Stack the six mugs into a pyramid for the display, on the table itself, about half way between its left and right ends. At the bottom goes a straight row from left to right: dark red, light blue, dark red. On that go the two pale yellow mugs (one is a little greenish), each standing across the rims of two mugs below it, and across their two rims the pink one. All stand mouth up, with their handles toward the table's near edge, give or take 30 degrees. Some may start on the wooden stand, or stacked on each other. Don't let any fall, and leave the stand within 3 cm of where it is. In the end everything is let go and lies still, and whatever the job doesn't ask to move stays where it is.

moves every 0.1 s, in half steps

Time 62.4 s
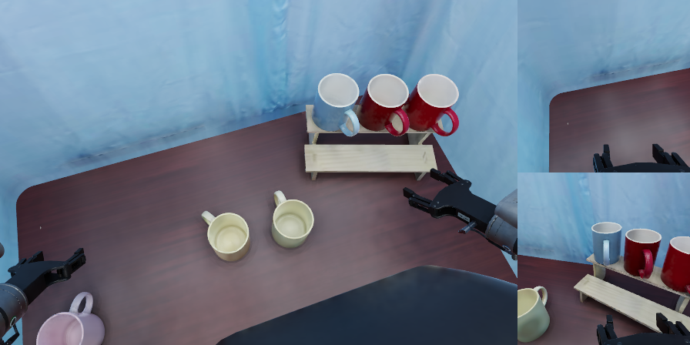C567 R576658307454557568583501556064e599601200 L413658273494582556600502508063e451619199

R500498500500500500495
R500494500500500500495
R497480503498500500493
R495468505497498497495e532480498
R477458519490492489493e565480527
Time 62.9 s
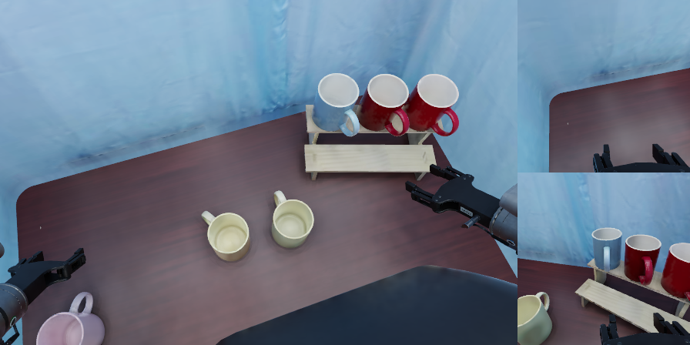C567 R575653308454559566583503555055e604600204 L413658273494582556600502508063e451619199

R461454531483488485495
R444448558479480476493
R437450577474478471495
R436444599478474465493
R438442612478474465495
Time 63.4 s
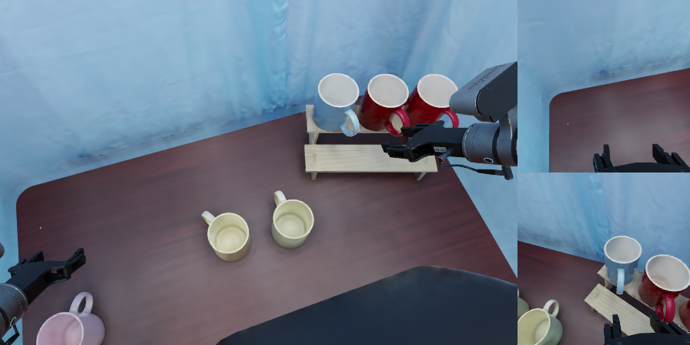C567 R561642324460581543576504564045e621597249 L413658273494582556600502508063e451619199

R441450625478476465492
R440454631477478467494
R448468621480482474493
R456482607485486480495
R471492565491492487493
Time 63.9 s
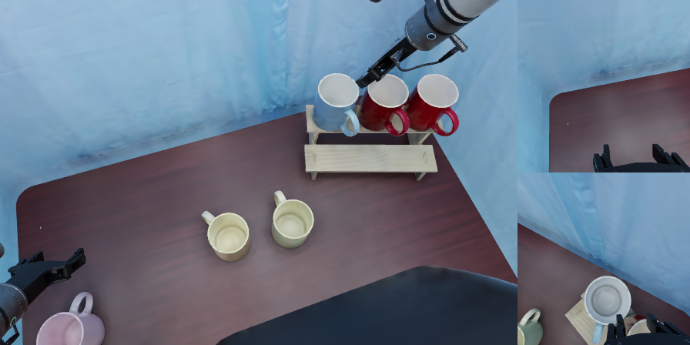C567 R551637352475595521566500575036e601576295 L413658273494582556600502508063e451619199

R477492533495496495495
R491500510
R495498503
hold
hold
R495500503500500500493
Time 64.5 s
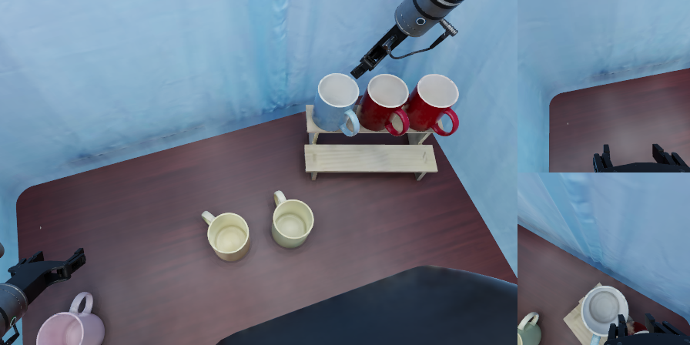C567 R548636356477596519565501576030e594572299 L413658273494582556600502508063e451619199

R490500508500500500493
R484516513502498500495
R481530516
R489552510
R493564504
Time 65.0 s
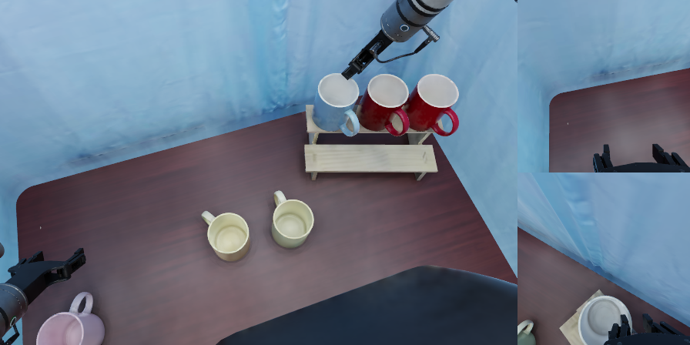C567 R545643359477595520565500576025e591575299 L413658273494582556600502508063e451619199

R500552498498502500494
R503532497499502498494
R502512500500500500478
R502508499500500500481
R502504500500500500491
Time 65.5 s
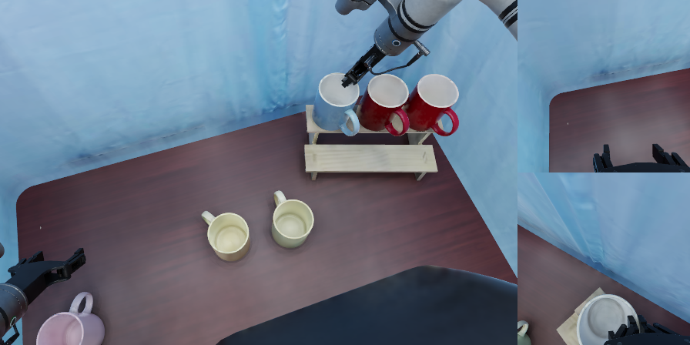C567 R545649358477596519565500576006e590578298 L413658273494582556600502508063e451619199

R501502502500500500495
R502496500500502500495
R502490500500502500495
R500466500
R497442503
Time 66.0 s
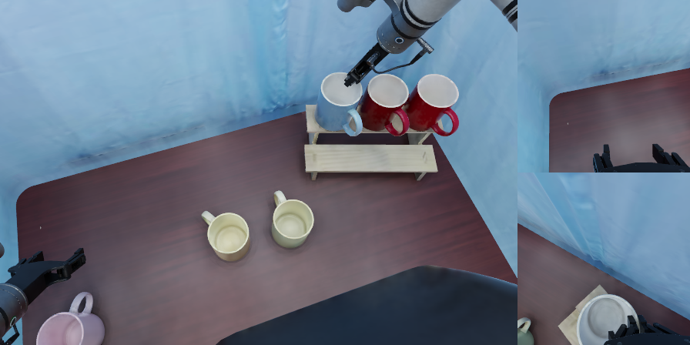C567 R546645358478596518565500576006e590576299 L413658273494582556600502508063e451619199

R473430499
R459436490502504500495
R428460475502506500495
R409484467502508500495
R392520456501506502495
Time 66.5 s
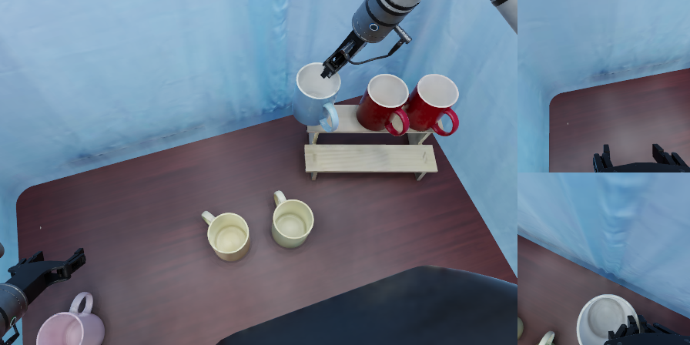C567 R530636352479596521571500571006e582574301 L413658273494582556600502508063e451619199

R388544455502508500495
R386572454500508500495
R382586453500508502495
R390596455500508502495
R394596454502506500495
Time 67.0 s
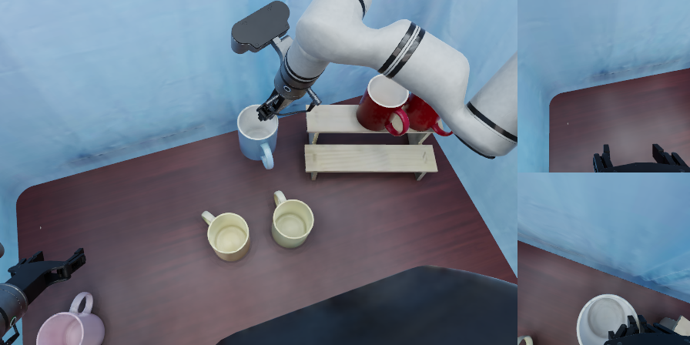C567 R504657342482596522578500563006e564583297 L413658273494582556600502508063e451619199

R420580467502506500495
R439566474
R471538493
R484516496
R493502502
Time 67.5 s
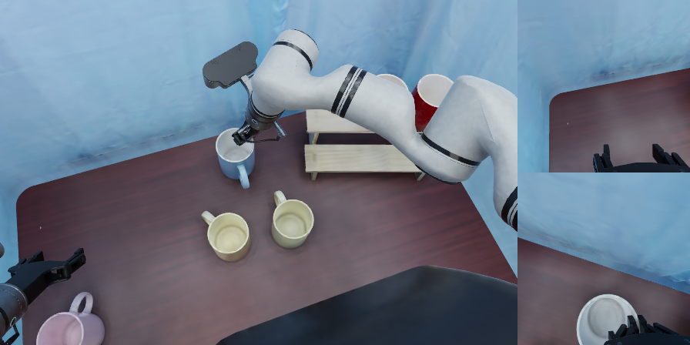C567 R494669337482596523579500562006e554588292 L413658273494582556600502508063e451619199

R495498503
R496498501
R496498501
R498498501
R497498503
hold
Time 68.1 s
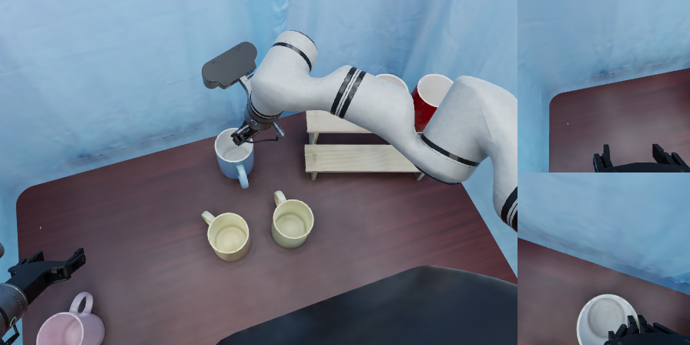C567 R494669337482596523579500562006e554588292 L413658273494582556600502508063e451619199

hold
hold
hold
R498506500
R500514500
R502528500
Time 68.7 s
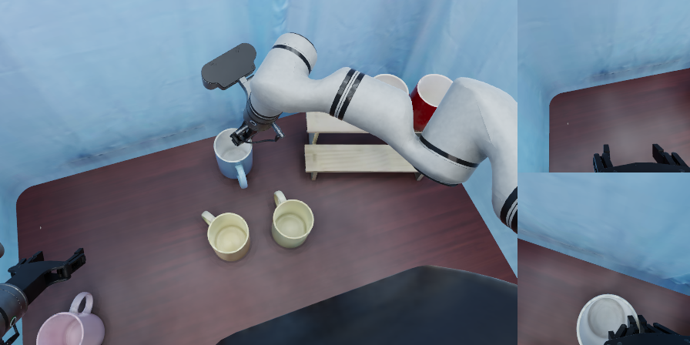C567 R493670338482595524578500562006e554588291 L413658273494582556600502508063e451619199

R504538501
R502530499
R500518498
R502510500
R502508499
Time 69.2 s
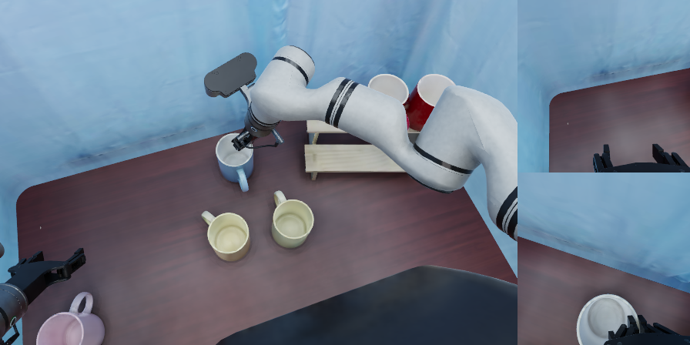C567 R494676338482595523579500562006e553589290 L413658273494582556600502508063e451619199

R500504498500502500519
R502502499500502500519
R504498501500500500515e506490508
R508498500e508488510
R505480503
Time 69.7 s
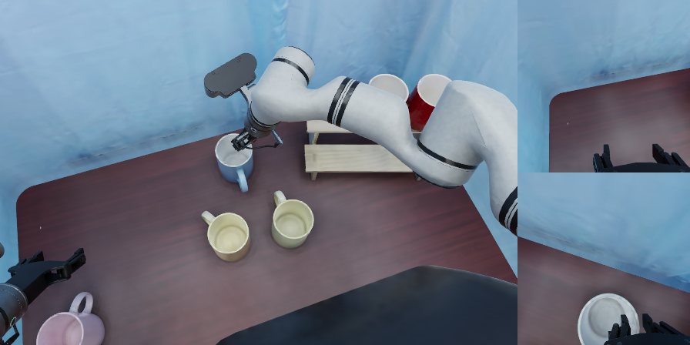C567 R493675338481595524579500562024e554588291 L413658273494582556600502508063e451619199

R504466501
R510452501
R516446502
R544444505500494500506
R571444504502490500506
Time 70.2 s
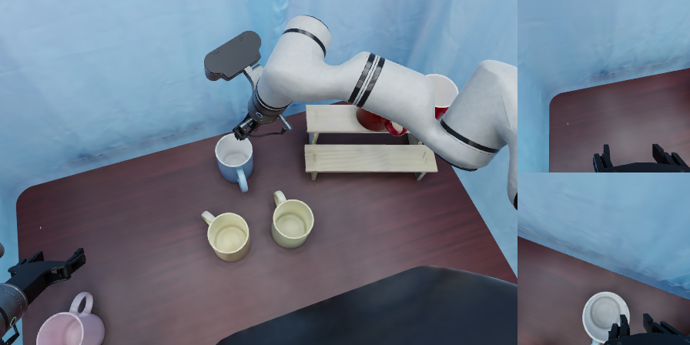C567 R497661337479595524576501565027e562585295 L413658273494582556600502508063e451619199

R613448508504488501500
R630448508503482503500
R644450510503482503500
R644448510505482503500
R643448507503482503500
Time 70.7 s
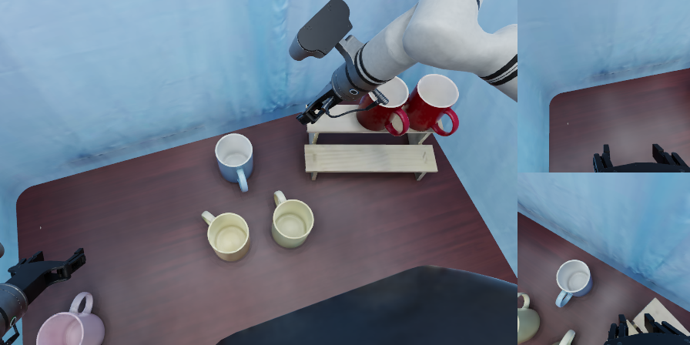C567 R526646339469592523561500580029e595583294 L413658273494582556600502508063e451619199

R643448506503484503500
R639456505503484505500
R640464503501482504500
R621478502501486504500
R601492499499490504500
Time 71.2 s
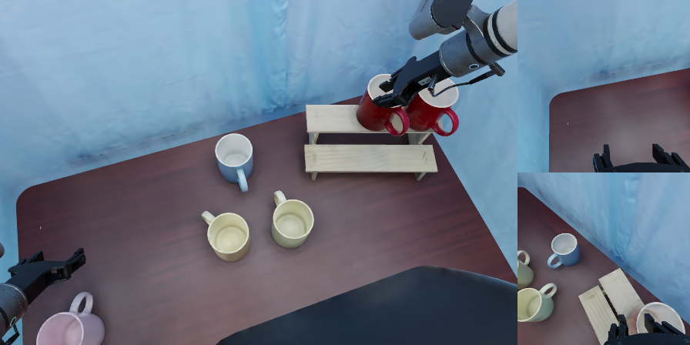C567 R557635340461590521545499589029e618576283 L413658273494582556600502508063e451619199

R563502495498494501500
R536502497
R513502497
R509504498
R505502497
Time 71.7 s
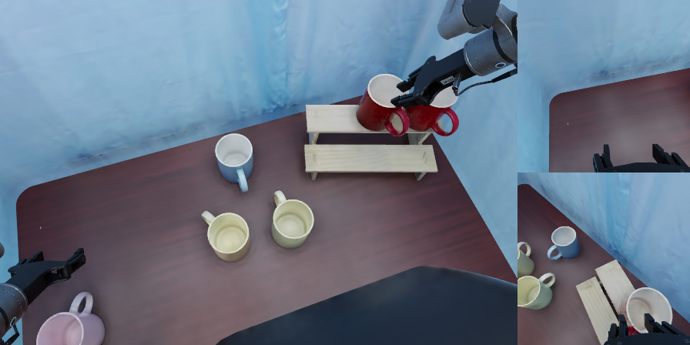C567 R563635340460590520543499590029e621575280 L413658273494582556600502508063e451619199

R505502497
R505502497
R505502497
R503502497
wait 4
R495500505500498502495
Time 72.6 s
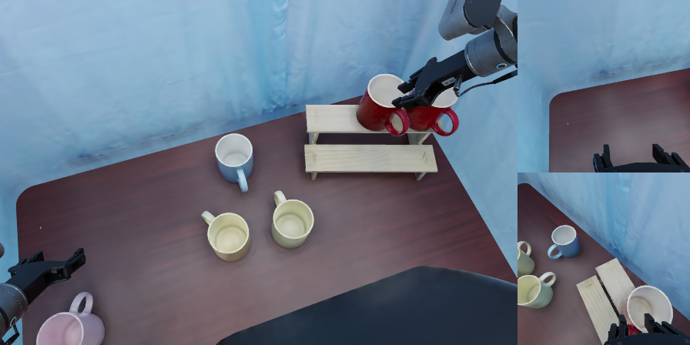C567 R564635340460590519543500590029e621576280 L413658273494582556600502508063e451619199

R488500507500498502495
R474516512
R467532514
R477554511
R486566505
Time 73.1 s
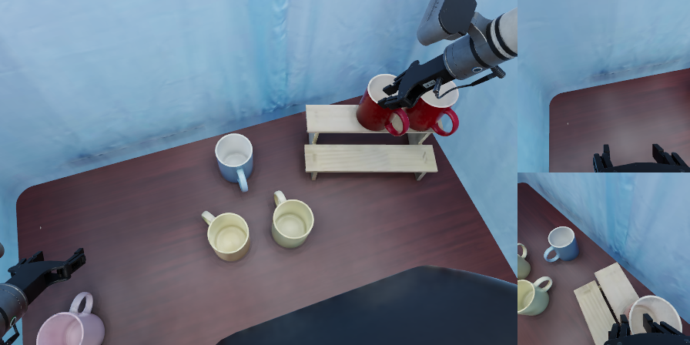C567 R559643343460589519543500590025e618579282 L413658273494582556600502508063e451619199

R497554497500500500493
R499532498500502500493
R498514501500500500478
R498508500500500500481
R498504500500500500492
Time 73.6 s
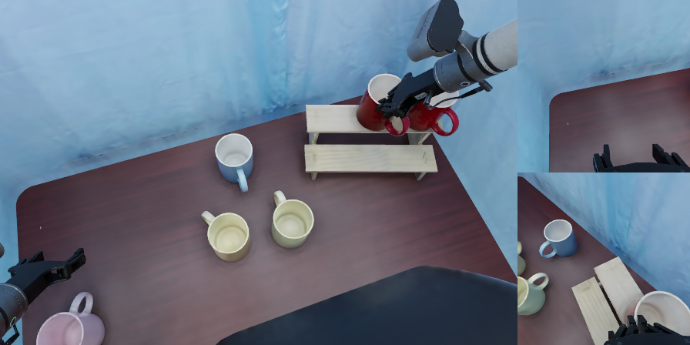C567 R559649342460590519543500590007e617582281 L413658273494582556600502508063e451619199

R498502500500500500494
R498494500500500500494
R498486500500500500494
R494458499
R489430503
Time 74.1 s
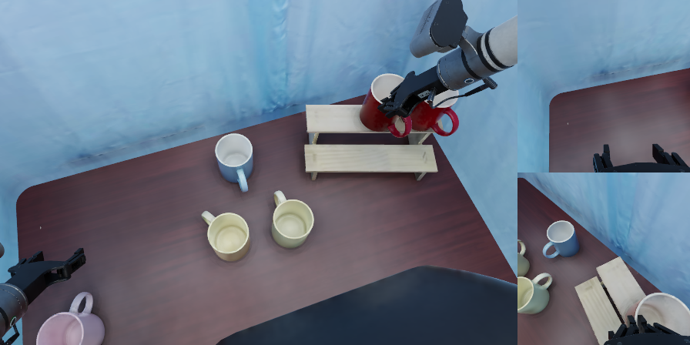C567 R559644341460590518544501590007e617581282 L413658273494582556600502508063e451619199

R461428500
R438442490502502500495
R404468480504502501495
R384486477504504499495
R367494470502502500495
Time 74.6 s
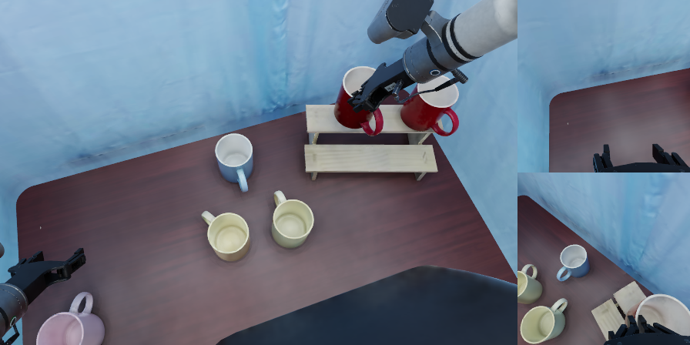C567 R539635337462590521549501587006e609578289 L413658273494582556600502508063e451619199

R365492472504500501495
R365494470504502501495
R363494469502502500495
R363494469502502500495
R366494468504502501495
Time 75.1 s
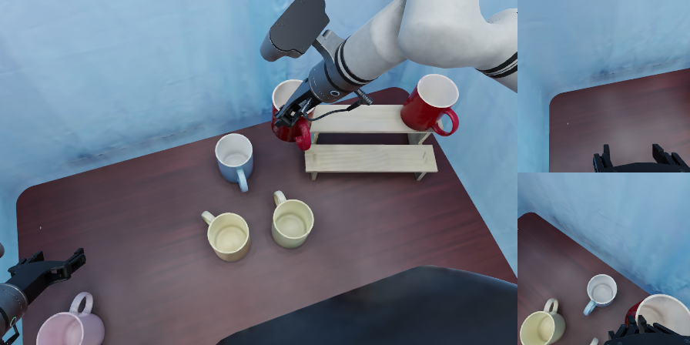C567 R506635329463590523554501584006e584578299 L413658273494582556600502508063e451619199

R364494465503502503495
R362494465501502502495
R362494465502504500495
R361494462
R367506462502502500495
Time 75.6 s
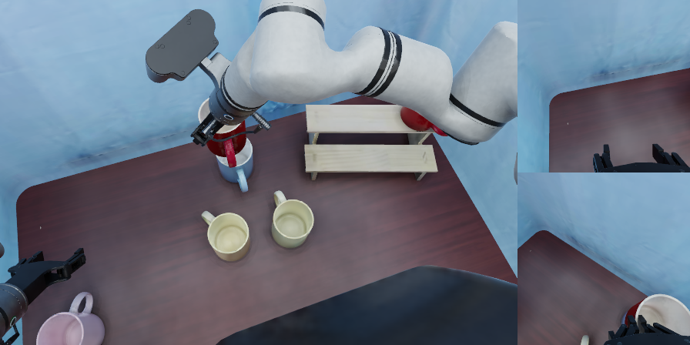C567 R474636322465590525559500581006e554576297 L413658273494582556600502508063e451619199

R373518465501504502495
R402552471
R428580475502500500495
R467602485
R482604491
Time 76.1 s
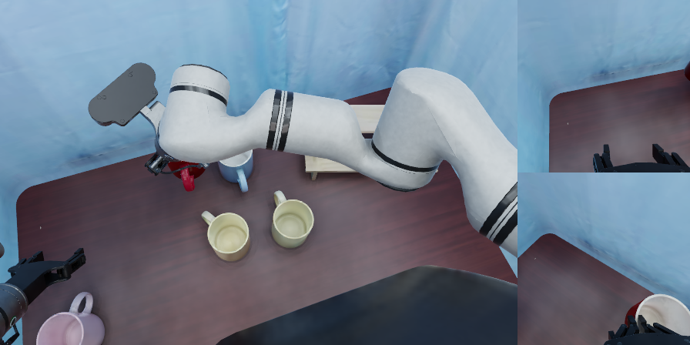C567 R455654317465590527561500579006e536578286 L413658273494582556600502508063e451619199

R495596497
R499584498
R495550497
R497526497
R496506501
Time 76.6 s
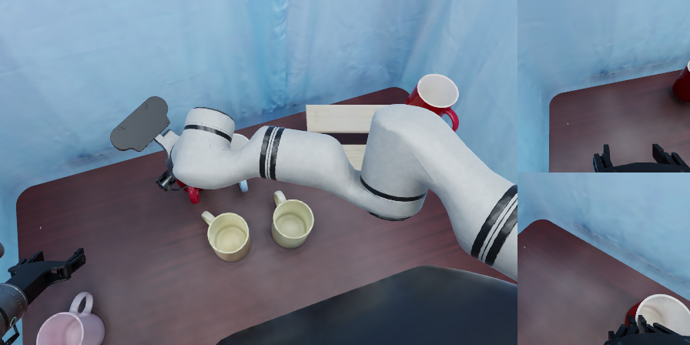C567 R456669316465590526561500579006e535585281 L413658273494582556600502508063e451619199

Re500492506
R496498501e500492506
R495494505
R495494505
R495494503
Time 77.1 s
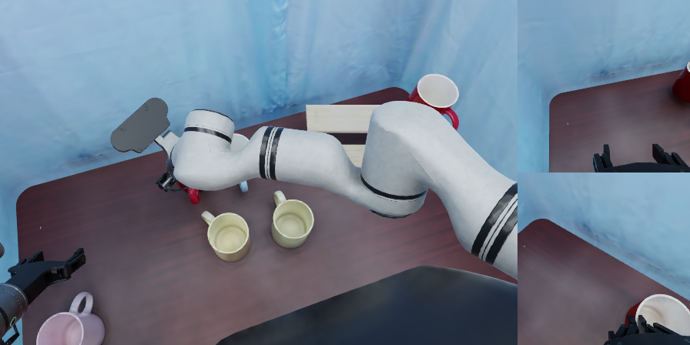C567 R456669316465590526561500580006e535584281 L413658273494582556600502508063e451619199

R497498503
hold
hold
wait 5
R504508501
R508516502
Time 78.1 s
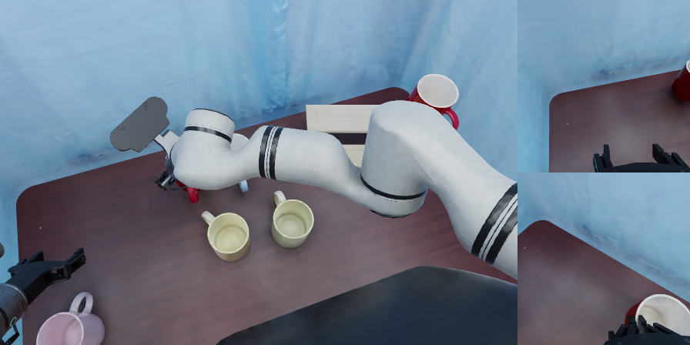C567 R455669317464590527560500580006e535584281 L413658273494582556600502508063e450619198

R514530502
R516538502 Le480494472
R510530501 Le476492465
R504518499 L495500495
R499510496 L502500500
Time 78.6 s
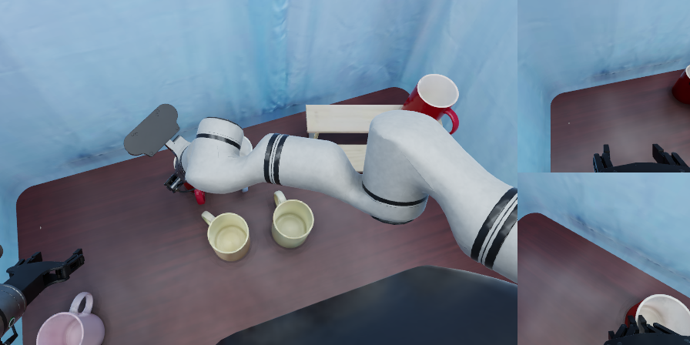C567 R458675318465590527561500580006e536587281 L413658273493582556600503508063e448618195

R499508496e500492506 L504502501
R500504498500500500519e500488508 L505502503498496500500e482492475
R502498500500500500519 L505502503498492500500e479492476
R500496498500500500515 L520504509494496500494
R502496499 L531506514490496499494
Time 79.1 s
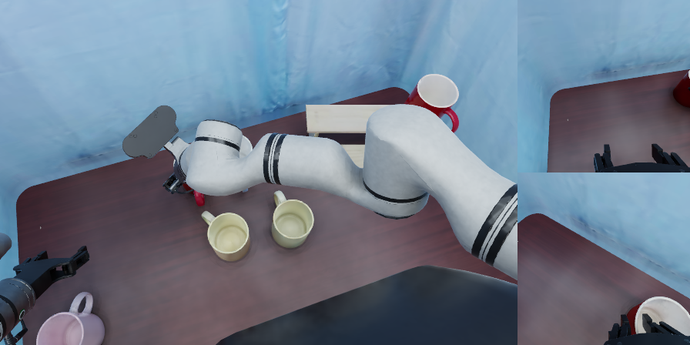C567 R457675317464589527560500580024e536585282 L415658275491584553599502513060e446617195

R504482499 L559506529488504499493
R504466499 L572508533484510498500e472492538
R516454504 L585506538484520498495e462486542
R527448509 L580506533483526502500
R563444518497498495507e559462558 L583506529487534501495
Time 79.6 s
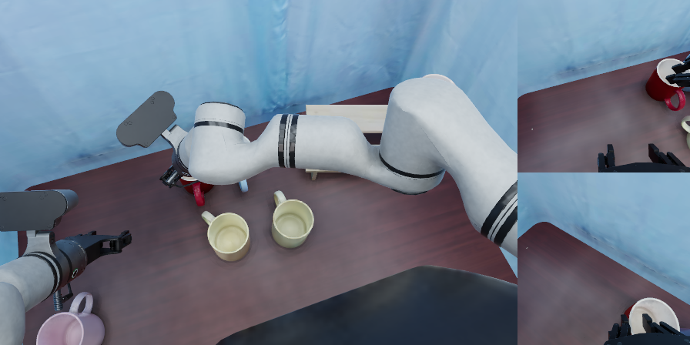C567 R459663316463589526559501581025e542581288 L434660283499591542600502498051e441616207

R594444522496496493507e582460566 L584504528490542499500
R625446534496500491500 L583504521492556500495e460476535
R638450533494500490500 L578500518496568501500e451470531
R642450532494498490500 L571500512496578501500
R643448530494498490500 L576500511496588501500
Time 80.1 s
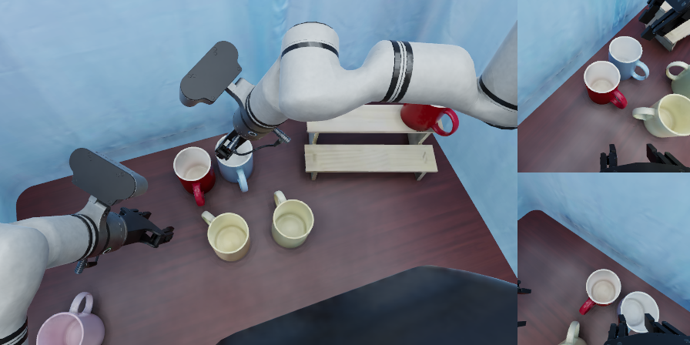C567 R488648323467592521555500584030e567572301 L456660288521593530580501440046e435609219

R642450526493498488500 L576502511495594503495
R642450524493498488500 L576504511495598505495
R641460522494498490500e603476493 L579504516494598509494
R643472522494498490500e599482484 L579506520495596511500
R644494516490498489500 L575506521498586514495
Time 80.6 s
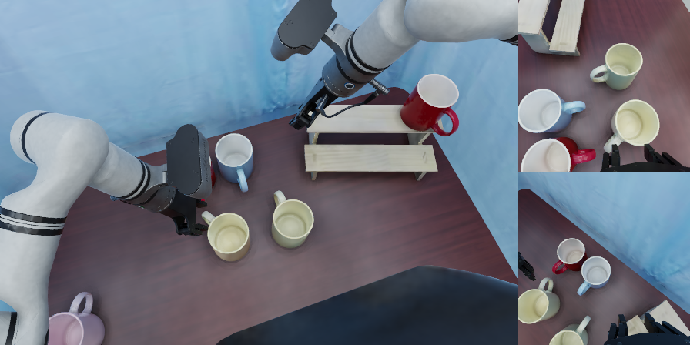C567 R521636330473595517550499587030e592564300 L476662292529596501501501400038e437596242

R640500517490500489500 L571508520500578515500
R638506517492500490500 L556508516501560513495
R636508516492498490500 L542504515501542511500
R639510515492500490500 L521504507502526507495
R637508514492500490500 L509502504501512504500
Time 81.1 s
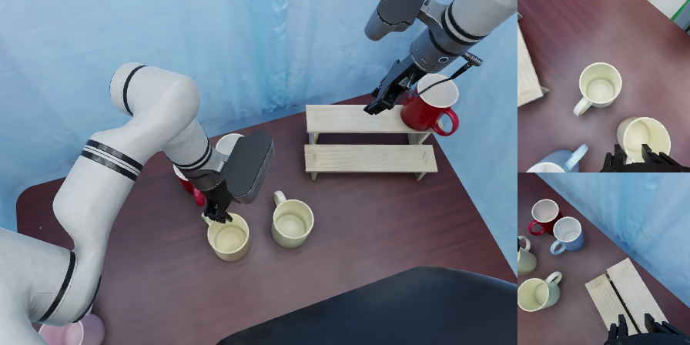C567 R555636337480597512545498589030e610560293 L487662295519598492457501410031e450587255

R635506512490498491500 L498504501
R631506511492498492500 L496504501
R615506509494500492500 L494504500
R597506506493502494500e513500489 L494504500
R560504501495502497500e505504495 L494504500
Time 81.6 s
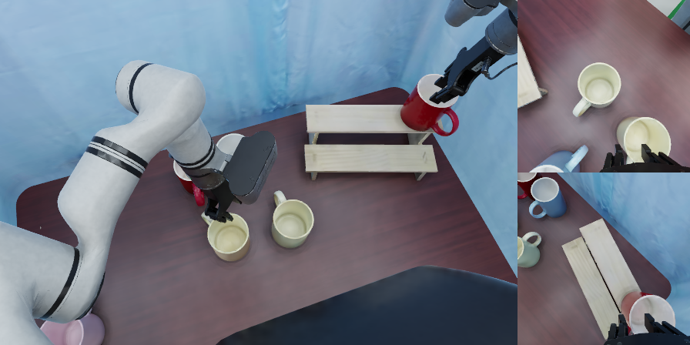C567 R583636342486599509543498590030e617558288 L488663295518598491456500410030e451586255

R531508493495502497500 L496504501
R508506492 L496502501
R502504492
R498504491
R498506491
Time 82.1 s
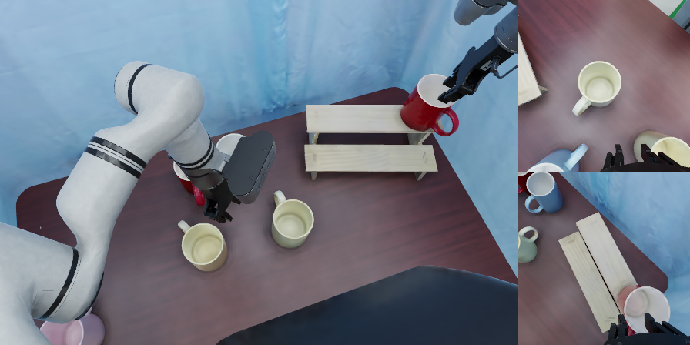C567 R586636342486599508543499590030e617558288 L487663295518598491457500410030e450586255

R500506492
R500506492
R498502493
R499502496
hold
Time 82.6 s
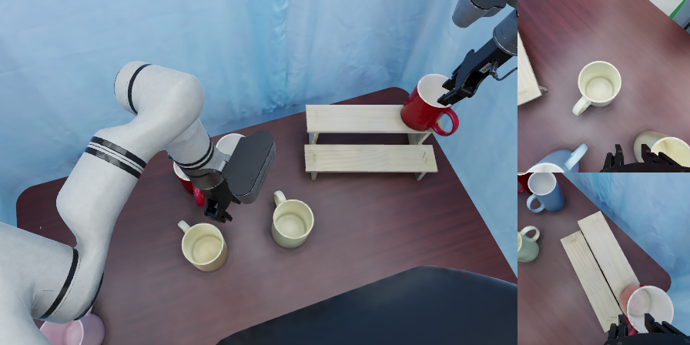C567 R585636341486599507543500590030e617559288 L487663295518598491457500410030e450586255

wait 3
R498508501500500500494 L491500494500506500500
R495516503500500500494 L484500490500512500500
R491536504 L463500476500526500500
R490552506 L449500466500538500500
R494556500 L454502472500528502500
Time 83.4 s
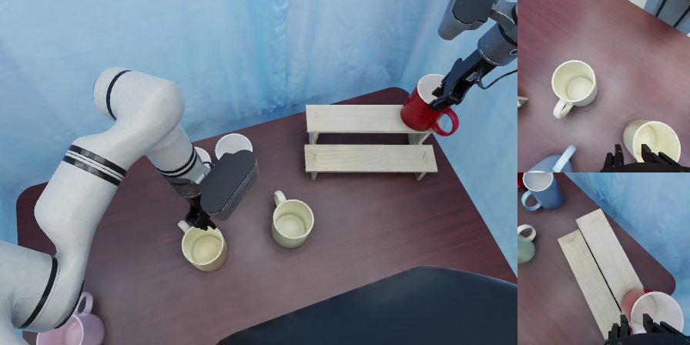C567 R584644342486599507543500590025e616562288 L480663290516598488440500420030e445587253

R498548500 L471502482500518502500
R502530499500500500494 L490500491500510500500
R502516500500500500494 L497500497
R502508500500500500478
R500506500500500500480
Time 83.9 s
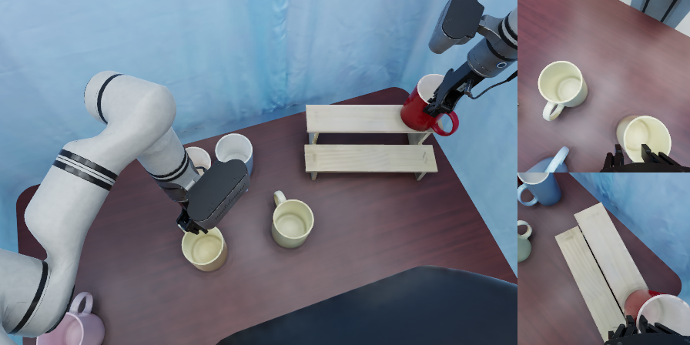C567 R583649342486599507543500590007e616565288 L477663289515598488435500424030e443587252

R502504500500500500491
hold
R502494500
R502486500
R498454501
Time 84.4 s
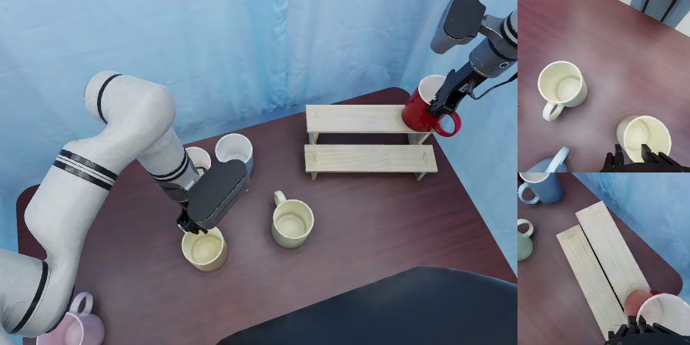C567 R584649341487599506543501590005e616565288 L477663289515598488435500424030e443587252

R489426510
R453428521504504501496
R425446526502506500496
R388472527502504500496
R368490524502506500496
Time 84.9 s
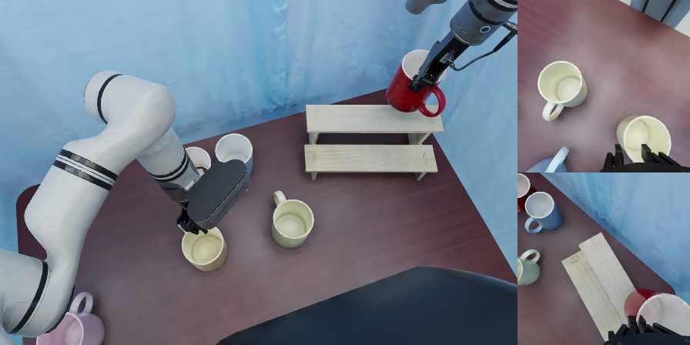C567 R567636346487599507549500587005e605559296 L477663289515598488435500424030e443587252

R357498511500504502496
R359496503500506502496
R362496490502506500496
R362498481502506500496
R363498469502504500496
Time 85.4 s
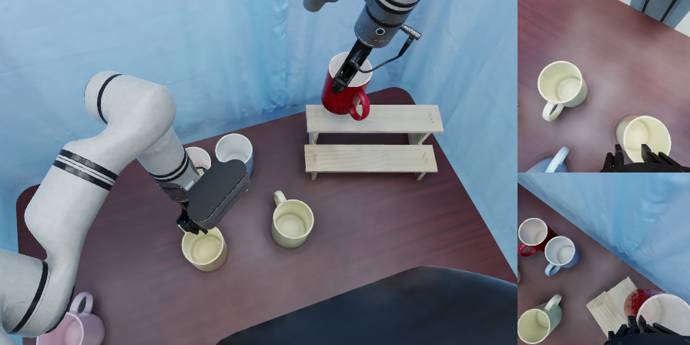C567 R536636345487599508555501583005e584560303 L477663289515598488435500424030e443587252

R365498462502506500496
R374506451500504500496
R386514446500504500496
R420548459e441538489
R449576475e464554487
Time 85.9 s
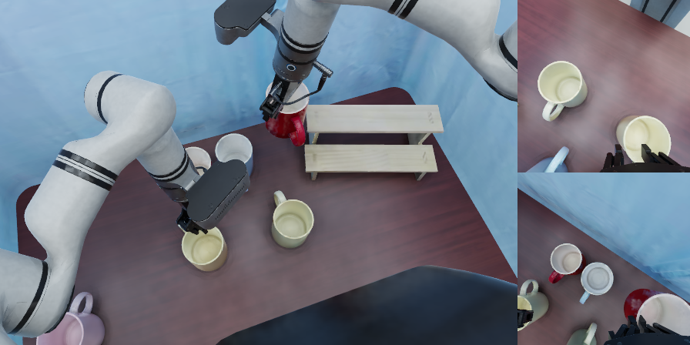C567 R507640334487599509559500581005e563563302 L477663289515598488435500424030e443587252

R485604488
R493614494
R500606498
R499592498
R496560499
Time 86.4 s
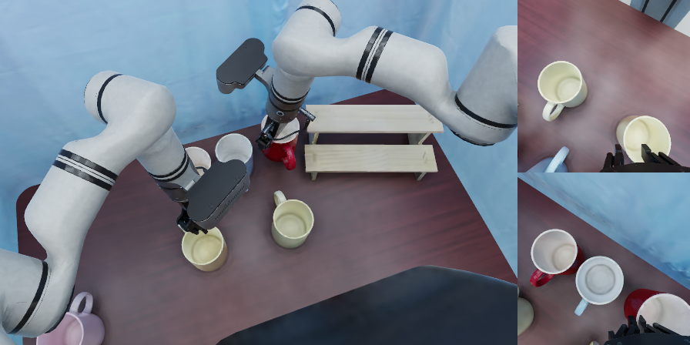C567 R505665332488599509560500580005e560577298 L477663289515598488435500424030e443587252

R498532500
R497510503
hold
hold
hold
R498508501502502500496 L503508497498500500493
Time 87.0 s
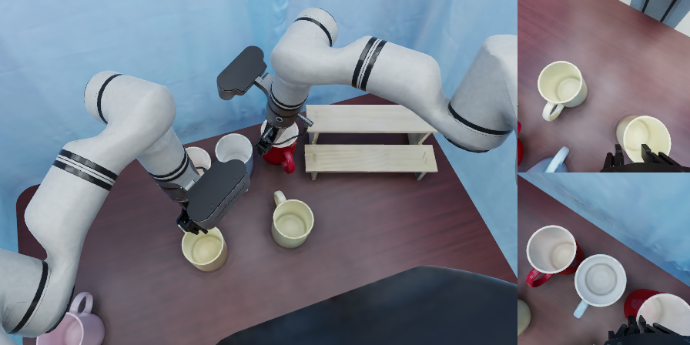C567 R505670332488599509560500580005e559579297 L477663289515598487435500424029e444588252

R494516500 L505516495498500500493
R489528495 L512536495
R484536496 L515552491
R486526497 L510552492
R492512498 L505546497
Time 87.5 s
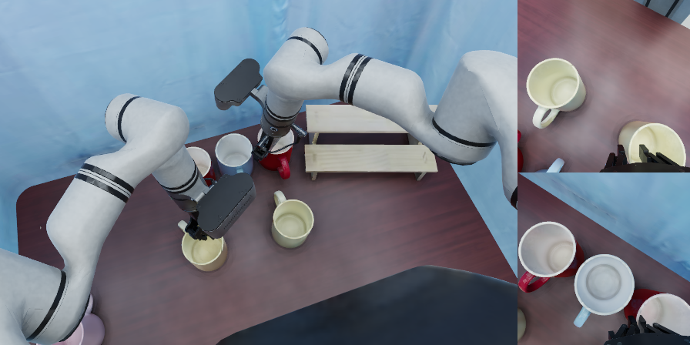C567 R503676331488599509560500580005e556582295 L479673287515598487435500424024e446591251

R498506501 L500530500502498500494
R498504501 L500516498500498500494
R498500500500500500520 L502508500500500500478
R498498500500500500520 L502504500500500500481
R498496500500500500516 L502502500502502500492
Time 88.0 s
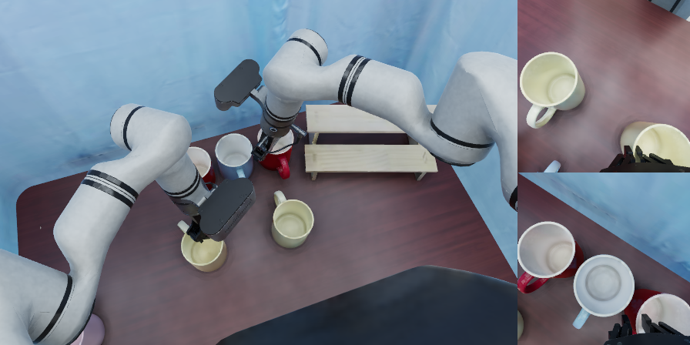C567 R503677332488599509560500580022e555582295 L479676287515598487435500424006e446593250

R498492500 L502502500500500500495
R500478500 L502494500500500500495e491488504
R500466500 L502488500500500500495e488486505
R501454502 L499458504500498500495
R502448500500502500500 L496432507502496500495
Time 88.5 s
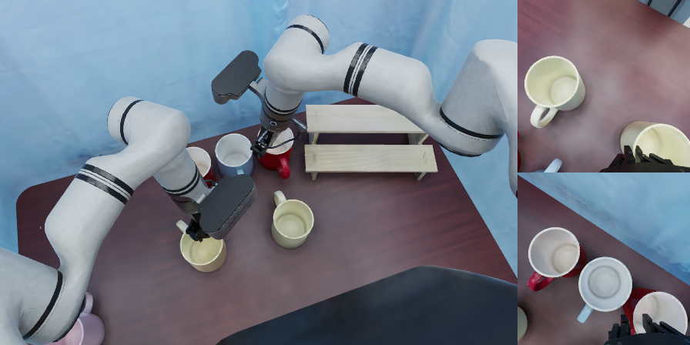C567 R503671331488599509560500580024e557580297 L479673287515598486436499423006e445591251

R515452491499522498506 L494406525502476499495
R526458480495540495506 L488394538500456500495
R546476466490564491500 L479396559502434500495
R558488457488584491500 L476406568502418500495
R559498455485580492500 L470438571502410500495
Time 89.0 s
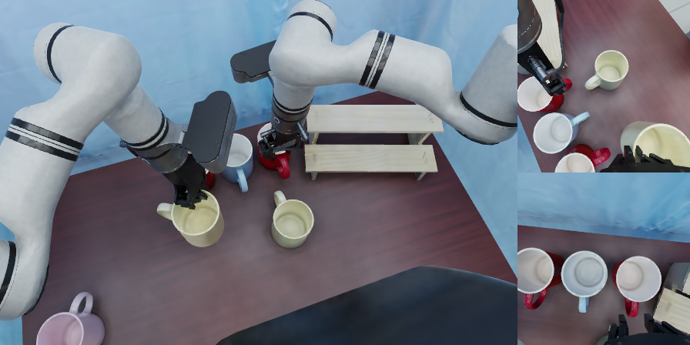C567 R512662323497600505593501536029e562577299 L475648300520598497489499401006e441580255

R552500459487570495500 L471464567502408500495
R534500473490544498500 L469486558502408500495
R518500486494520499500 L471494557502408500495
R507500496498510500500 L473498549502408500495
R505500497 L478498544502410500495e518518501
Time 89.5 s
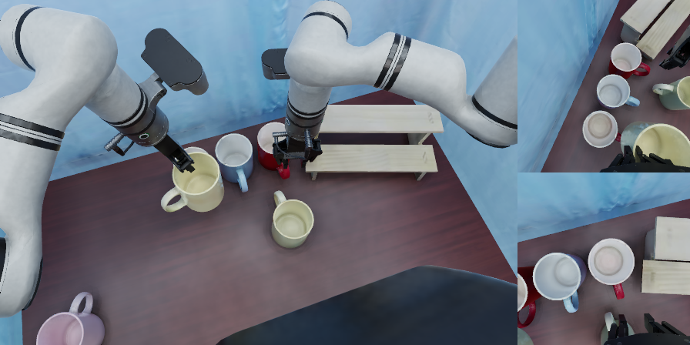C567 R518663318500600500600500508029e566579299 L467645314514598513570500429006e441579256

L488498540502410499495e528518505
L489500534502410500495
L495498534502412500495
L499496535502410500495
L507496531502424500495
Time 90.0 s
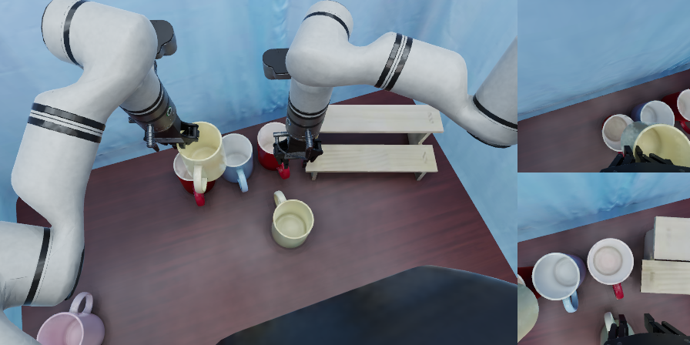C567 R518662318500600500600500508029e566579299 L464645321500598519600500501006e449580258

L512496528502436500495
L510496519502460500495
L507494512502484500495
L502496507502494500495
L500496506
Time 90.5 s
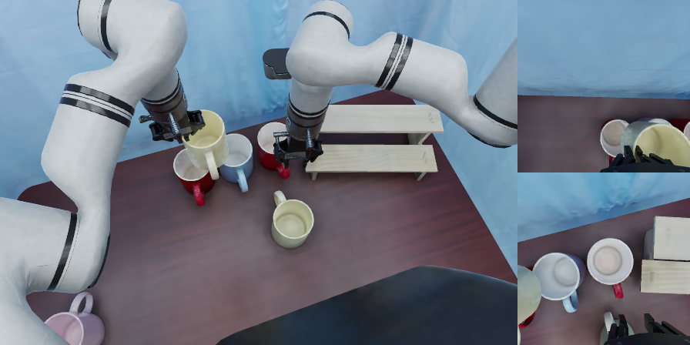C567 R518662318500600500600500508029e566579299 L465645324494598518595500532006e455577261

L503498505
L503498505
L503498505
L501498504
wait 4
L500508500
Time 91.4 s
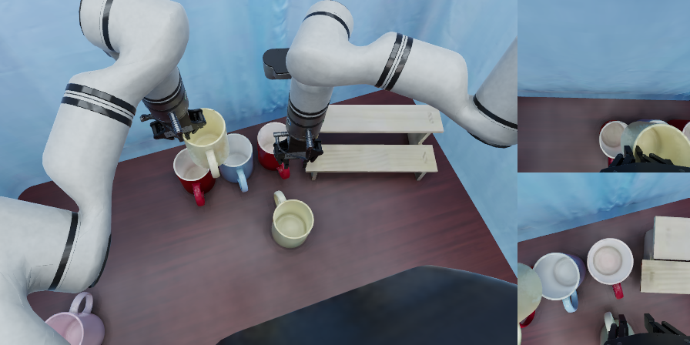C567 R518662318500600500600500508029e566579299 L466645325494598519595500532006e456577261

L500516500
L499528498
L499538498
L499530498
L500516498
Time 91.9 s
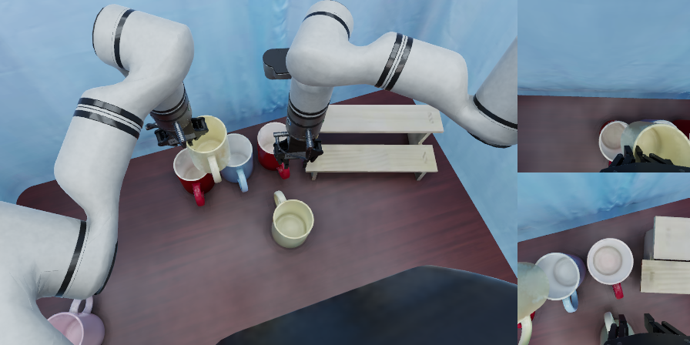C567 R518662318500600500600500508029e566579299 L466651325494598519595500532006e456580260

R496500491 L500508502
R492500483496500501500 L498508500
R476500448486498498500 L499502498500500500519
R462500416480498499500 L500500498500500500519
R450500398477498500500 L499492498500500500515
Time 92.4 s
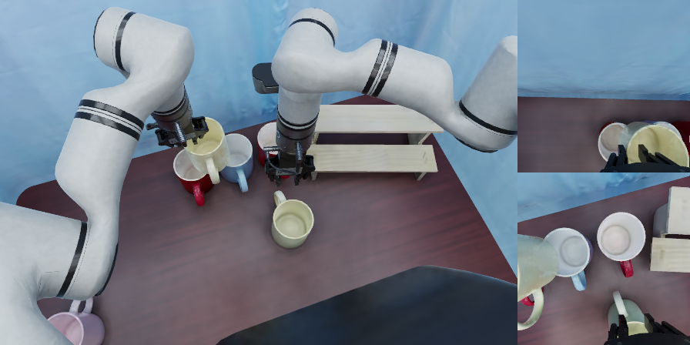C567 R514662309500600492600500507029e563580298 L466651325494598520595500532022e456580260

R457502400478498498500 L499484496
R468504432484498498500 L497452495
R481506462492498500500 L497426495e488456514
R493504486 L482426473494502499500e472466505
R498502493 L469440445490504498500
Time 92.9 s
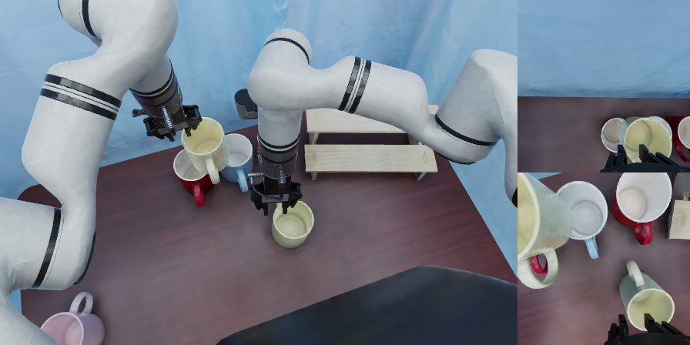C567 R508663294501598480600500508029e556582295 L465639323494598518595500531024e453575261

R498500500 L447472408483506496506
L434496386479508495506
L427520372477508494500
L429530373479508495500
L428546370479508495500
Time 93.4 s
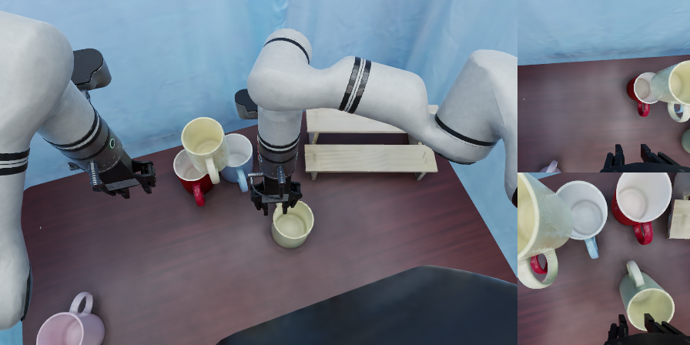C567 R508663294501598480600500507029e556582295 L448639293500600501598500522029e435583250

L430556371477508494500e419534420
L430562369476508496500e421526412
L428562370478508497500
L430562371478508497500
L430562371476508496500
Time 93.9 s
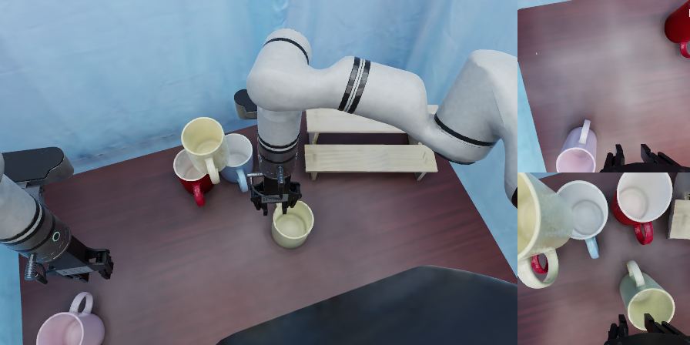C567 R507663294501598480600500508029e556582295 L431654261502598482599500512029e420591229

L437554383480508497500e455498416
L444548395482506499500e459486426
L463530433488504499500
L482514465494500500500
L495506486
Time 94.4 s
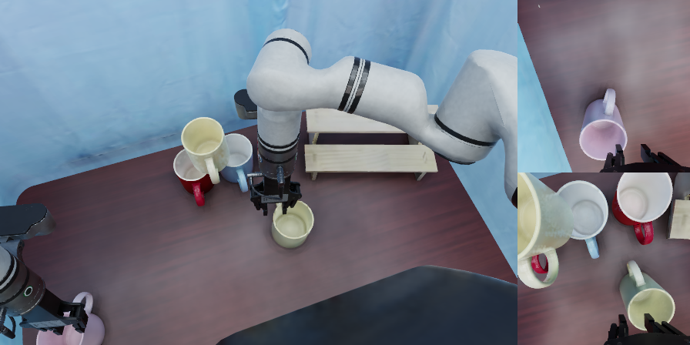C567 R507663294501598480600500508029e556582295 L421663243502596471600500508029e414591216

L498502491e491490494
Le492488498
hold
hold
hold
R501510496500500498495
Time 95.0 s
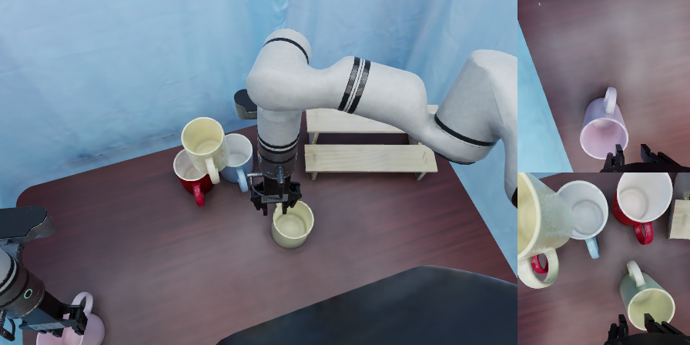C567 R507663294501598480600500508029e556582295 L421663243502596471600500508029e413589215

R502518492500500498495
R503538488
R505554487
R505554489
R503548495
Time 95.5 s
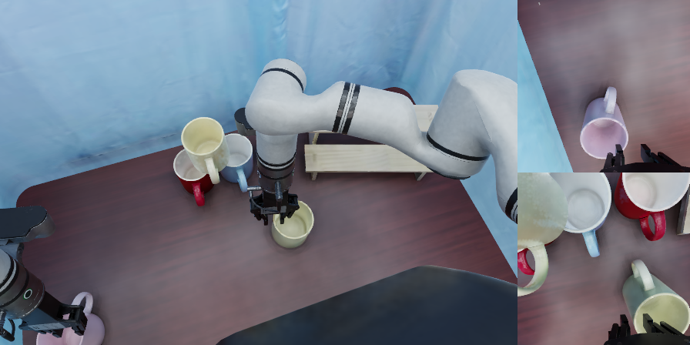C567 R507673292501598480600500508025e556587293 L421663243502596471600500508029e413589215

R502532499500500500493
R504516499500500500493
R504508501500500500478
R504506501500500498481
R504504501500500498492
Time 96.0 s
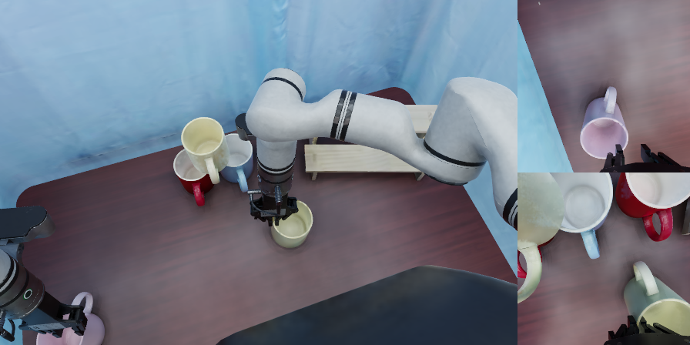C567 R507676292501598480600500508006e555588292 L421663243502596471600500508029e413589215

R502504500500500500495
R504498499500500500495
R504492499500500500495
R502462500500496500495
R503434505500492498495
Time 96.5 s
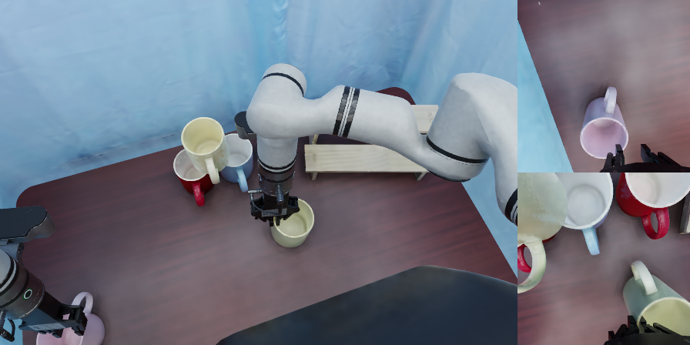C567 R508674291502598480600500509006e556587293 L421663243502596471600500508029e413589215

R497406512500468500495
R497392514500444500495
R493396519502426499495
R497406522502412499495
R499436527502410499495
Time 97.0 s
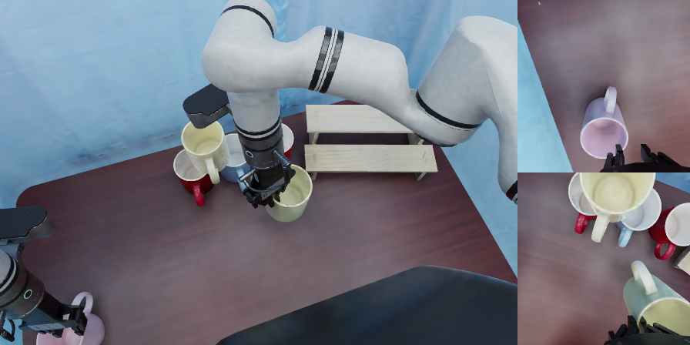C567 R506648295513598485573501568006e546571295 L421663242502596471600500508029e413589215

R505462530502410499495
R512484534502410499495
R513494538502410499495
R514498549502410499495
R511496552502410500495
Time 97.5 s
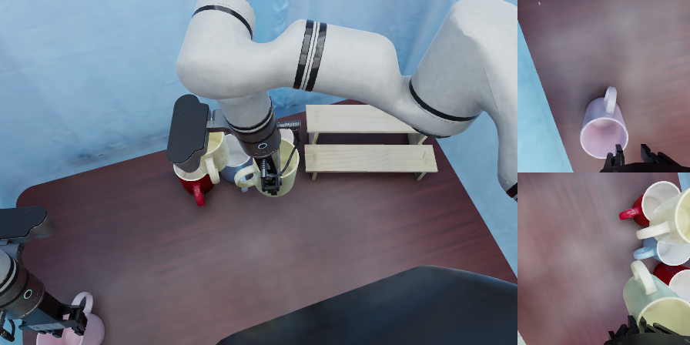C567 R508645304519598500494501600006e543565294 L421663242502596471600500508029e413589215

R511496561504410501495
R514498566504410499495
R512498573502410499495
R508498574502412500495
R504498580503414503495
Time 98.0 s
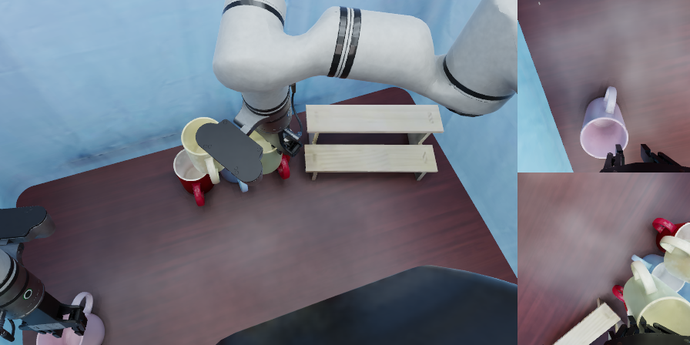C567 R509645320512598515418501558006e551563298 L421663242502596471600500508029e413589215

R502498583502412500495
R499498576502426500495
R494498564502438500495
R496500540502462500495
R500498523501486502495
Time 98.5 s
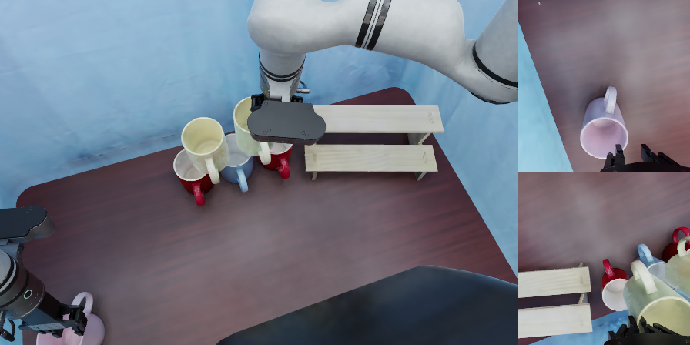C567 R508645334501598520400500506006e557562301 L421663242502596471600500508029e413589215

R501500511
R502498507
hold
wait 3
R501508502 L501508496500500500494
R501516502 L502518492500500500494
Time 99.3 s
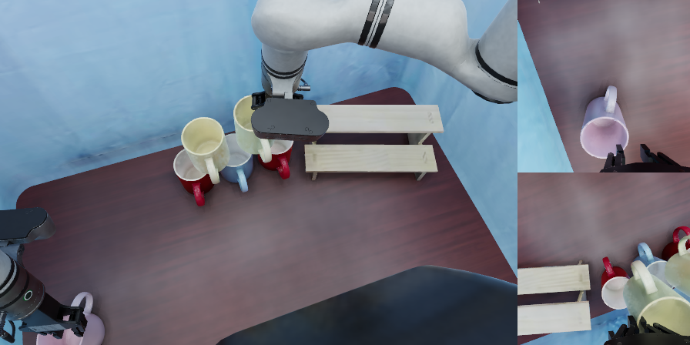C567 R508646336500598520400499504006e558563301 L421664242502596471600500508026e413590215

R501528502 L503538488
R500538500 L507554487e503512482
R502530500 L507554489e505510489
R502518499 L503546497
R502510500 L501530502500500498494
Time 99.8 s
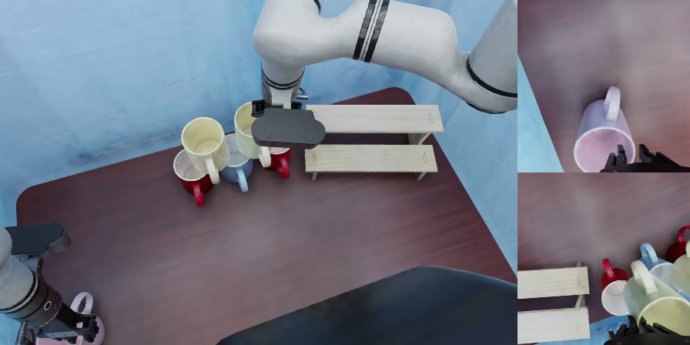C567 R508651336500598520400499504006e557566300 L422675239502595470600500508023e414593212

R502508500 L501516502500500498494
R500504500500500498519 L501508502500500500478
R502500500500500498519 L501506502500500500481
R500496498500498500515 L501502502500500500492
R502494499 L501502502500500500495
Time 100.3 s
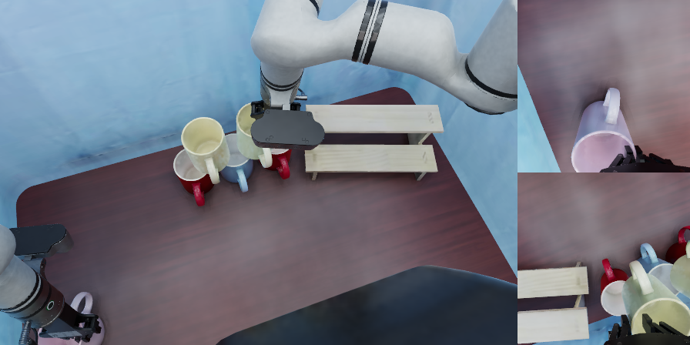C567 R508651336500598520400499503023e557565300 L422676239503595470600500508005e414593212

R504480501 L501498502502500500495
R502466500 L501496502502500500495
R502452500 L500478500
R506446500 L498460500
R537452501494500499507 L496444501
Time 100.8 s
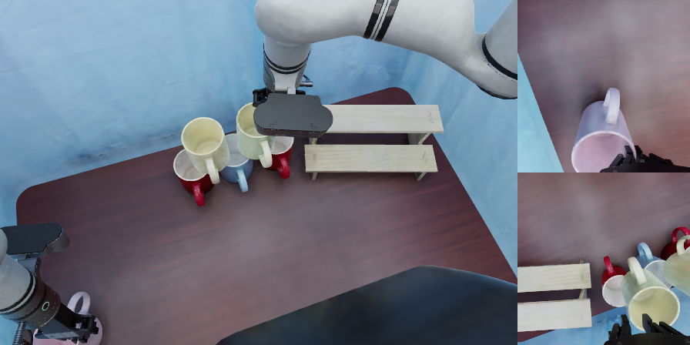C567 R509642335500598519400499502024e560561301 L422671239503596471600500508005e413591212

R566460500490500499507 L497436503
R611484503484504498505 L504434509500508500495
R633502503480504499500 L509434513500514500495
R635514504480504499500 L534434536500540500495e493454558
R617516501482504499500 L552434555500564500495e504446588
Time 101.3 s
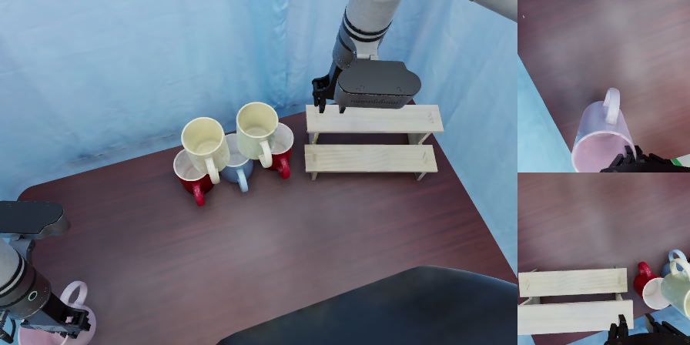C567 R536640336500600504400500502030e579559303 L427655244497595470599499488005e412583221

R575512498487504501500 L570432580502584499495
R540506498494504500500 L571432586502592500495
R513502497 L576434592502596500495
R506502500 L571434594501596502495e566426604
L566432599501596502495e568414588
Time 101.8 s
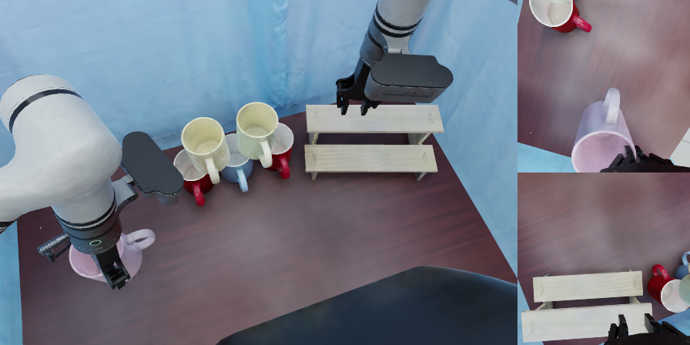C567 R544641336500600500400500503030e585559303 L445639266476595482556499417005e425569248

L566430606502596500495
L563432611502594500495
L564434613502594499495
L562442623504592499495e559432527
L563452625504592499495e557440521
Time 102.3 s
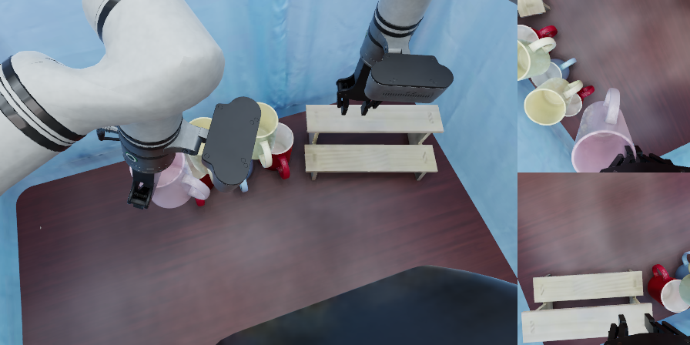C567 R544641336500600500400500503030e585560303 L461623295472596507470498405005e442553260

L565466632504590499495
L566480637504590499495
L564494622504580499495
L558496606504566499495
L539498566502540500495
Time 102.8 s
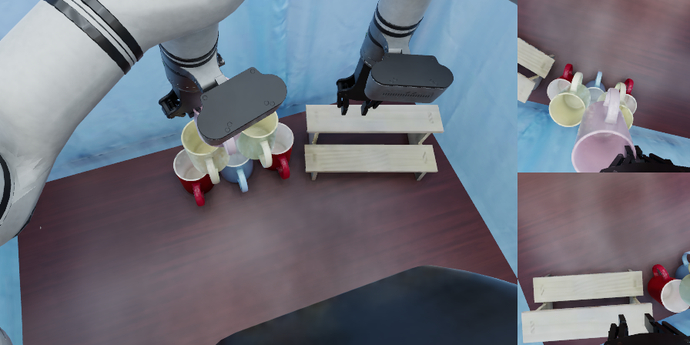C567 R544641336500600500400500503030e585560303 L474620323484596524416499446005e455549263

L524496535502518499495
L511498513502508500495
L506498508
L503498503
L501496502
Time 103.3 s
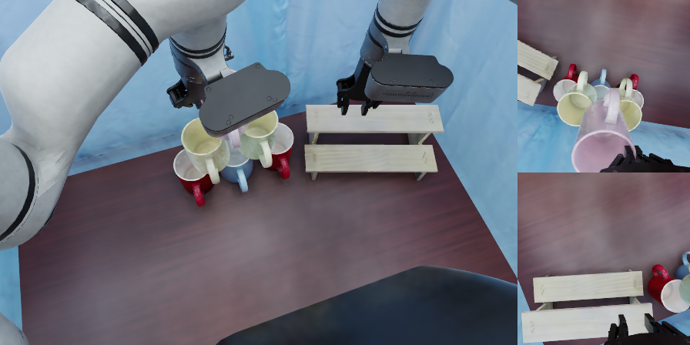C567 R544641336500600500400500503030e585560303 L477620327486596526412500453005e458548264

L501496502
L499496504
L499498504
hold
hold
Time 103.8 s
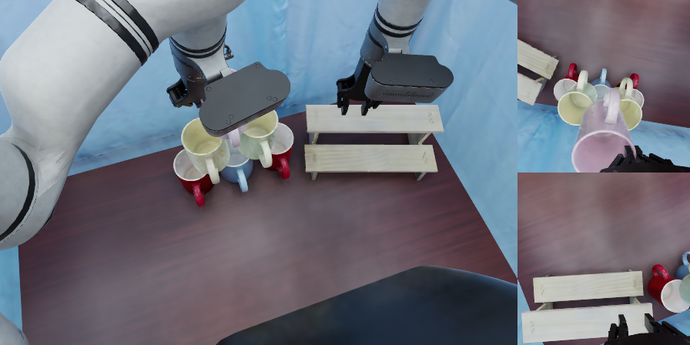C567 R544641336500600500400500503030e585560303 L477620327486595526412500453005e458549264

hold
L502506500
L504516501
L504530499
L504540499
L502532499
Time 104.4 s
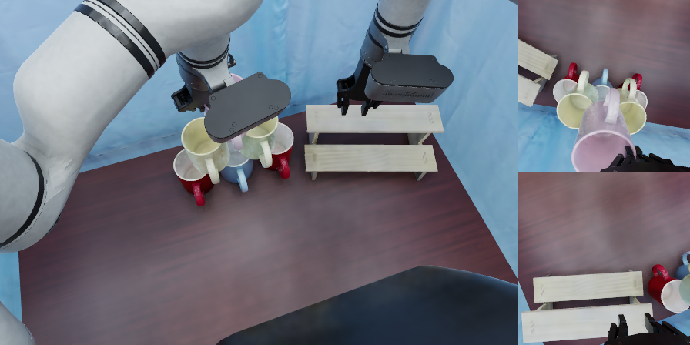C567 R544641336500600500400500503030e585560303 L477625328486595527412500453005e458551264

L502520499
L500510498
L500510498
L500506498498500500519
L500502498498500500519
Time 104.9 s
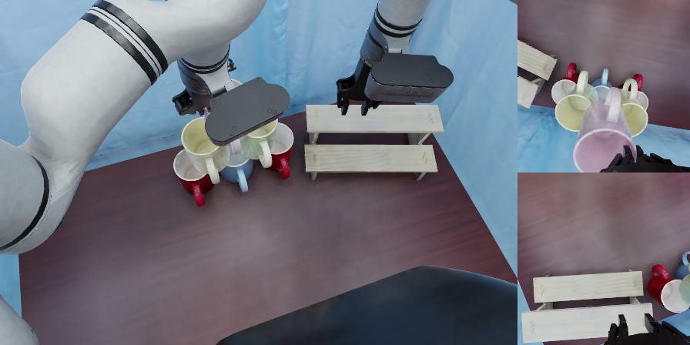C567 R544641336500600500400500503030e585560303 L477627328486595527412500453008e458552264

L503494497498500500515
L503488495
L502460492
L500434494
L490426475493500496500
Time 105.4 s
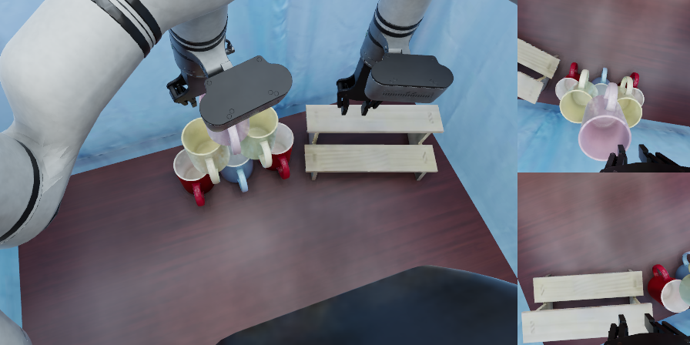C567 R544641336500600500400500503030e585560303 L477617327486596525411500454023e458547263

L480432449487498493500
L459468417478498488507
L449502394471500484507
L443528393470498486500
L452536405474498487500
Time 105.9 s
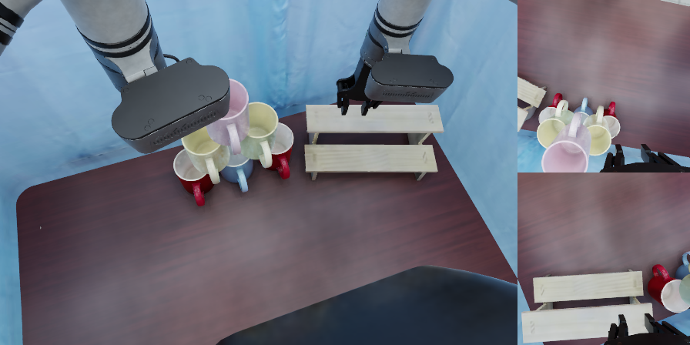C567 R544641336500600500400500503030e585560303 L467613306497600507411500454029e443545259

L471530437482498491500
L482518466489498495500
L498508485
L498504491
L501502494
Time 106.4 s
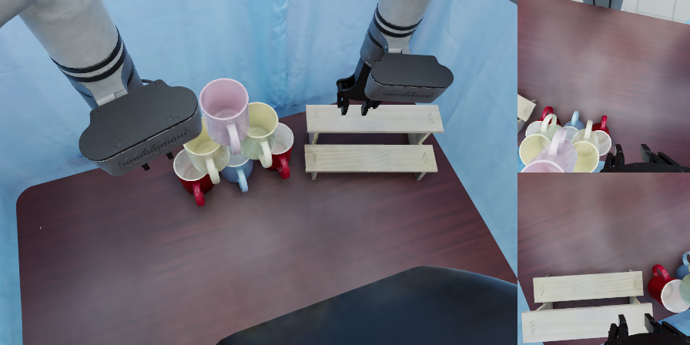C567 R544641336500600500400500503030e585560303 L464616300500600501412500453029e437547257

L501502494
L501502494
L501502494
hold
hold
hold
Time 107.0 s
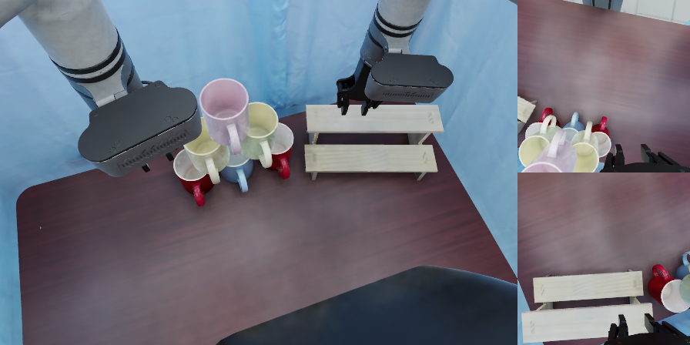C567 R544641336500600500400500503030e585560303 L464616299500600500412500453029e437547257

hold
hold
hold
hold
hold
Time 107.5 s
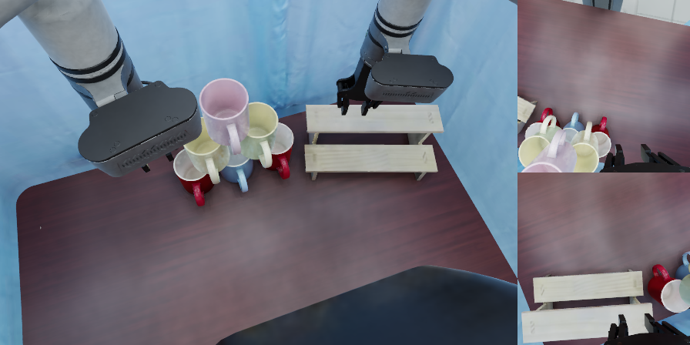C567 R544641336500600500400500503030e585560303 L464616299500600500412500453029e437547257

hold
hold
hold
hold
hold
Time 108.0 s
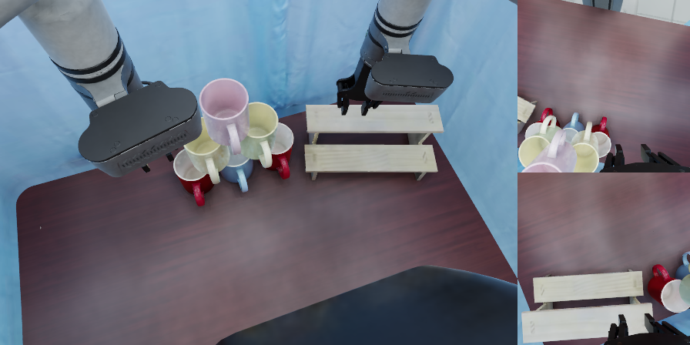C567 R544641336500600500400500503030e585560303 L464616299500600500412500453029e437548257

done
